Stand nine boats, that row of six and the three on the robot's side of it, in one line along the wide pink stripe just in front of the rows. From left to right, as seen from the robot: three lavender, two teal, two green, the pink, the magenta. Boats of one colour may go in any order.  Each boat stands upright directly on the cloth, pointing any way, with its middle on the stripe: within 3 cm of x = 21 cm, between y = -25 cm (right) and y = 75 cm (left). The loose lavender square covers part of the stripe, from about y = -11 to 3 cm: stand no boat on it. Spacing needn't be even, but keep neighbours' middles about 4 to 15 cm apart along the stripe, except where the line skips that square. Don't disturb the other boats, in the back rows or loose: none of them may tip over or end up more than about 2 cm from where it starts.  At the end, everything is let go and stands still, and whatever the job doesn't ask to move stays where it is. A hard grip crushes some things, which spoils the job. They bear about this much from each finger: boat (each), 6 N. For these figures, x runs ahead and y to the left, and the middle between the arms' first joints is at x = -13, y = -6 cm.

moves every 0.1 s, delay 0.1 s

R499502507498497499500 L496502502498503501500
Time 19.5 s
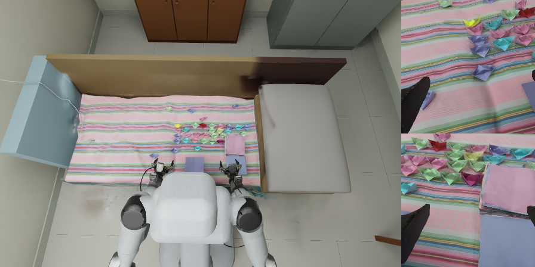C571 R548833317490558581599500512101e571757172 L442834319514559580599499484101e414757175

R497504513496493497500 L491504504495506502500
R497504524494489495500 L484504508493508504500
R496506529492487494500 L481503510493510505500
R496504533493487494500 L479502512493512506500
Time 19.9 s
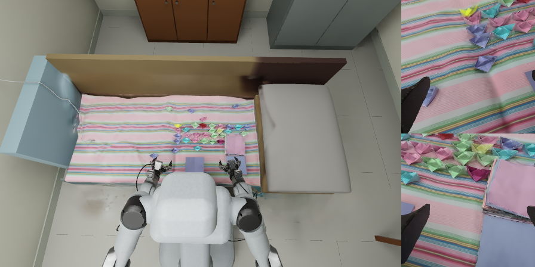C571 R546836322484566573597497524101e578762181 L438837319519566573597501474101e406758180

R495505532492487495500 L478504512492512506500e454500531
R495506532492486494460e539515562 L478505512491511506460e453497535
R496506533493486494460e553500574 L478506511491511506460
R496507531492486494460 L479506511492511506460
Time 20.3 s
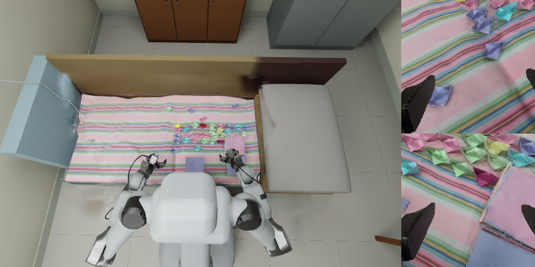C571 R544839334475576560590495543083e594768204 L431839323525577559590504458082e389757193

R498509530491486493475 L478507510491511506478
R499509531492485492487e548453604 L479507510491512505491e456482545
R500510531492485492495e527455596 L478506511491512505500e457477548
R501509533492486492500 L477508509491511506500
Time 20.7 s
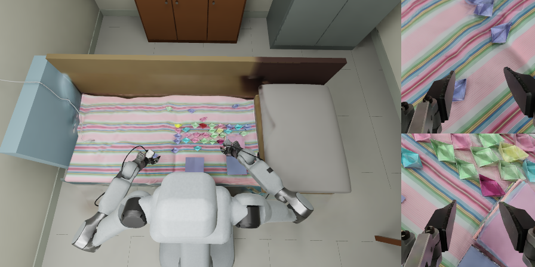C571 R541843345470585543579497561050e617755242 L423841327528585544582504442052e373753210

R501509533492486492500 L479509509491511506500
R501513533493487492500 L480514509491511505500e477482547
R502517531493488493500 L480518510492510505500e482486546
R503512519496493496500 L486513505495506504500
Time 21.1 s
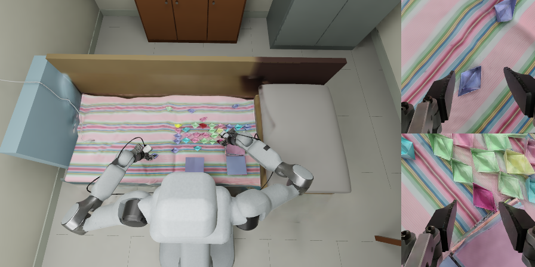C571 R540848356470592526565500576049e618743271 L415846331527592529571501429052e364746228

R506514512499498497500 L494515502498502502500
R502520504 L498519500
R499520502499499499500e491498515 L499520500498501500500e501504510
R501513501e495492514 L499512500e498498511
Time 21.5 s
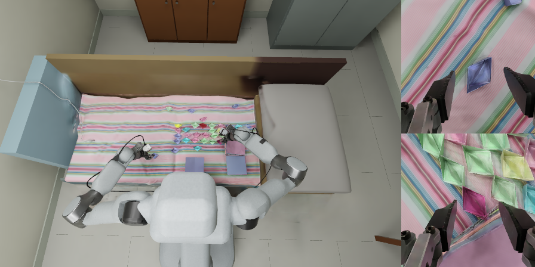C571 R540854361472594522561500579049e613743280 L413852332525594525568501427052e363747234

R503510502 L497509501
R501509502 L499510500
R500510500 L500511499
R500510499e496496508 L500509500
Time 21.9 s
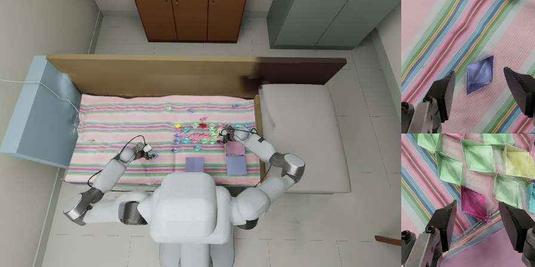C571 R541858361473594522561500579049e612742283 L412856332525594524567500426052e363747237

R500510499e496494509 L499508500e498498506
R502508501 L500508501e498497507
R501507501 L499509500
R500505501 L500506500
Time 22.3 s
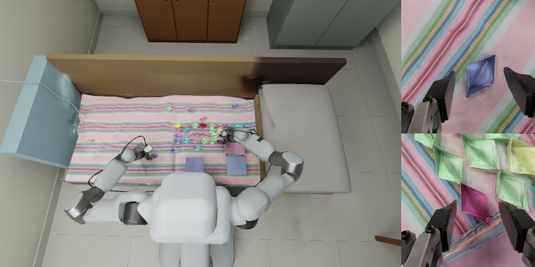C571 R541861361473594521561500579049e611741285 L412860332525594524567501426052e363747238

R500504499 L500503500
R500502499e499496504
Re499496504
hold
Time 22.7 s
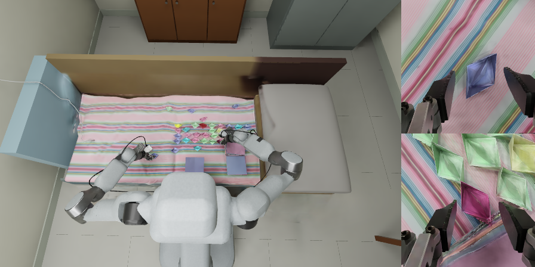C571 R541863360473594521561500579049e611741286 L412861332525594523567500426052e363748239

hold
hold
hold
hold
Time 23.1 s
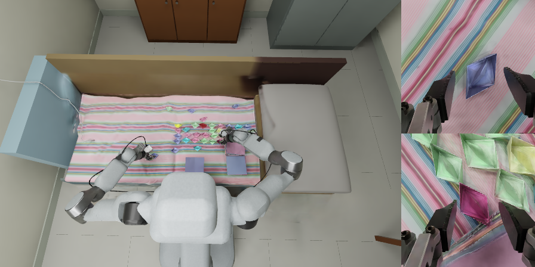C571 R541862361473594521561499579049e610740286 L412861332525594524567500426052e363748239

hold
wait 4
R499506500 L500506497500499500500
R499512499499500501500 L499512495500497500500
R500518497 L500518494
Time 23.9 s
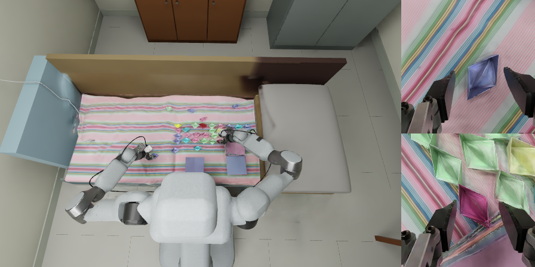C571 R540863362472594522561500579049e610741287 L412862332525594525568501427052e364749238

R502521497 L500520496
R501519497 L499517498e502504506
R502516497e493501507 L499513499e500502507
R502511498500500499495e495498507 L498509499500500500495
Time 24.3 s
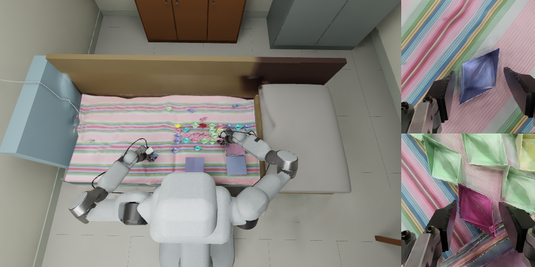C571 R540870361472594521561501579049e607744288 L412869331525594524569501428052e365752239

R503507500500500499495 L499507500500500500495
R500502500500500500495 L500504499500500500495
R501501499500500500495 L500501500500500500495
R500501499500500500495 L500500499499500500495
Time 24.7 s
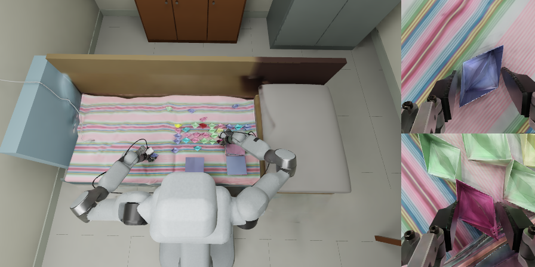C571 R541873361472594521561500579044e606744290 L412871331525594525569501428047e366752239

R500501499500500500495 L500500499499500500495
R500501498499500500495 L500500500500500500495
R500501498499500500495 L500500499500500500495
L500500499500500500495
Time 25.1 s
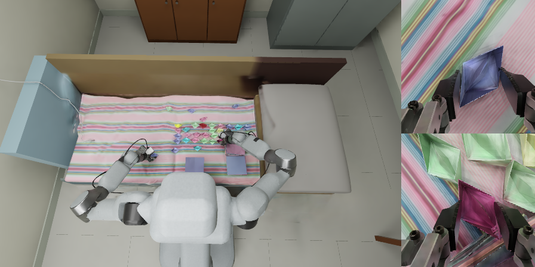C571 R540873361472594521561500579039e606744290 L412871331525594524569501428041e366752240

L500500499500500500495
L500500499500500500495
R500500499500500500509
R500496500 L500495500500500500509
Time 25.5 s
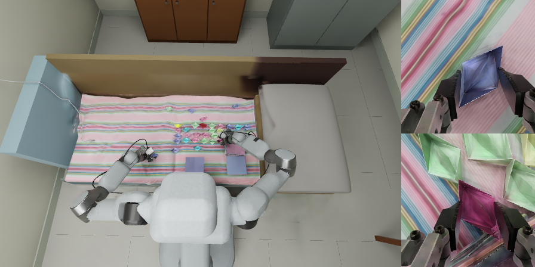C571 R540873361472594521561500579038e606743290 L412871331525594524569501428039e366752239

R500491500 L500491500
R501477501 L500479501
R500465503 L500470501e487476502
R498463504e512476500 L500468502e486473503
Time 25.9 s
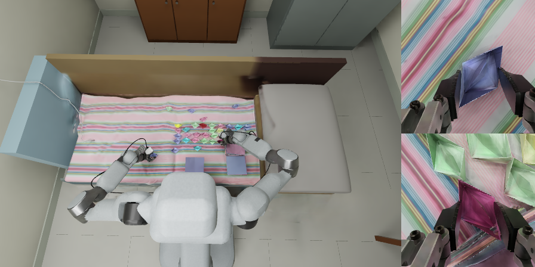C571 R541868360473594520561501579039e608741289 L412866330525594524570500428039e364749239

R497466503e510477501 L500471501
R500480501 L502483501
R499492502 L501494501
hold
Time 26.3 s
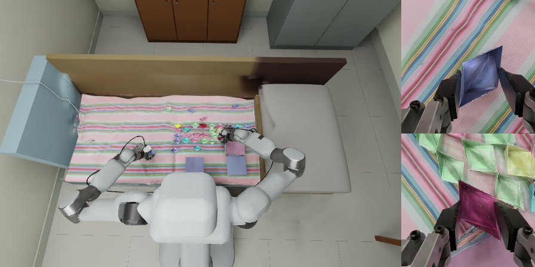C571 R541857361472594521561501579039e612734289 L412857331525594525569501428039e360741240

hold
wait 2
R499499494500497500500 L494500499500504500500
R498499487500494500500 L488500498500508500500
R497499478500490500500 L476500499500512501500
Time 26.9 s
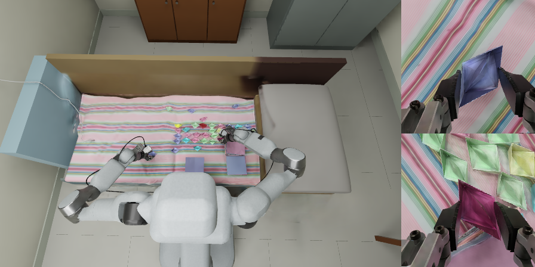C571 R540857359472594520559500581039e612733289 L412857330526594523566500425039e359740240

R495499473500487500500 L472501500500515501500
R494499471500486500500e504488500 L468501500500516501500
R494499471500487500500e504488501 L468501500500516501500
R496499471500487500500 L467501500500516501500
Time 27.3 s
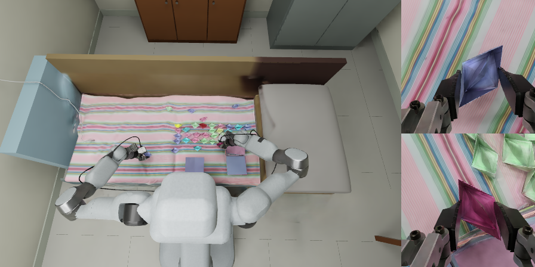C571 R538857349469594515543500590039e614730288 L402857329531594516547500412039e358736243

R495500471500486500500 L469500500500515501500
R495500471500486500500 L469500500500515501500
R494499471500487501500 L470500499500516500500
R495502471500487501500 L470504500500515500500
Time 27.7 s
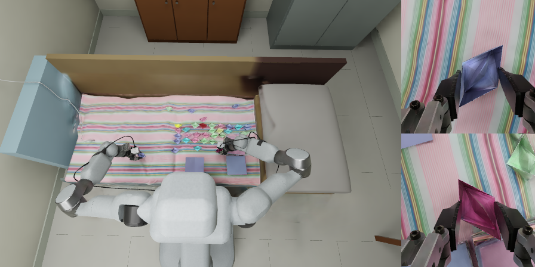C571 R535857337467594509524500597039e615728287 L391857328534594508523500403039e358737247

R496505471500487500500 L470506500500514501500
R497511478499490500500 L478513501500511501500
R497515486499494500500 L485516502500507500500
R499516491500496500500 L491516500500504500500
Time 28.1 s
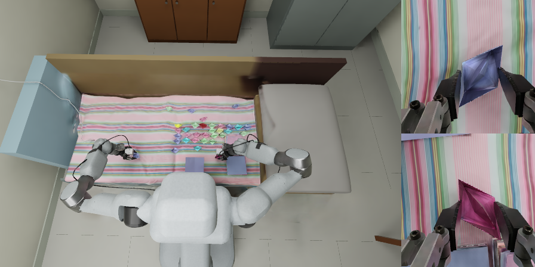C571 R533860328466594503509500600039e615727287 L382861328535594502504500400039e360741251

R500515494 L493513500
R501513498 L496511501
R500510500 L499509501
R500509499 L499507501
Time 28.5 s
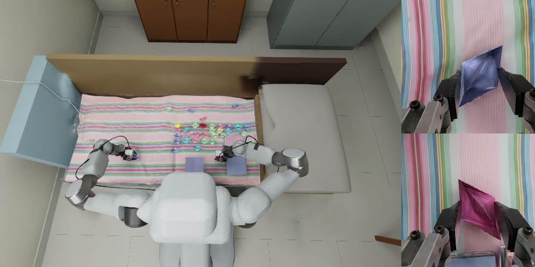C571 R533865326465594502506500600039e613730289 L380866328534594501501500400039e362745253

R500509499 L499507501
R501509499 L499507501
R501509500 L499507501
R501506500 L499505502
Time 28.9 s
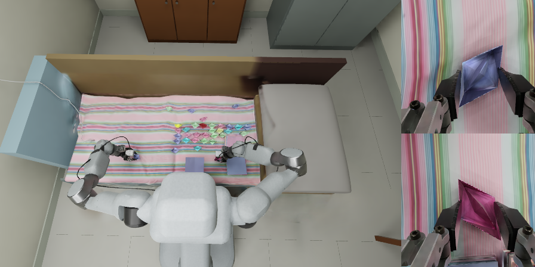C571 R533868326465594502506500600039e612732289 L380869328534594501501500400039e363747254

R500503499 L499502501
L499500501
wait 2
R500504500 L499503501
R500507500 L499506501
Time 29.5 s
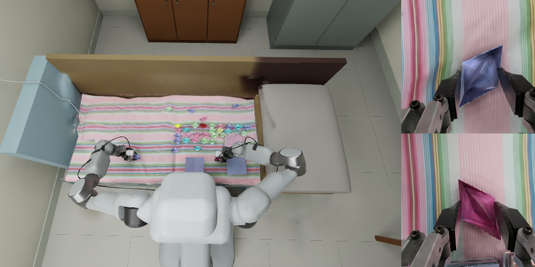C571 R533870326465594502506500600039e611732290 L380870328534594501501500400039e364748254

R501505500500500500522 L501504501500500500521
R500502500500500500522 L501502500500500500521
R500493500500500500516 L500493500500500500515
R500485500500500500505 L500486500
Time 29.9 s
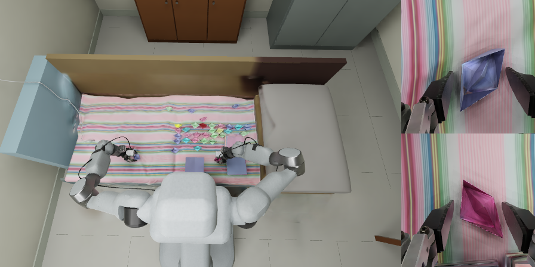C571 R533871325465594502506500600057e611733290 L380871328534594501501501400057e364747255

R500468501 L500471499
R500456501 L501460499
R497458502 L505461502
R496465502 L512468503500500499500
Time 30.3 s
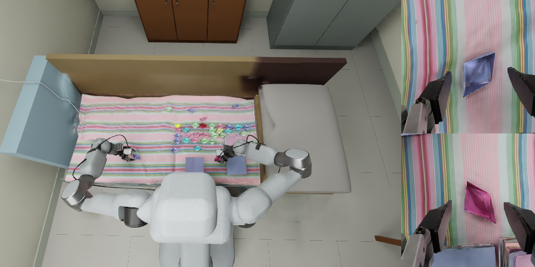C571 R534859325466594502506500600060e615727287 L379859329534594501502501400060e360740252

R498473500e509491489 L523477503500498498500
R499478501e508494490 L526482504501496499500
R499486501 L531488504501496498500
R499490501 L533491504500496498500
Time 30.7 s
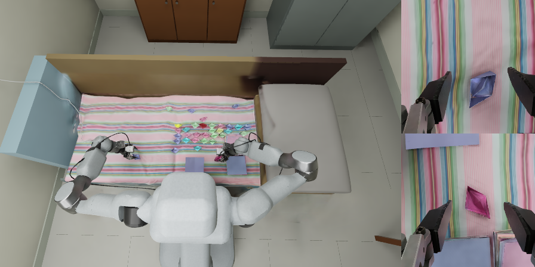C571 R533849325465594502506500600060e619722283 L387850330535593504507501400060e358735249

R500494501 L534495506500496498500
R500496501 L534497507501496498500
R501498500 L535499506501496498500
L535499505501496498500
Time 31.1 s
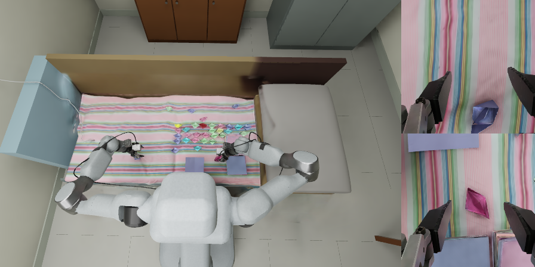C571 R533847325465594502506500600060e619722283 L400848333537593507514502401060e358736249

L536499506501496498500
L535499505500496498500e506515498
L536499506500495497495e507517498
Re498495504 L535499506501495497495
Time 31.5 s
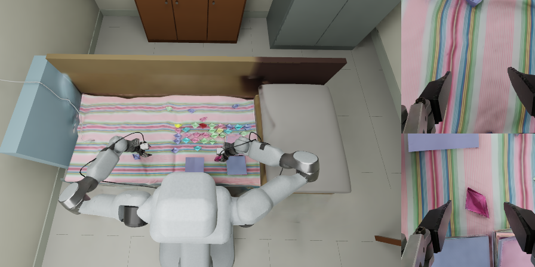C571 R533847325465594502506500600060e619721283 L413848335538592510521502402059e360740249

Re498495505 L534499506501496498495
L535499505501496498495
L535499506501495498495
L535499505500495498495
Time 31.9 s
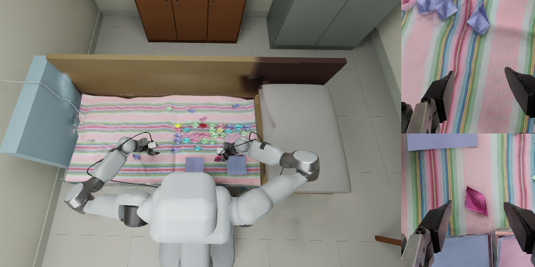C571 R533847326466594502506500600060e619720283 L427848337539591514529503404053e362746249

L535498506500496497500
L535498507501496497500
L534499507501495498500
L535499505501495498500
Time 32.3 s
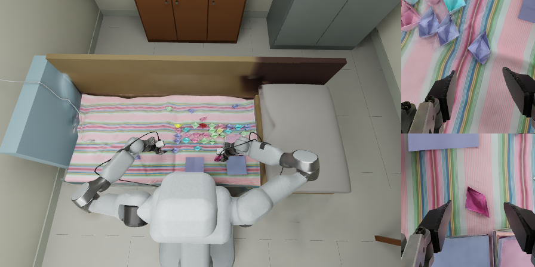C571 R533847325465594502506500600060e619720283 L440848340541590518536502407049e366753250

L535499505501496498500
L535499504500496498500
L535499505500495498500
Re498496504 L535498507501495498500
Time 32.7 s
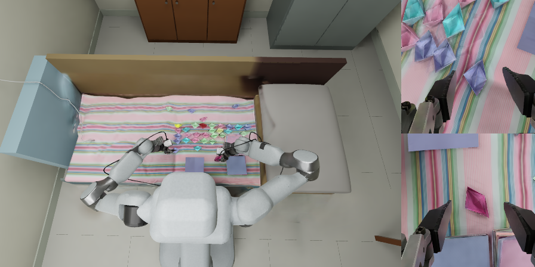C571 R533847325465594502506500600060e619720284 L453848341541589521543502410049e371760252

Re498495505 L534498507501496498500
L534498506501496498500
L529500506501497500500
L531501504501497499500
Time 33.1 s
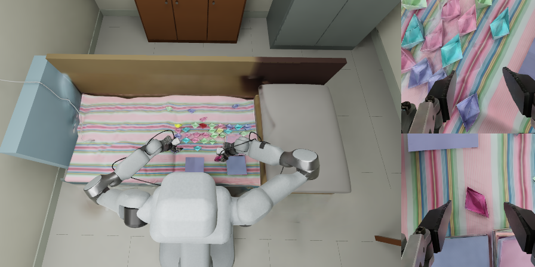C571 R533847326465594502506500600060e619719284 L467847345542587526550502414049e373759261

L533500504500496499500
L533500504500496499500e508495532
L532499507501497499500
L533500506501497499500
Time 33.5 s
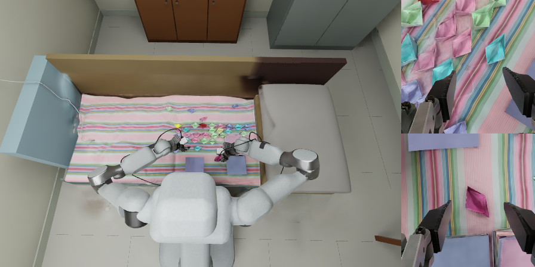C571 R533847325465594502506500600060e619719285 L480848346542586530556501417049e376758273

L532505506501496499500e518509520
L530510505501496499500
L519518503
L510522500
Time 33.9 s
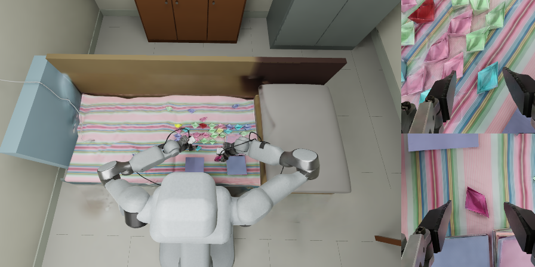C571 R533847325465594502506500600060e619719285 L492850349542584534561502421049e383762279

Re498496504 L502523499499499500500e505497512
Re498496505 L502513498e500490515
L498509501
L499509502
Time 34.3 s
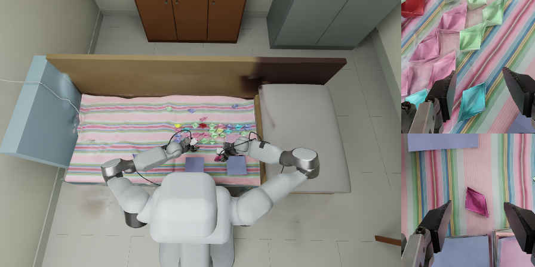C571 R533847326465594502506500600060e618718286 L494857348542585533562500421049e386762283

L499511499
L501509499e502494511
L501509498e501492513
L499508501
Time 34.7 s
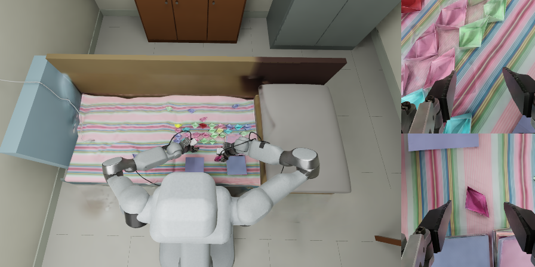C571 R533847325465594502506500600060e618718286 L494860348542584533562500422049e387761285

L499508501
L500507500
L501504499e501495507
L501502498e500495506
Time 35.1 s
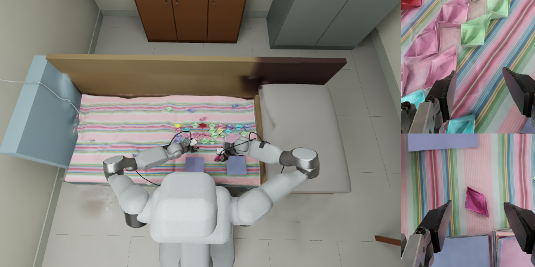C571 R533847325465594502506500600060e618718286 L494863349542585533562501422049e388760287

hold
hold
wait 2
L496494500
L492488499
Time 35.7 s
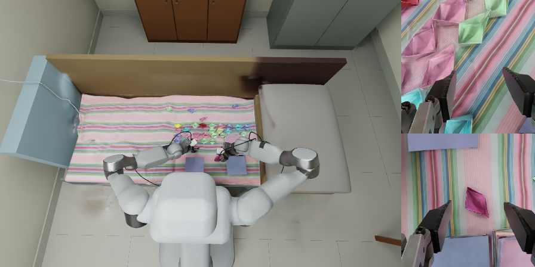C571 R533847325465594502506500600060e618718286 L494863348542585533562501421049e387759288

L482488496
L476491494
L483496496e487484500
L486498495e490485502
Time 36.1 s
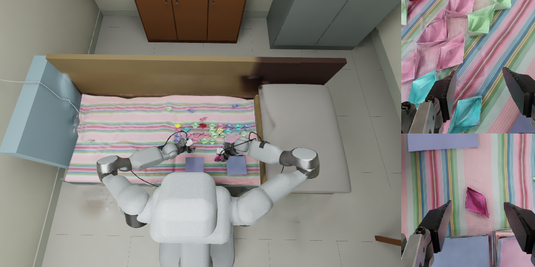C571 R533847325465594502506500600060e618718286 L486860347541585533562501422049e381754285

L485499495
L481502494
L489500496
L493502496
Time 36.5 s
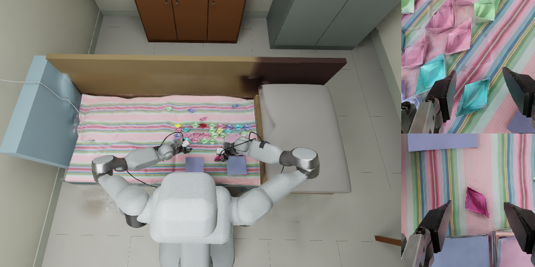C571 R533847325465594502506500600060e618718286 L480859346541585534562501421049e378750285

L494505497
L493506497
L493507496e498495502
L493506496e498495502
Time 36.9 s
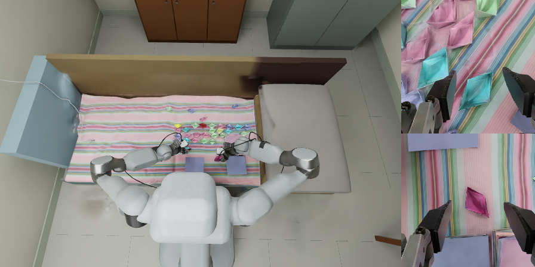C571 R533847325465594502506500600060e618718286 L478861346542584534562501421049e377749284

L492505498
L492505499
L496504499
L498502499
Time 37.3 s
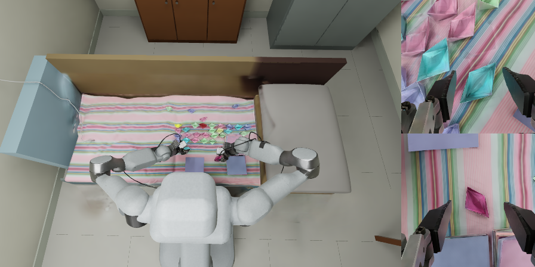C571 R533847325465594502506500600060e618718286 L476862345542584534562501421049e376748284

L500501498
L500501498
L500501498
L500501498
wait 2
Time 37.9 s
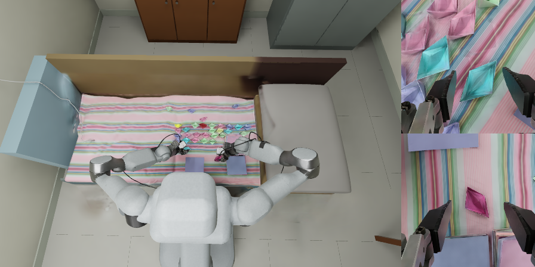C571 R533847325465594502506500600060e618718286 L475863345542585533562501421049e376748285

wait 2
L499501499500505500500
L498502499500510500500
L494502502500510500500
L494501504500510500500
L496511503501506501500
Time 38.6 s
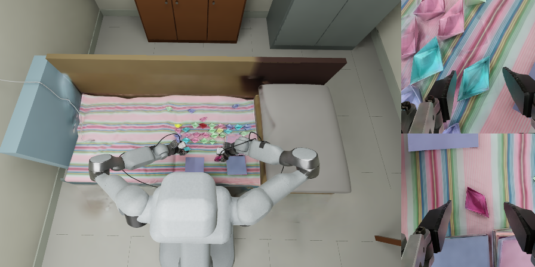C571 R533847325465594502506500600060e618718286 L475864343547584526550499414049e376747286

L497520505
L500523500
L499521499
L499513500499500500495
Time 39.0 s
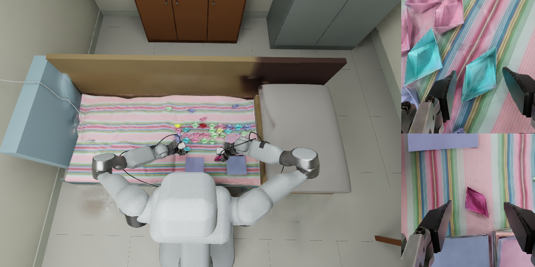C571 R533847325465594502506500600060e618718286 L475870344547584526548501412049e379748288

L500508500499500500495
L499503501500500500495
L501501500500500500495
L500501500500500500495
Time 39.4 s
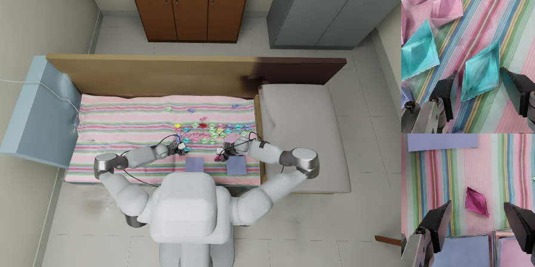C571 R533847325465594502506500600060e618718286 L474873344547584525547500412044e380750288

L500501500500500500495
L500501500500500500495
L501500500500500500495
L501500500500500500495
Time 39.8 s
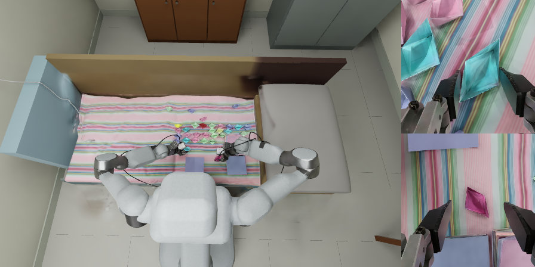C571 R533847325465594502506500600060e618718286 L474873344547584525547500412040e380750288

L500500500500500500495
L500500500500500500509
hold
L500496500
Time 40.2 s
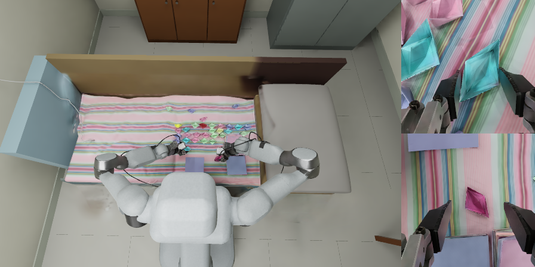C571 R533847325465594502506500600060e618718286 L474873344547584525547500412040e380750288

L500491500
L500476501
L500463503
L502459505e486487490
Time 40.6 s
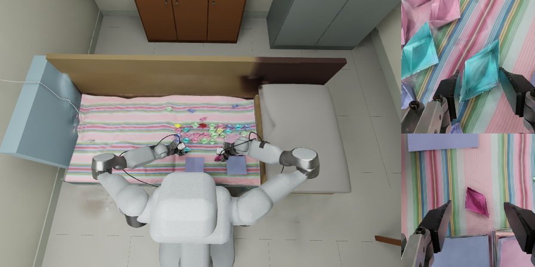C571 R533847325465594502506500600060e618718286 L474868343546585524547499412040e378747287

L503462504e488489490
L503478502
L503491501
L501497502
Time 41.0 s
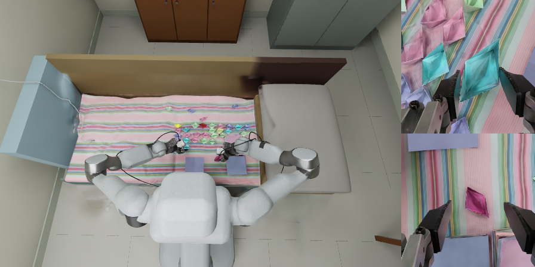C571 R533847325465594502506500600060e618718286 L474858344547585525547500412040e373743285

L501498502
L501498502
L500497502
L500498502
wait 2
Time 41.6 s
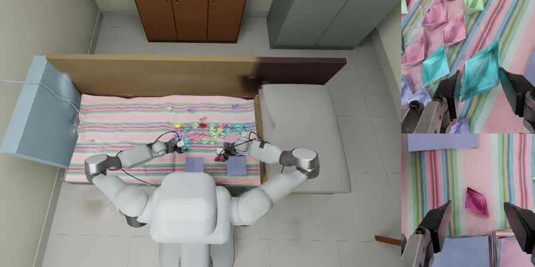C571 R533847325465594502506500600060e618718286 L474857344547584525547500412040e373743284

hold
L493500497500502500500
L486500494500504501500
L475501491501507501500
L471500488500509500500
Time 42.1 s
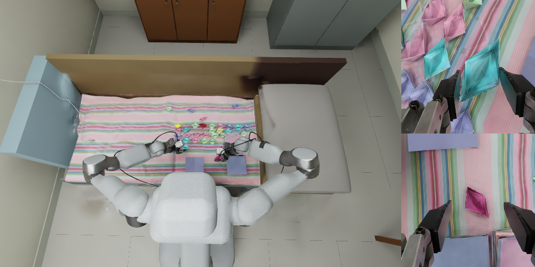C571 R533847325465594502506500600060e618718286 L471857343548584523543500410040e371741283

L466502488500508501500
L466501490501508501500
L467502488500509501500
L466502489500509501500
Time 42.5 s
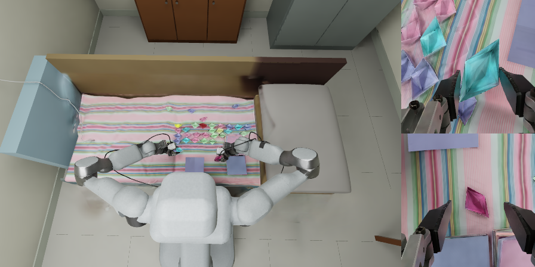C571 R533847325465594502506500600060e618718286 L459856338551584517530500405040e366735279

L467502489500508500500
L466502489500508501500e492494486
L465503488500508501500e493495486
L468501489500508500500
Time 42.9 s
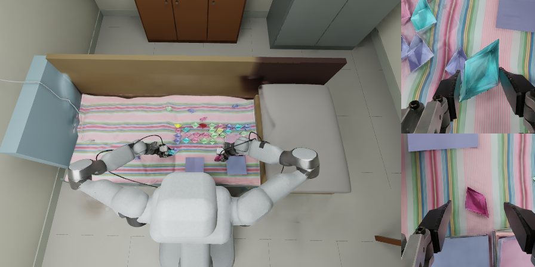C571 R533847325465594502506500600060e618718286 L446856333553584510517501401040e363731275

L467504488500508501500
L467506489500508501500
L479505493500505501500
L484511496500503501500
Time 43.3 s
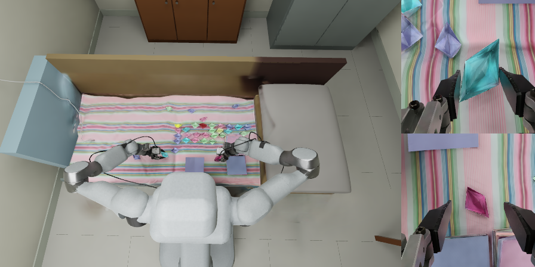C571 R533847325465594502506500600060e618718286 L434857329553585504506501400040e361729272

L488516495500504500500
L486519493499503501500
L492517494
L497515497
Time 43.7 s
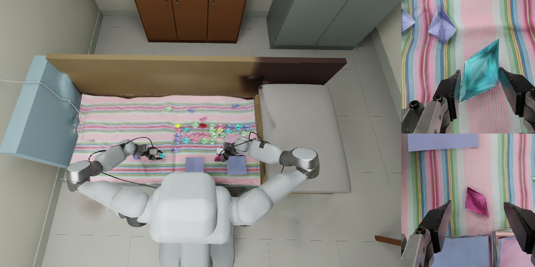C571 R533847325465594502506500600060e618718286 L429862328553585502502501400040e362731273

L500513498
L499511497
L499510497
L499510497
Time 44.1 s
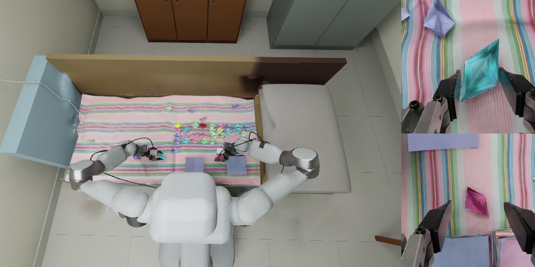C571 R533847325465594502506500600060e618718286 L429866328553585501501501400040e364733275

L499510498
L499509498e502508498
L499505497e501506497
L500502498
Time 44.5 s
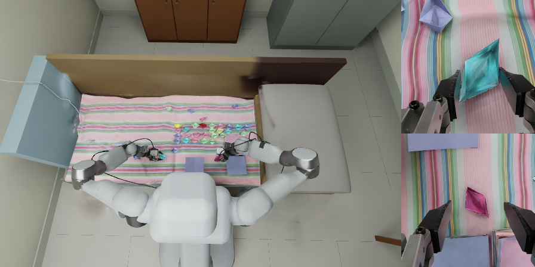C571 R533847325465594502506500600060e618718286 L429869328553585501501501400040e365735275

hold
L500502498
L500502498
hold
hold
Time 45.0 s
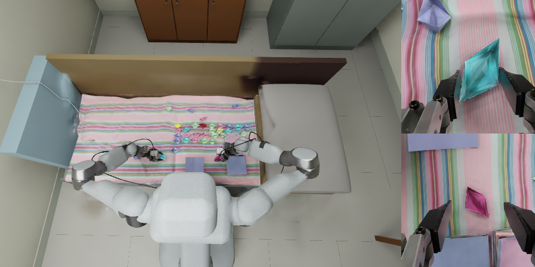C571 R533847325465594502506500600060e618718286 L429869327553585501501500400040e365736275

hold
L500504500
L500508500
L500505500500500500520
L499501499500500500520
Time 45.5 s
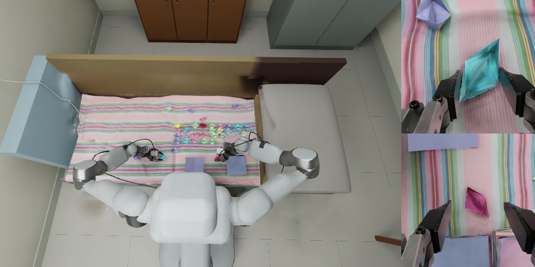C571 R533847325465594502506500600060e618718286 L429871328553585501501501400043e365736275

L499492499500500500515
L500485499500500500505
L501472501
R500500501 L502464502
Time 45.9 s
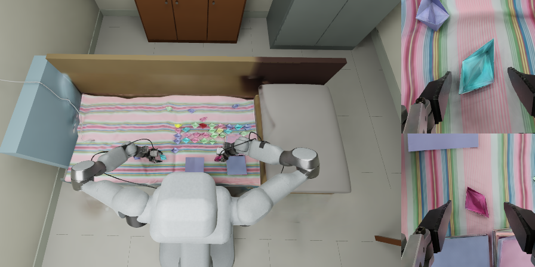C571 R533847325465594502506500600060e618718286 L428868327552585501501500400060e364734274

L503467504
R499500504500502500500 L508470506501498499500
R498500507500504500500 L511469508500497500500
R497501513500507499500e496500506 L517472514500494501500
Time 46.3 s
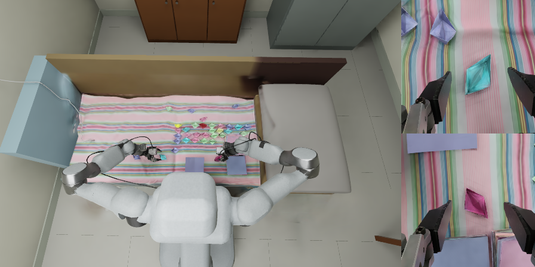C571 R533846326465594503508500600060e618718286 L429856328552585502504500400060e360728270

R497501516500509499500e495501507 L523477519500492501500
R497501519500509500500 L527484520500491502500
R496501521500510500500 L528488522500490502500e504509505
R496502521500511499495 L530491521499490502495e506513508
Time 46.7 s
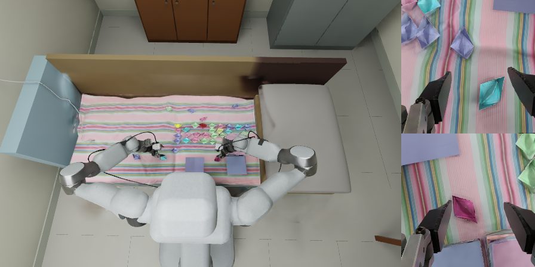C571 R531847333466594507520500598060e616719288 L437849335548588508517499401060e360727271

R495501520500511500495 L529495520499490502495
R495501521500511500495 L530497520499490502495
R496502521500511499495 L529498520499490502500
R495501521500511500495e492501510 L528498520499490502500
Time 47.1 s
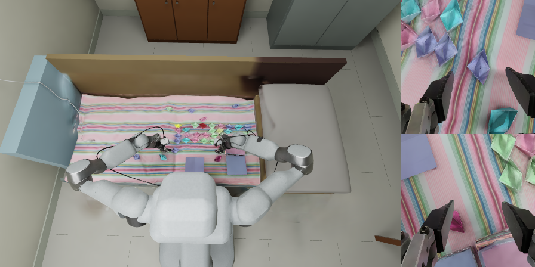C571 R529847342468594512536500593055e614721291 L448848343542590513533499406055e364732275

R495501520500511500495e491499511 L528498520499490502500
R497501522501511499500 L528498520499490502500
R496501521501511499500 L528498520499490502500
R495502520500511500500 L527499521499489502500
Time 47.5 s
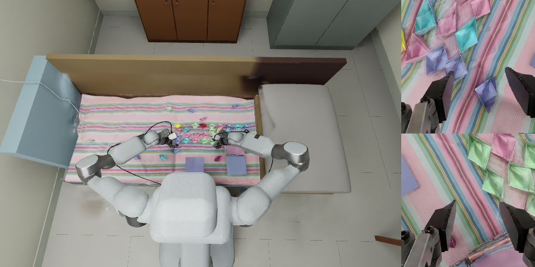C571 R527847350470594518551500586050e611722295 L458847351535592518548499412055e370738283

R495502520500510500500e489499512 L526500521499489503500e520492538
R497506520500510500500e486498515 L524504521500491504500e523488542
R498510521500510499500 L521508522500492504500
R500518514500507499500 L512517514499494502500
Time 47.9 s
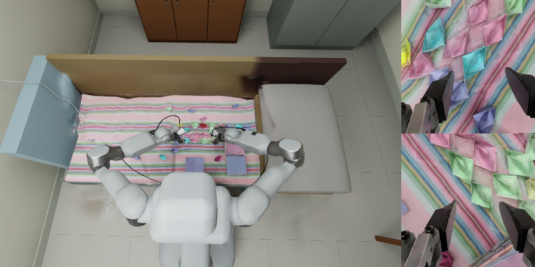C571 R525848358473594522564500577050e607724299 L470848359529593522561500421055e379739295

R500522506500503500500 L505521507500497501500
R502522502e489504509 L500521503e511496514
R502513501e490497509 L501513499e509487516
R503509501 L497508503
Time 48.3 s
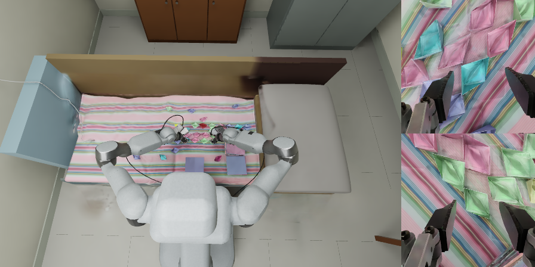C571 R524856361474594523568501574050e602727302 L473856361527594522565499424055e385740301

R502509502 L497508503
R501511500 L499510500
R501511498 L500510499e508491512
R501509499e493498506 L500509499e509488514
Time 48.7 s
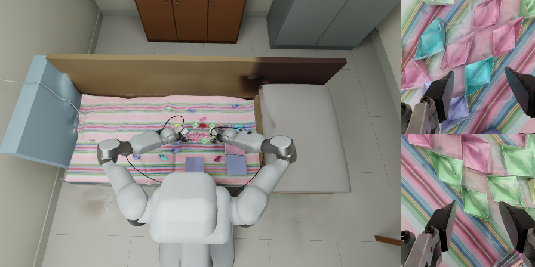C571 R524859361474594523568500574050e600727304 L473859362527594523565500424055e387739303

R501509499e492497507 L497506502
R502507501 L497506502
R503506502 L499506501
R501504501 L500504500e505494507
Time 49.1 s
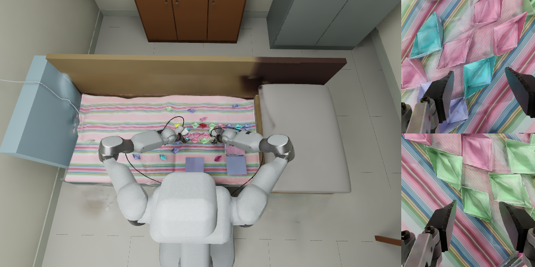C571 R525862361474594523567500574050e598727305 L472862362526594523565501424055e389736307

R501503499 Le504493507
L498499502
L499499502
hold
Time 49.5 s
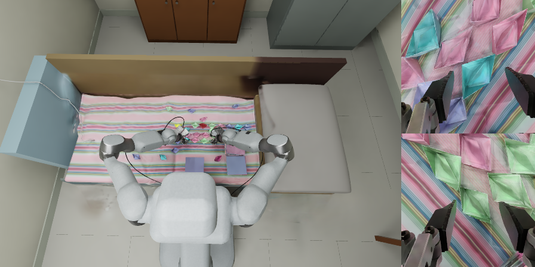C571 R525863362474594523568500574050e598728306 L473863362527594523564500424055e391735308

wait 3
R502507498 L498505499500497501500
R504514496500498500500 L497511498500495501500
R504519496 L500517495
R503520499 L501520496e510505505
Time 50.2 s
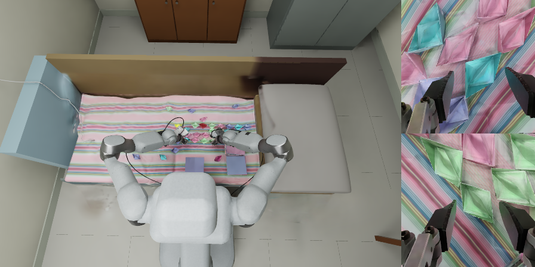C571 R525866361474594523566500575050e597730306 L472865362525594524568501426054e391737308

R501517500 L500518498e510503507
R501515500 L498515499
R501510500500500499495 L498510500499500500495
R501506500500500499495 L500508498499501500495
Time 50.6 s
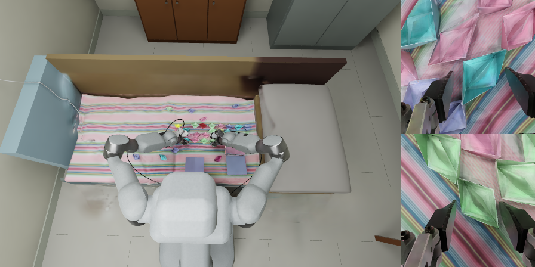C571 R525873360474594523566500575049e594733306 L472871362525594524568501427054e394738309

R501503501500500500495 L500505498500501500495
R501501501500501500495 L501503498500500500495
R501500500500501500495 L501502497499500500495
R500500500500500500495 L501501498499500500495
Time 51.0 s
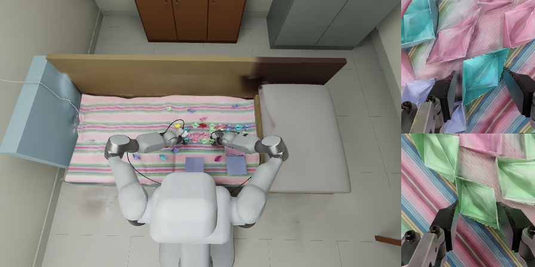C571 R526874360474594523566500575043e594734306 L471873362525594524568501426048e395739309

R500500499500500500495 L501501498500500500495
R500499500500500500495 L501501498500500500495
R500499500500500500495 L501501498500500500495
L501500499500500500495
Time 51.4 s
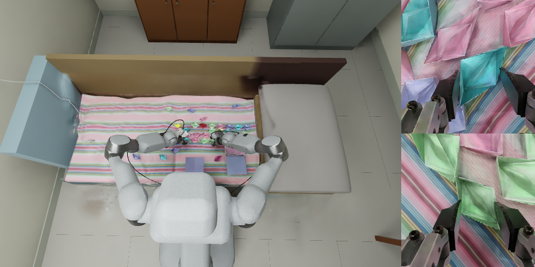C571 R526874360474594523566500575039e594734306 L471873362525594524568501427042e395739309

L501500499500500500495
R501500500500500500509 L500500499500500500495
R501496500 L500496500
R500491500 L500491500500500500509
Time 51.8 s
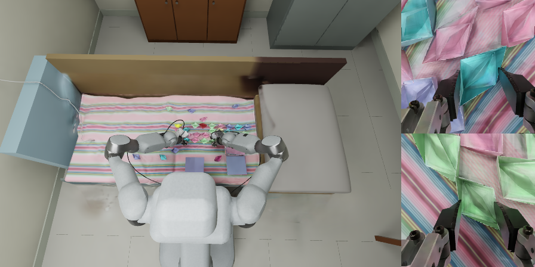C571 R526874360474594523566500575039e594734306 L472873361525594524568501426040e395739309

R499476501 L499477502e493482503
R499464502 L499465503e489474503
R497461503 L500463504
R497465501 L500467501
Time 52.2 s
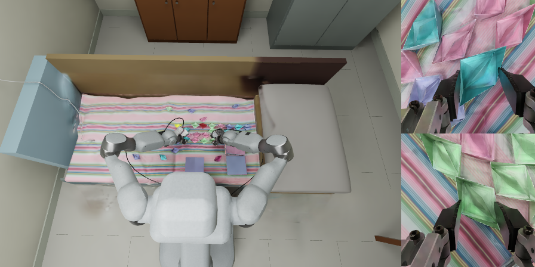C571 R526864360475594523566500575039e598728305 L472864361525594524568501427040e392733310

R497480500 L501481501
R498493501 L501492502
hold
hold
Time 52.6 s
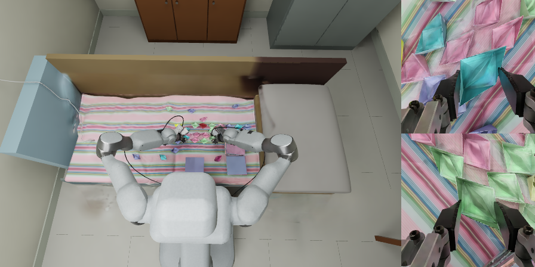C571 R525857360474594523566500575039e601724304 L472857361525594524568501426040e390729309

L498499501
L498499501
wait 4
R493500496500498500500 L494500496500503500500
R486500492500496500500 L487500492500505500500
R476500486500493500500 L478501488500507500500
R472500483500491500500 L475500485500509500500
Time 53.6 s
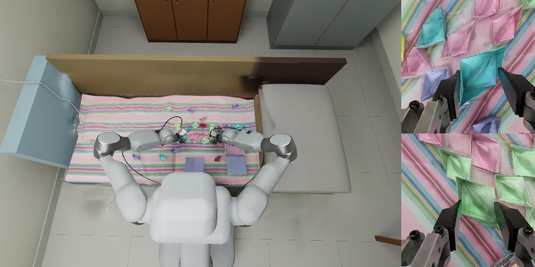C571 R522857358474594522564500577039e599724306 L468857359526594523564501423040e387727308

R469500482500490500500 L472500483500509500500e486482492
R470500482500491500500 L473500483500509500500e486482491
R469499482500491500500e482497513 L472500483500510500500
R470500482500491500500e480496514 L472500483499509500500
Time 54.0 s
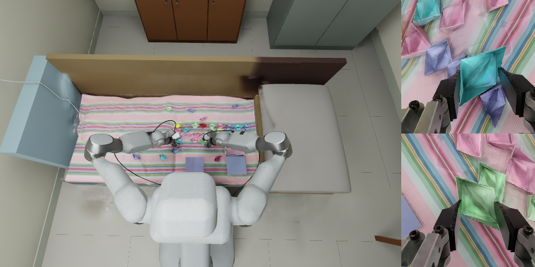C571 R510857352471594518553500585039e594725309 L457857353529594519552501415040e381721304

R470499484500491501500 L471500483499509500500
R471499484500491501500 L473500484500510500500
R470499483500490500500 L471500484500509500500
R469500482500490500500 L472500483500509500500
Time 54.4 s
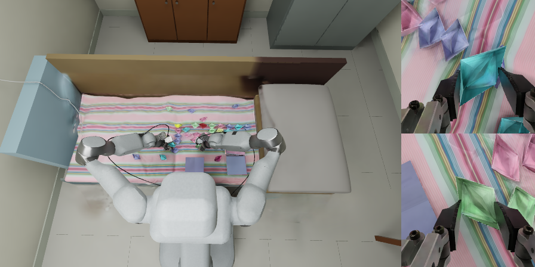C571 R498857345469594514542500591039e586725314 L445857346532594514539500408040e375716299

R469499483500491500500 L472500483500509500500
R471500482500491500500e474497511 L473500483500509500500e487497482
R470500481500491500500e473497511 L471500485500509500500e487498481
R471500483500491500500 L471501485500509500500
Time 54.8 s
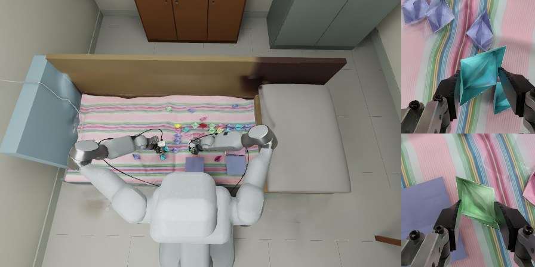C571 R485857338467594510529500596039e577725319 L434857340533594509526500403040e370713293

R471500484500491500500 L471501484500509500500
R472500485500491500500 L471500484500509500500
R471502484500491500500 L470502485500509501500
R471504484500491500500 L471504485500509501500
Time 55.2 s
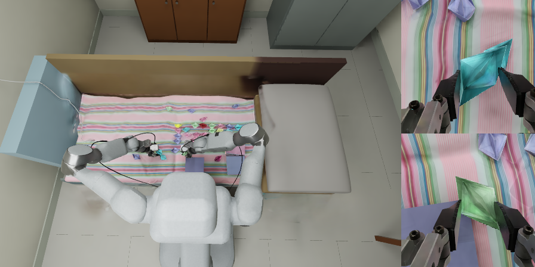C571 R473857332466594506516500599039e567725322 L423857333535594504512500401040e366712288

R483503490500495500500 L482503492500505500500
R489510495500497500500 L486509494500503500500e498506496
R489515496500497500500 L488514494500504500500e500510499
R488516493500496500500 L487516491499503501500
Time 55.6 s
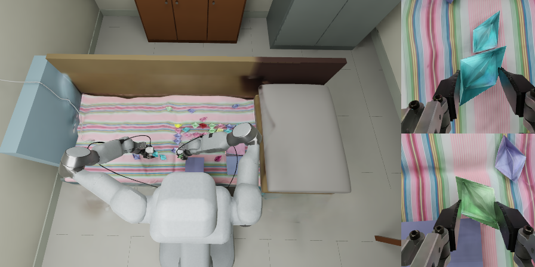C571 R465860328466594503509500600039e560728323 L415859330535594502503501400040e365712286

R494514497 L493515496
R498513500e500514496 L499513499
R500512501e503515495 L500512500
R500509500 L500510500
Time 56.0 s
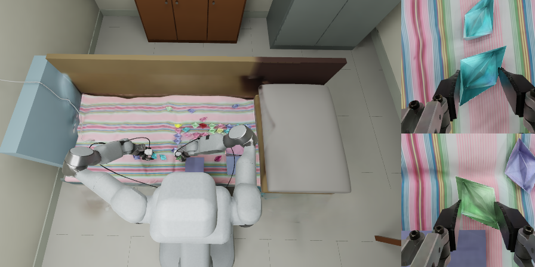C571 R463865327466594502505500600039e557732322 L413865328534594501502500400040e366715287

R501508501 L500508500
R500508501 L500508500
R499508500 L500508500
R499507500 L501507500
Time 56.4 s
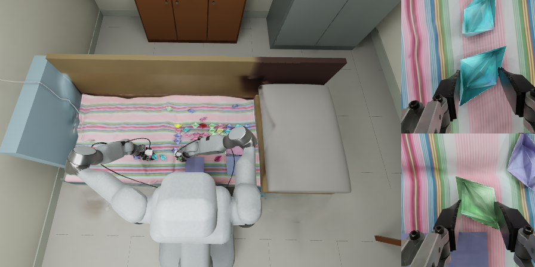C571 R463868327466594502506500600039e557736321 L413868328534594501502500400040e367717289

R499504500e503507497 L501504500
Re504506497 L501502501
hold
hold
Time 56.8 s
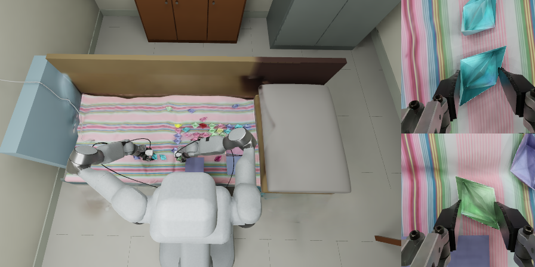C571 R462870327466594502505500600039e557738320 L413870328534594501502500400040e368718290

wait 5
R500505500 L500502500
R500509500 L500503500
R500506499500500500521 L500502500500500500520
R499502499500500500521 L500500500500500500520
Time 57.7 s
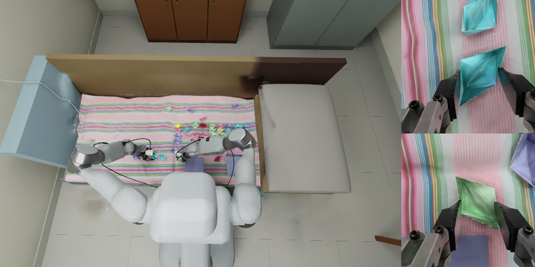C571 R463872327466594502506500600042e557739320 L413870328534594500501500400043e368719290

R498492499500500501515 L500492500500500500515
R498484499500500501505e509495501 L500485500500500500505
R498467500e515485503 L499471501
R498454501 L500461500
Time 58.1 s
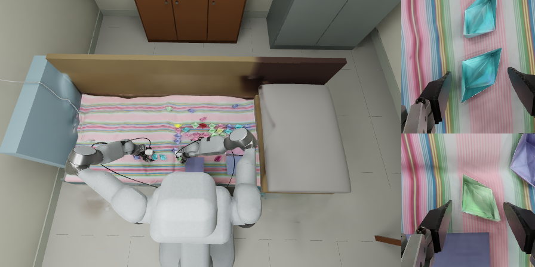C571 R464868327466594502506500600059e559737320 L413866328534594500501500400060e367716288

R499455505500497501500 L507462503501497499500
R503464509500494501500 L513468505501494499500e488489476
R511474518501491500500 L520476505500489499500e491495481
R515480523501489500500 L527480510501486499500
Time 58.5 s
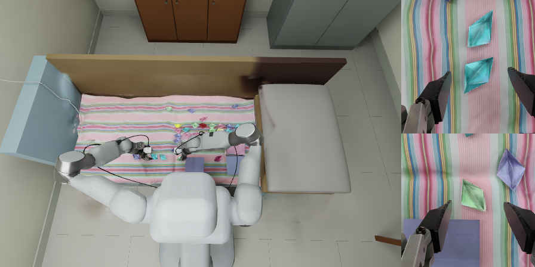C571 R465853329465594499500501600060e564727322 L415853329534594503509500400060e362710280

R519487529501489500495 L531486510501485499495
R521491532501489500495 L531491510500484499495
R522496533501488499495 L531495508500484500495
R521498533502488499495 L533498507500484500495
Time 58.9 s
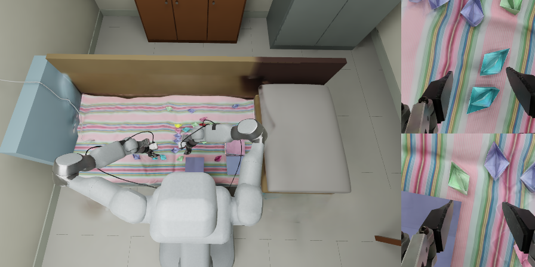C571 R472848338465594493482501598056e564718324 L425848334532594512534501406056e361710278

R520499533502487500495e499500500 L534499506499484499495
R520500531501487500495e500506499 L533499507499484499495e505516507
R519500532500489500500 L532499508500483499500e506517509
R519501531500488500500 L533500507500483499500
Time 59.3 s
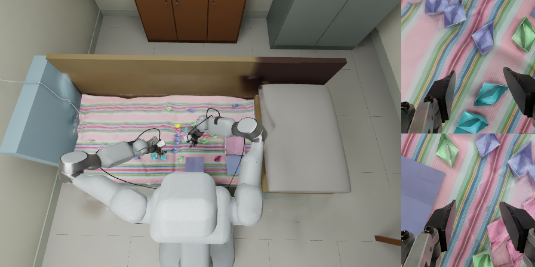C571 R481847349468594487463501593050e563717324 L438848338528594520557501418051e363715282

R518505531501488500500 L532505506500485500500
R519510530501489499500e492521498 L531508506500485499500
R511508518501494499500e498519497 L520506501499492499500
R501513510501499501500 L510512500499497500500
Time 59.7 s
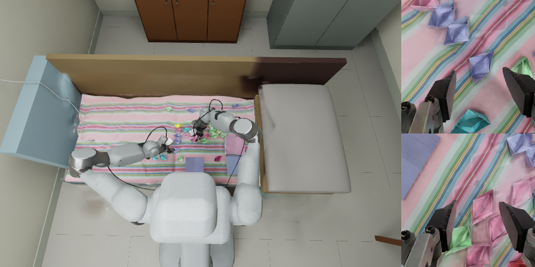C571 R489849359471594482448501585050e560721324 L449850341523594526574500433050e368722288

R500518504500498501500 L504519502500497500500
R503520503500498500500 L505521500500497500500
R501511502 L501512499e507503509
R500509501e500515496 L501509500e505500508
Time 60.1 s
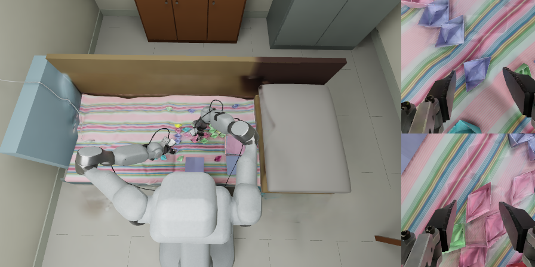C571 R490855362471594482446500584050e557728323 L452856341522594527577500436050e371727291

R498510500e500517495 L498510501
R497510498 L498511500
R499508500 L499510498
R498507500 L499509498
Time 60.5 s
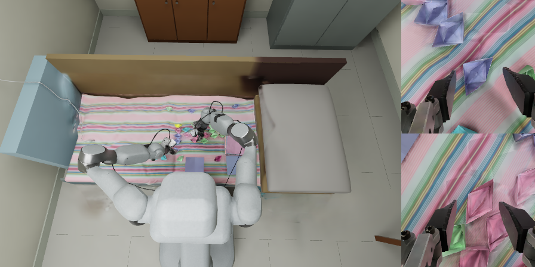C571 R491859362471594482446500584050e557732322 L452859342522594527577500437050e373728293

R497507500 L499508498
R497507500e498513496 L499509498
R498507500e499513495 L499508499
R497503498 L499505498
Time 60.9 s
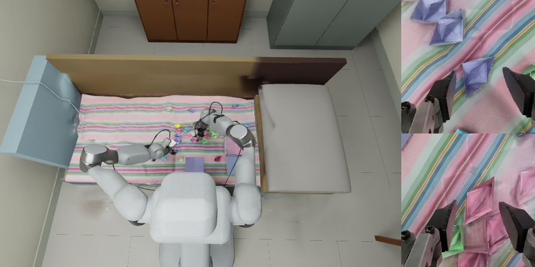C571 R490862362472594482445500584050e556736321 L452862342522594527577500437050e374729294

R499501500 L499502498
hold
hold
R498499499
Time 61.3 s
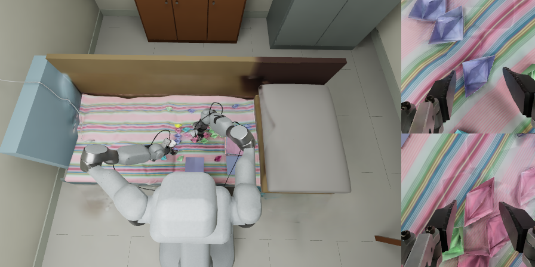C571 R490863362471594482446500584050e556737321 L452863341522594527577500437050e374730294

R498499499
R498499499
hold
R497503500500498500500 L500507500
R495507502499497500500 L500513499500498500500
R498515502 L499519498
R502520502 L499520499
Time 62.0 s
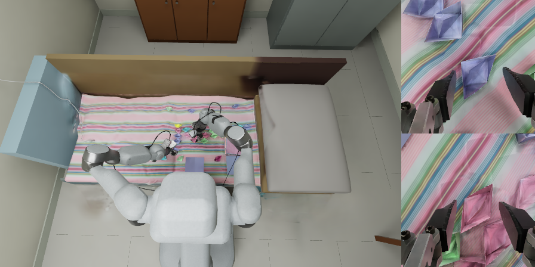C571 R488864362471594480443500582050e553739320 L452867341522594527578500437050e375731295

R504519501e494518492 L499517501
R503515501e495516492 L498514500
R499509501500501501495 L498510500500500500495
R500506501500501501495 L499507500500500500495
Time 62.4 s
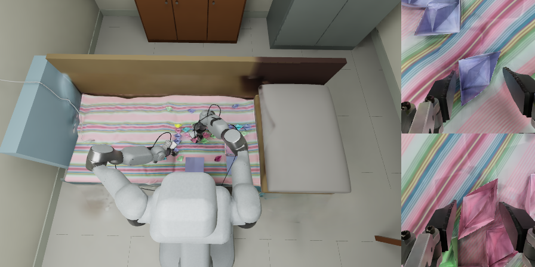C571 R489871362472594480443501582049e549745318 L452873341522594527578500438049e378735296

R501503501500501500495 L499504501500500501495
R501502501501500500495 L500501500500500501495
R500501501501500500495 L499500500500500500495
R501500500500500500495 L499500500500500500495
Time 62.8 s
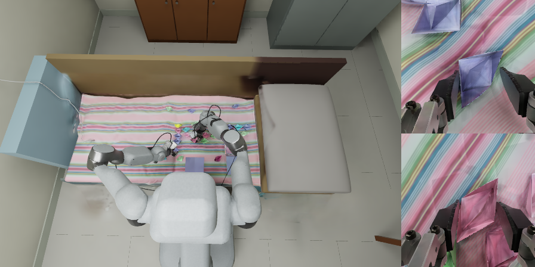C571 R488872362471594480443500582043e548747317 L452874341521594528578501438043e378736296

R503500501500501499495 L499500500500500500495
R503500501500501499495 L499500500500500500495
R502500501500500500495 L499500500500500500495
R500500501500500500495
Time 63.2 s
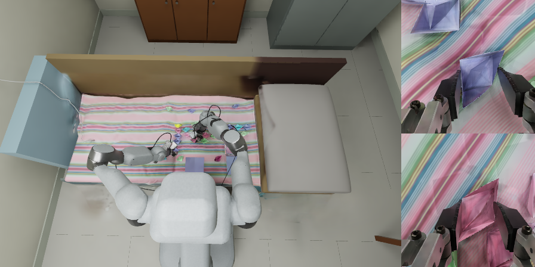C571 R489872362471594480444500583037e548747317 L452874341522594527578500437039e378736296

hold
L500500500500500500509
R499496499500500500509 L500496500
R499491499 L500491500
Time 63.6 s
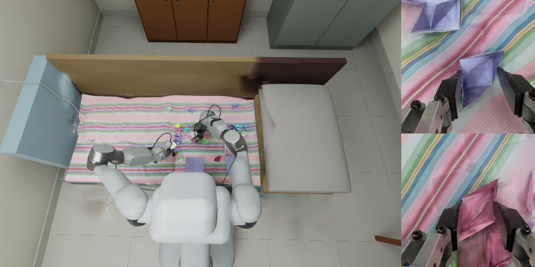C571 R489872362472594481444500583036e549746318 L451874341522594527578500438038e378735296

R500479501 L501476501
R500469502 L501463502e484485487
R498466501e524485505 L503460503e484484486
R497469499e522489502 L505463503
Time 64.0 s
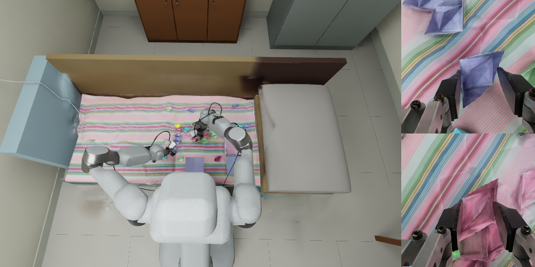C571 R490863363472594481444501583036e555741320 L450865340521594527578501438039e374731293

R494481498 L505478503
R497493500 L503491503
L501498501
L501498501
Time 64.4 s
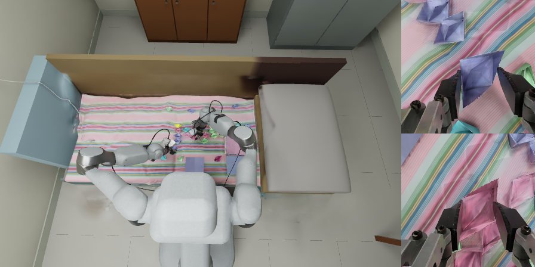C571 R489857362471594481444500583036e560738320 L451858341521594527578500437039e371728291

L501498501
L501498501
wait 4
R504500495500502500500 L493500498500503500500
R508500490500505500500 L485500496500507500500
R511499483500508500500 L473501493500511501500
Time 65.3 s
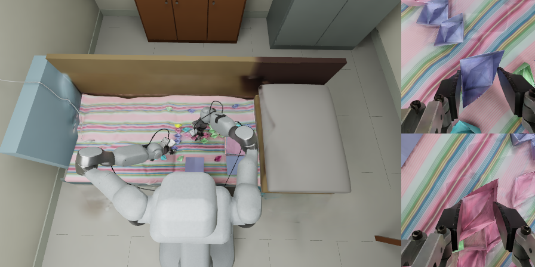C571 R490858361471594481446500584036e563738319 L450857341523594527576500435039e370726290

R512498479500509501500 L467502492500513501500
R512497476499509501500 L463502492499513501500
R512497476499510501500 L464501493500514501500
R512498476500510501500e536503484 L464501494500514501500
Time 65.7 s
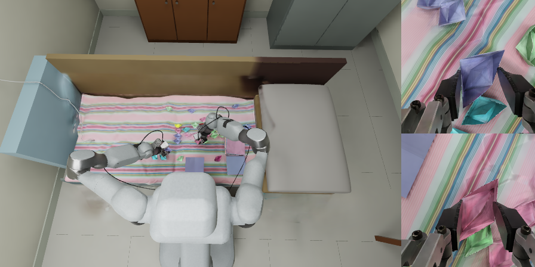C571 R497858354469594486459500591036e576736315 L439857337528594521561500421039e365721285

R513499474500510501500e535505481 L464502492500513500500
R512499473499510501500 L463501493500513501500
R511498474499510501500 L462502492500513501500
R512498476500510501500 L465501494500514500500
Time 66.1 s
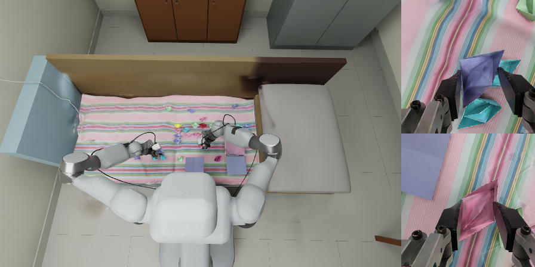C571 R503857345467594491474500597036e590737308 L425857334532594515543500410039e362716280

R513499475500510501500 L462502492500514501500
R513499474499510500500 L463501493500513501500e495500488
R513499474499510500500 L463501492500513501500e496501489
R513500476500510501500 L465503493500513501500
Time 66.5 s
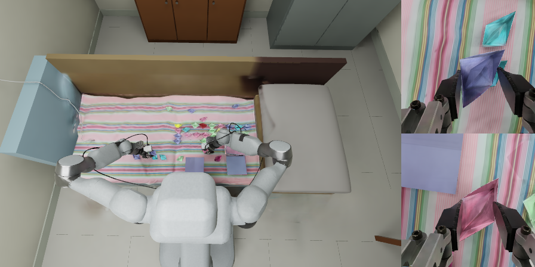C571 R510857336466594497490500600036e601737299 L412857332534594508522500402039e360714277

R514502475499510501500 L465506492500514501500
R507502483499505501500 L477504496500508501500
R503508489500503500500 L482511497499504501500
R504513492500504500500 L487515496499506500500
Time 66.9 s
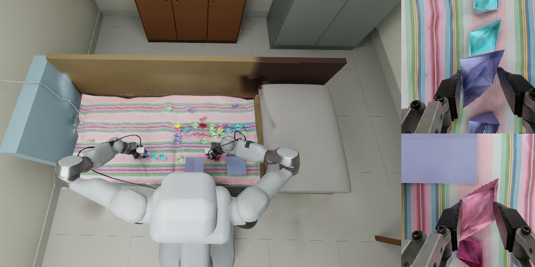C571 R514859329465594501501500600036e608738291 L401858330535594504507501400039e360714276

R506515488499505500500 L484518493499506501500
R504514494 L489517494499503501500e503511504
R501512498 L495515496e503511503
R500511501e494501506 L500512498
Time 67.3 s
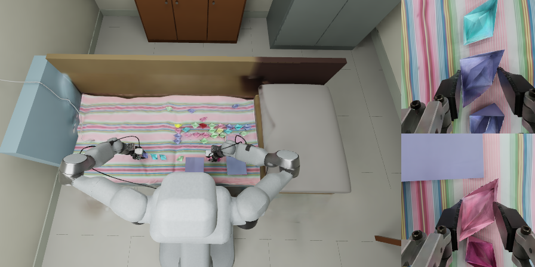C571 R516864326465594502506500600036e608741289 L397864329535594501501501400039e362717279

R499509500e494500507 L500510499
R500508501 L499509499
R499507502 L499509498
R499507501 L500509498
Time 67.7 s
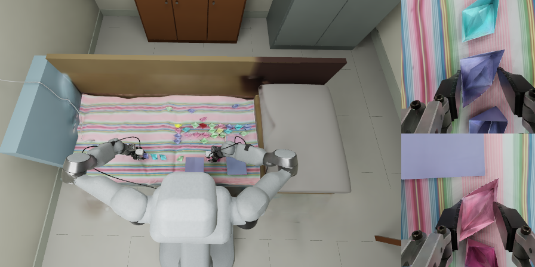C571 R516867326465594502506500600036e607741290 L397867329535594501501501400039e363720281

R500507499 L500508498
R499505500 L500504499
R499502500 L500502499
hold
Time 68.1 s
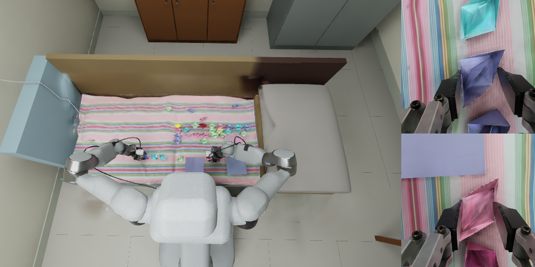C571 R516869326465594502506500600036e606742291 L397869329534594501501500400039e364721282

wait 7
R500504500 L500501500
R500507501 L500502500
R501506500500500500524 L500502500500500500522
R501502500500500500524 L500501500500500500522
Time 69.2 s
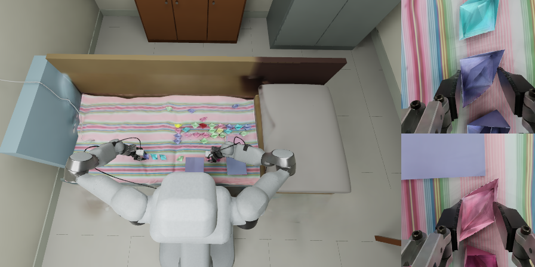C571 R516871326465594502506500600039e605743291 L397870329535594500501500400041e364722282

R501493500500500500517 L500493500500500500516
R501485500500500500505 L500486500
R501469501 L499472501
R500457502 L501461501
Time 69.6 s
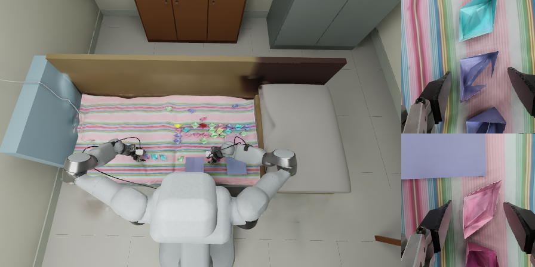C571 R516867325465594502506500600059e607741291 L397866328534594500501500400060e363719280

R498458505500501500500 L506462505501499500500
R497465506500503500500 L511469508501497499500
R496473510500506501500 L519475511501495499500
R496478514501508501500e503487503 L522480513501493500500e497498490
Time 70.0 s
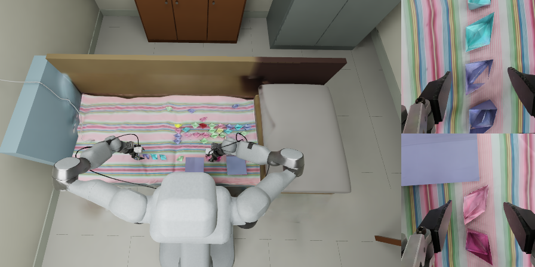C571 R516853327466594502509501600059e611735289 L399853330534594502505500400060e359713273

R496485517501509500500e499490506 L528485515501493499500e499502496
R498489516500509499500 L530490515500492499500
R496494516500509500500 L529495515500491500500
R495496518500510500500 L531496515500492500500
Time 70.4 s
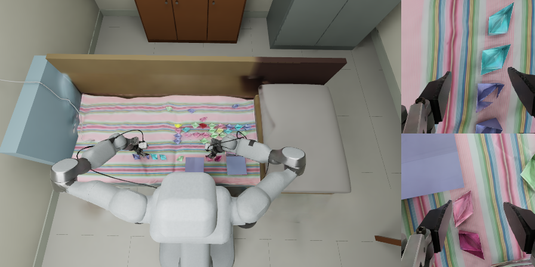C571 R514847334466594508523500597059e611732291 L409848336533594507518501402060e358713272

R496499517500511500495e493498509 L530498514500492499495
R495499518500510500495e493495511 L530499515500491499495
R498500518500509499495 L528500514500491500495
R498500519500510499500 L530500514500492500495
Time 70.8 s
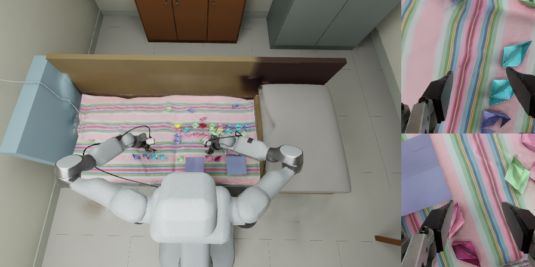C571 R512846340467594512537501593056e609732293 L420848343532594512531501405056e361715277

R497500518500511500500 L530500514499492500500
R495500517500510500500e491495511 L530500514500492500500e507514511
R496501516500510500500e490492514 L529499515500491500500e507514510
R498500519501510499500 L531500514500491499500
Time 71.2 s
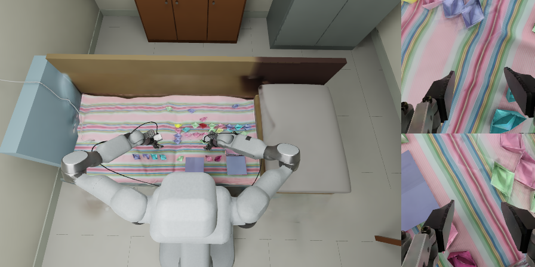C571 R511847347470594517551501586054e606734296 L431848349530594516544501410052e364719283

R498500519500510499500 L530499516500492499500
R496500518500510500500e490498510 L529500514500491499500
R496500518500510500500e490494512 L528500515500491500500
R499500518501510499500 L529501514500492500500
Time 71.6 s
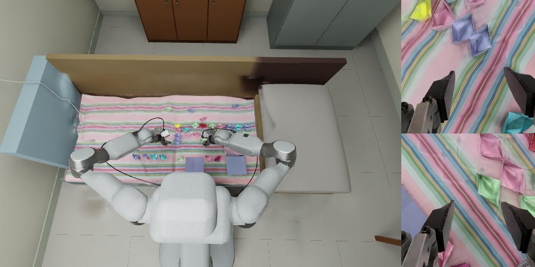C571 R509847354473594521563501577054e602734300 L443848355528594520557501418052e368723288

R497505518501510500500 L529505515500492500500e517507523
R496510516500509501500e486500511 L525511514500492500500e519507524
R498518510499506500500e484497513 L514517509500496501500
R503520508 L505521504500498501500
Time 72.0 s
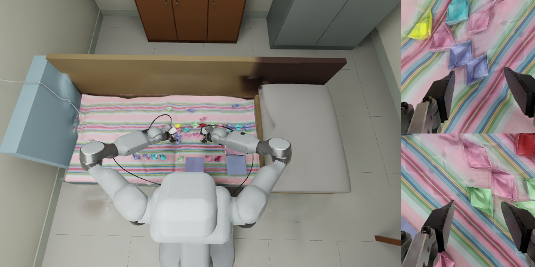C571 R507850360475594525573501569054e598734303 L455850361526594523566500424052e375728296

R503520504500502499500 L500522500
R502512501 L500513499e507498509
R501510499e491491510 L499510499e506494510
R501510501e490488512 L497509502
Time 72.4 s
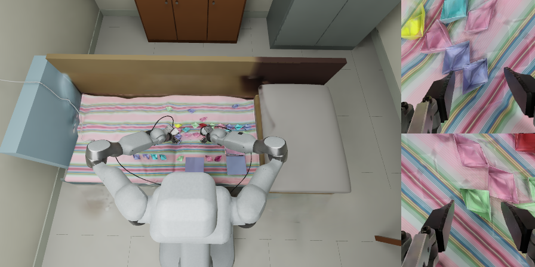C571 R508856362476594525574501567054e594735306 L456857361526594523567500426052e379730299

R504509502 L497510501
R503508502 L498508500
R501507501 L499509498
R500508499e493495506 L499509498e506496508
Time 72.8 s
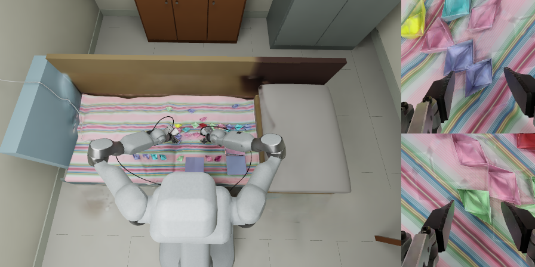C571 R508859362477594526574500567054e591733309 L456860362525594524567501426052e381730301

R501509499e492494507 L499509498e506495509
R502505501 L497506501
R502502502 L497502502
hold
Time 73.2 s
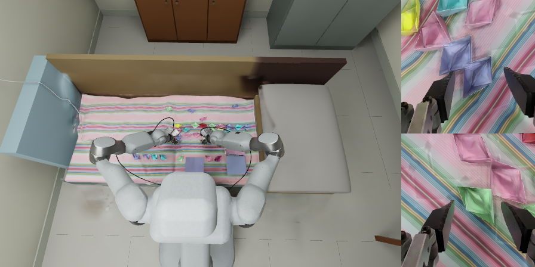C571 R508862362477594526574500567054e589733310 L456863361525594523567501425052e383730303

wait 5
R501507500 L499505498500498499500
R502515500 L498511497500496499500
R503521498 L497518496499497500500
R502522497 L499520497
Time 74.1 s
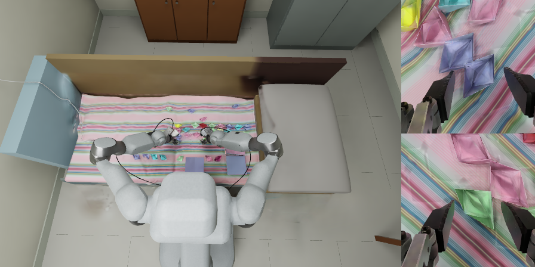C571 R508865362477594526574500567054e588734310 L455866361525594524569500428052e383731303

R501519498 L501518499
R502516498 L499516498
R502511499500501500495 L499511498500500501495
R502508499500501500495 L500508498500500501495
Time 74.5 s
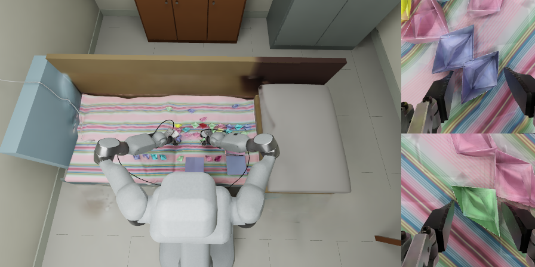C571 R508872362477594526575500567054e585738310 L455872361525594524569500428052e385735304

R501504498500500500495 L501505499500500500495
R500502499500500500495e497498503 L500503499500500500495
R500501498500500500495e497497503 L499501498500500500495
R501500500500500499495 L500501498500500500495
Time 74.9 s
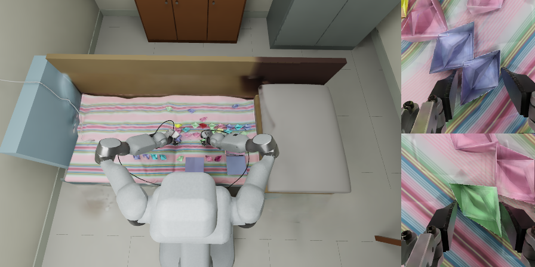C571 R509873362477594526575500566047e585739311 L455873361525594525569501428045e386736304

R501500500500500499495 L500501498500500500495
R500500499500499500495 L500501498500500500495
R500500499500500500495 L500501499500500500495
R500501499500500500495 L500501499500500500495
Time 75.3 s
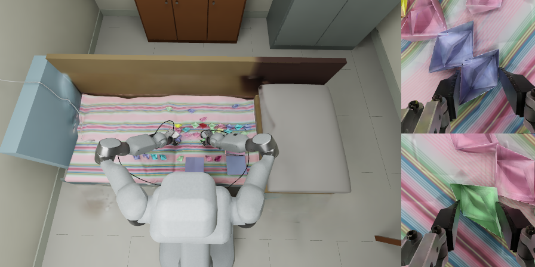C571 R509873362477594526575500566042e584738311 L455873361525594525569501428041e386736304

R500500500500500500495 L500500500500500500495
L500500500499500500495
R500496500500500500509 L500496500499500500509
R500491500 L500491500
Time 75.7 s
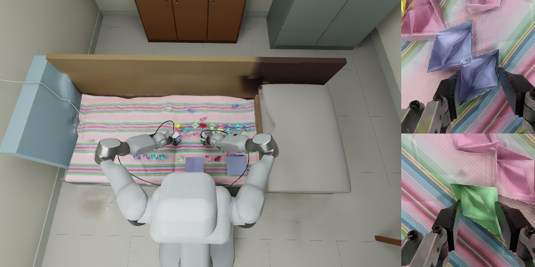C571 R508873362477594526575500566041e585738311 L455873360525594524569500428040e385736304

R501478500 L500477501
R501466501 L501465502
R498463502 L503461504
R497466501 L504464503
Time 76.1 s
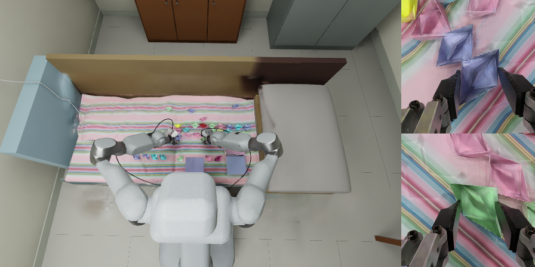C571 R509864362477594526575500566041e588733311 L454864360524594523570500428040e382731302

R498481499 L503479502
R499493500 L502492503e500492503
L501498501e502495504
L501499501
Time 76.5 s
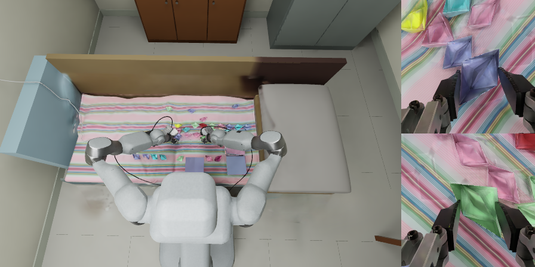C571 R508857362477594526575500566041e591729311 L455858360525594524570500428040e380726302

L501499502
L501499501
hold
hold
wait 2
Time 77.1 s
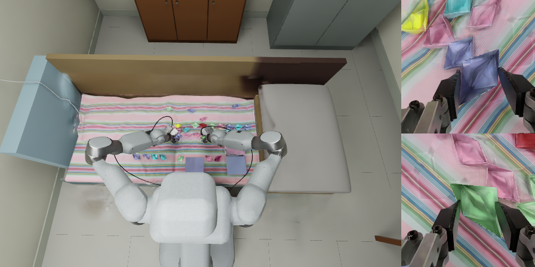C571 R509857362477594526575500566041e591729311 L455857360525594524569500428040e380726302

hold
R495500497500498500500 L493500497500501500500
R490500494500496500500 L486500495500503500500
R482500490500494500500 L474500491500504501500
R477499488500493500500 L469500489501505501500
R475499487500492500500e483494511 L467500488500505500500
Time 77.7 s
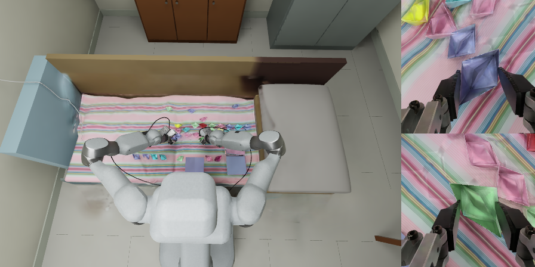C571 R504857359476594525571500570041e589729312 L448857358526594523566500424040e377723299

R476499487500491500500e482492511 L467501487500505500500
R477499488500491500500 L466500489500506501500
R478499489500492500500 L465501488500505501500
R478499488500492500500 L466500490500505500500
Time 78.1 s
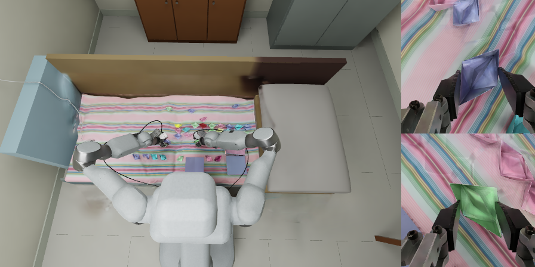C571 R495857354473594521562500578041e582727316 L436857353528594520558500419040e371719293

R477499488500492500500 L465501488500505500500
R477500487500492500500e480495509 L464500490500505501500
R477500488500492501500e479494509 L465501489500505501500
R478499489501492500500 L465500490501505501500
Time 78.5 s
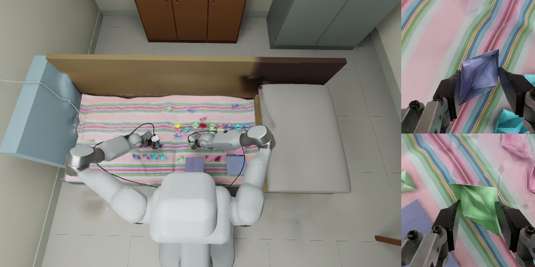C571 R485857349471594518553501585041e576727319 L423857349530594518551500414040e366716287

R479500490501492500500 L465501488500505501500e490499481
R477500489500492500500 L465501489500505501500e491500482
R479500490500493500500 L466501490500505500500
R478499489501492500500 L465501489500505500500
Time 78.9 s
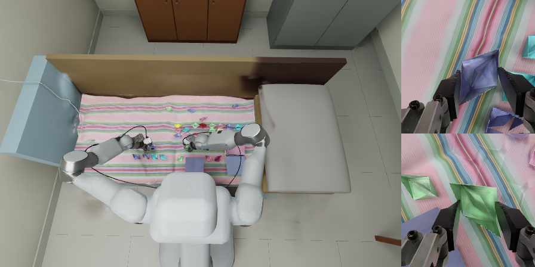C571 R476857344469594515544501590041e569726321 L410857345532594515543500410040e363715281

R479500488500492500500 L464501488500504501500
R478500488500492500500 L464501489500504501500
R478500490501492500500 L465501489500505501500
R478500489500492500500 L464501489500505501500
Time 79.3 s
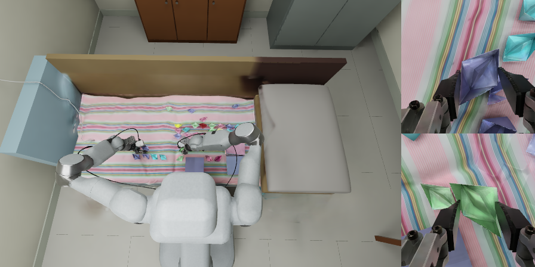C571 R467857339467594511533500594041e562727323 L397857340533593513535500407040e361714277

R478500489500492500500 L464500488500505501500e496503487
R478500490501493500500 L463501488500505501500e496504488
R478501489500493500500 L465501488500505501500
R478501488500492500500 L465501489500505501500
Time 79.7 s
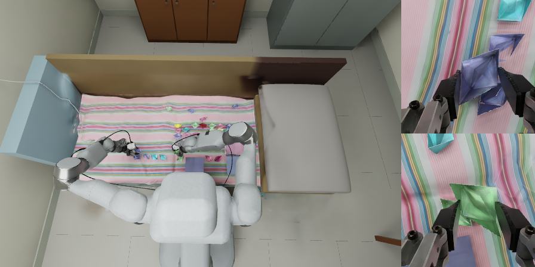C571 R458857335466594508523500597041e555727324 L384857336534594510527500404040e359715274

R479501489501492499500e485509498 L465501488500505501500
R479503488500492500500e486512497 L463505486500505501500
R476504487499493501500 L464506486500505501500
R486503494500496500500 L476505490499502502500
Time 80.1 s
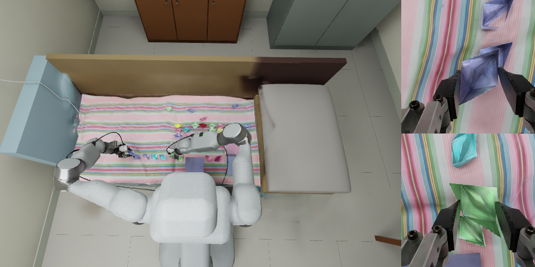C571 R450857330466594504511500599041e548730324 L372857332535593508518501402040e359716273

R491510496500497500500 L484511493499501501500
R493517496 L488517494500502500500
R492517495500498500500e494520493 L485518493499502501500
R494514497 L489515494
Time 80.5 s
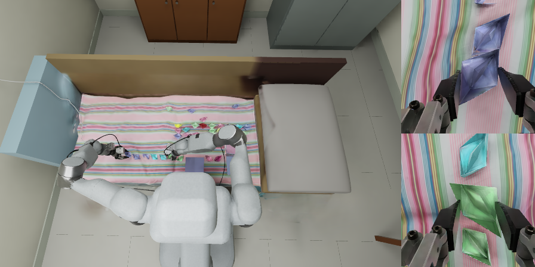C571 R446862328466594502507500600041e544733323 L366861330535593506515501401040e360719275

R496512499 L495513497e502513500
R498511500 L498512498e501511498
R499509499 L499509500
R499507500 L499508500
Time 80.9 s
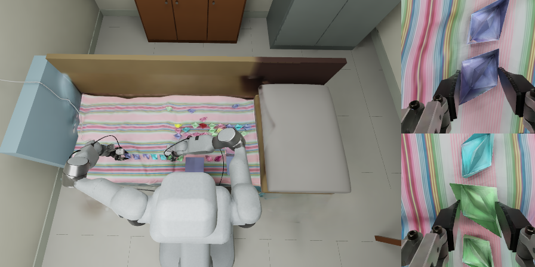C571 R445867328466594502506500600041e543739321 L364866329534594505515500401040e362724277

R498507499 L499508500
R497507499 L498508499
R497506499 L498507499
R497503500 L498504499
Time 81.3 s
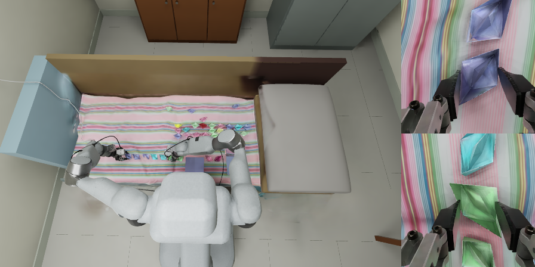C571 R445869328466594502506500600041e543742320 L364869329535594505515500401040e363726278

R498501500
hold
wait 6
R500504500
R500507500
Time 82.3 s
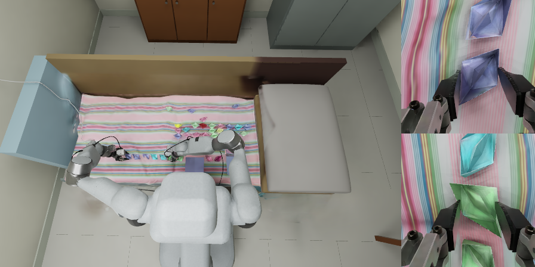C571 R445870328466594502506500600041e543743319 L364870329534594505515500401040e363727278

R500505499500500500519 L500500500500500500520
R499501500500500500519 L500501500500500500520
R499492500500500500514 L500494500500500500515
R500486500 L501487500500500500505
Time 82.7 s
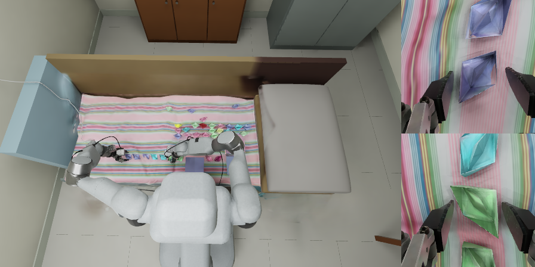C571 R445871328466594502506500600057e543744319 L364870329534594505515500401057e363726278

R500472501 L500474501
R501461502 L501465501
R499455502501500501540e517478509 L502460502501500500540
R499456500500499501540e515477508 L504460503501500500540e488480470
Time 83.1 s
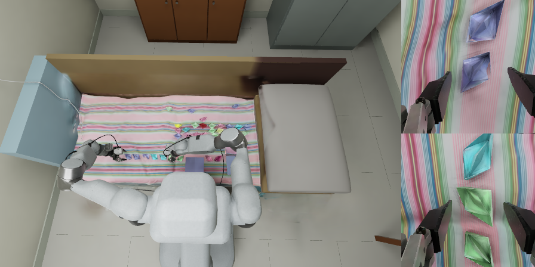C571 R445860328466594502506500600065e547738321 L362859329533594505515500401065e359719272

R500465499500499501530 L505467503501500499530e492487475
R500472501501500500512 L505474506501500498512
R501486500 L504486503
R499494500e498490503 L501495502
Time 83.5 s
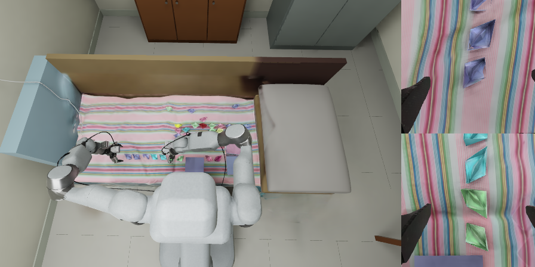C571 R445847328466594502506500600100e551732323 L363848329534594506515500401100e356713264

Re497492502
hold
hold
hold
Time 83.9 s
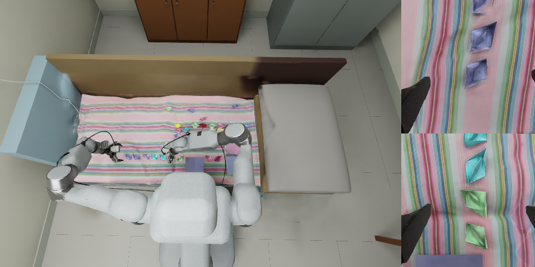C571 R445847328466594502506500600100e550730324 L364847329535594506515500401100e356713264

hold
hold
hold
hold
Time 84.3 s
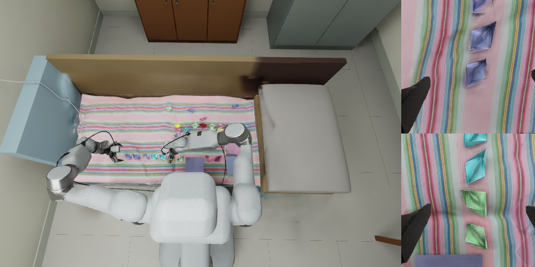C571 R445847328466594502506500600100e550730324 L364847329535594506515500401100e356713264

hold
hold
hold
hold
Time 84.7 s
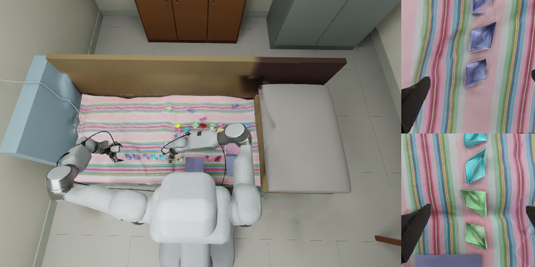C571 R445847328466594502506500600100e550730324 L364847329535594506515500401100e356713264

hold
hold
hold
hold
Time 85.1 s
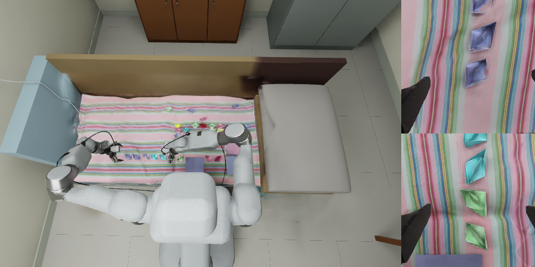C571 R445847328466594502506500600100e550730324 L364847329535594506515500401100e356713264

done
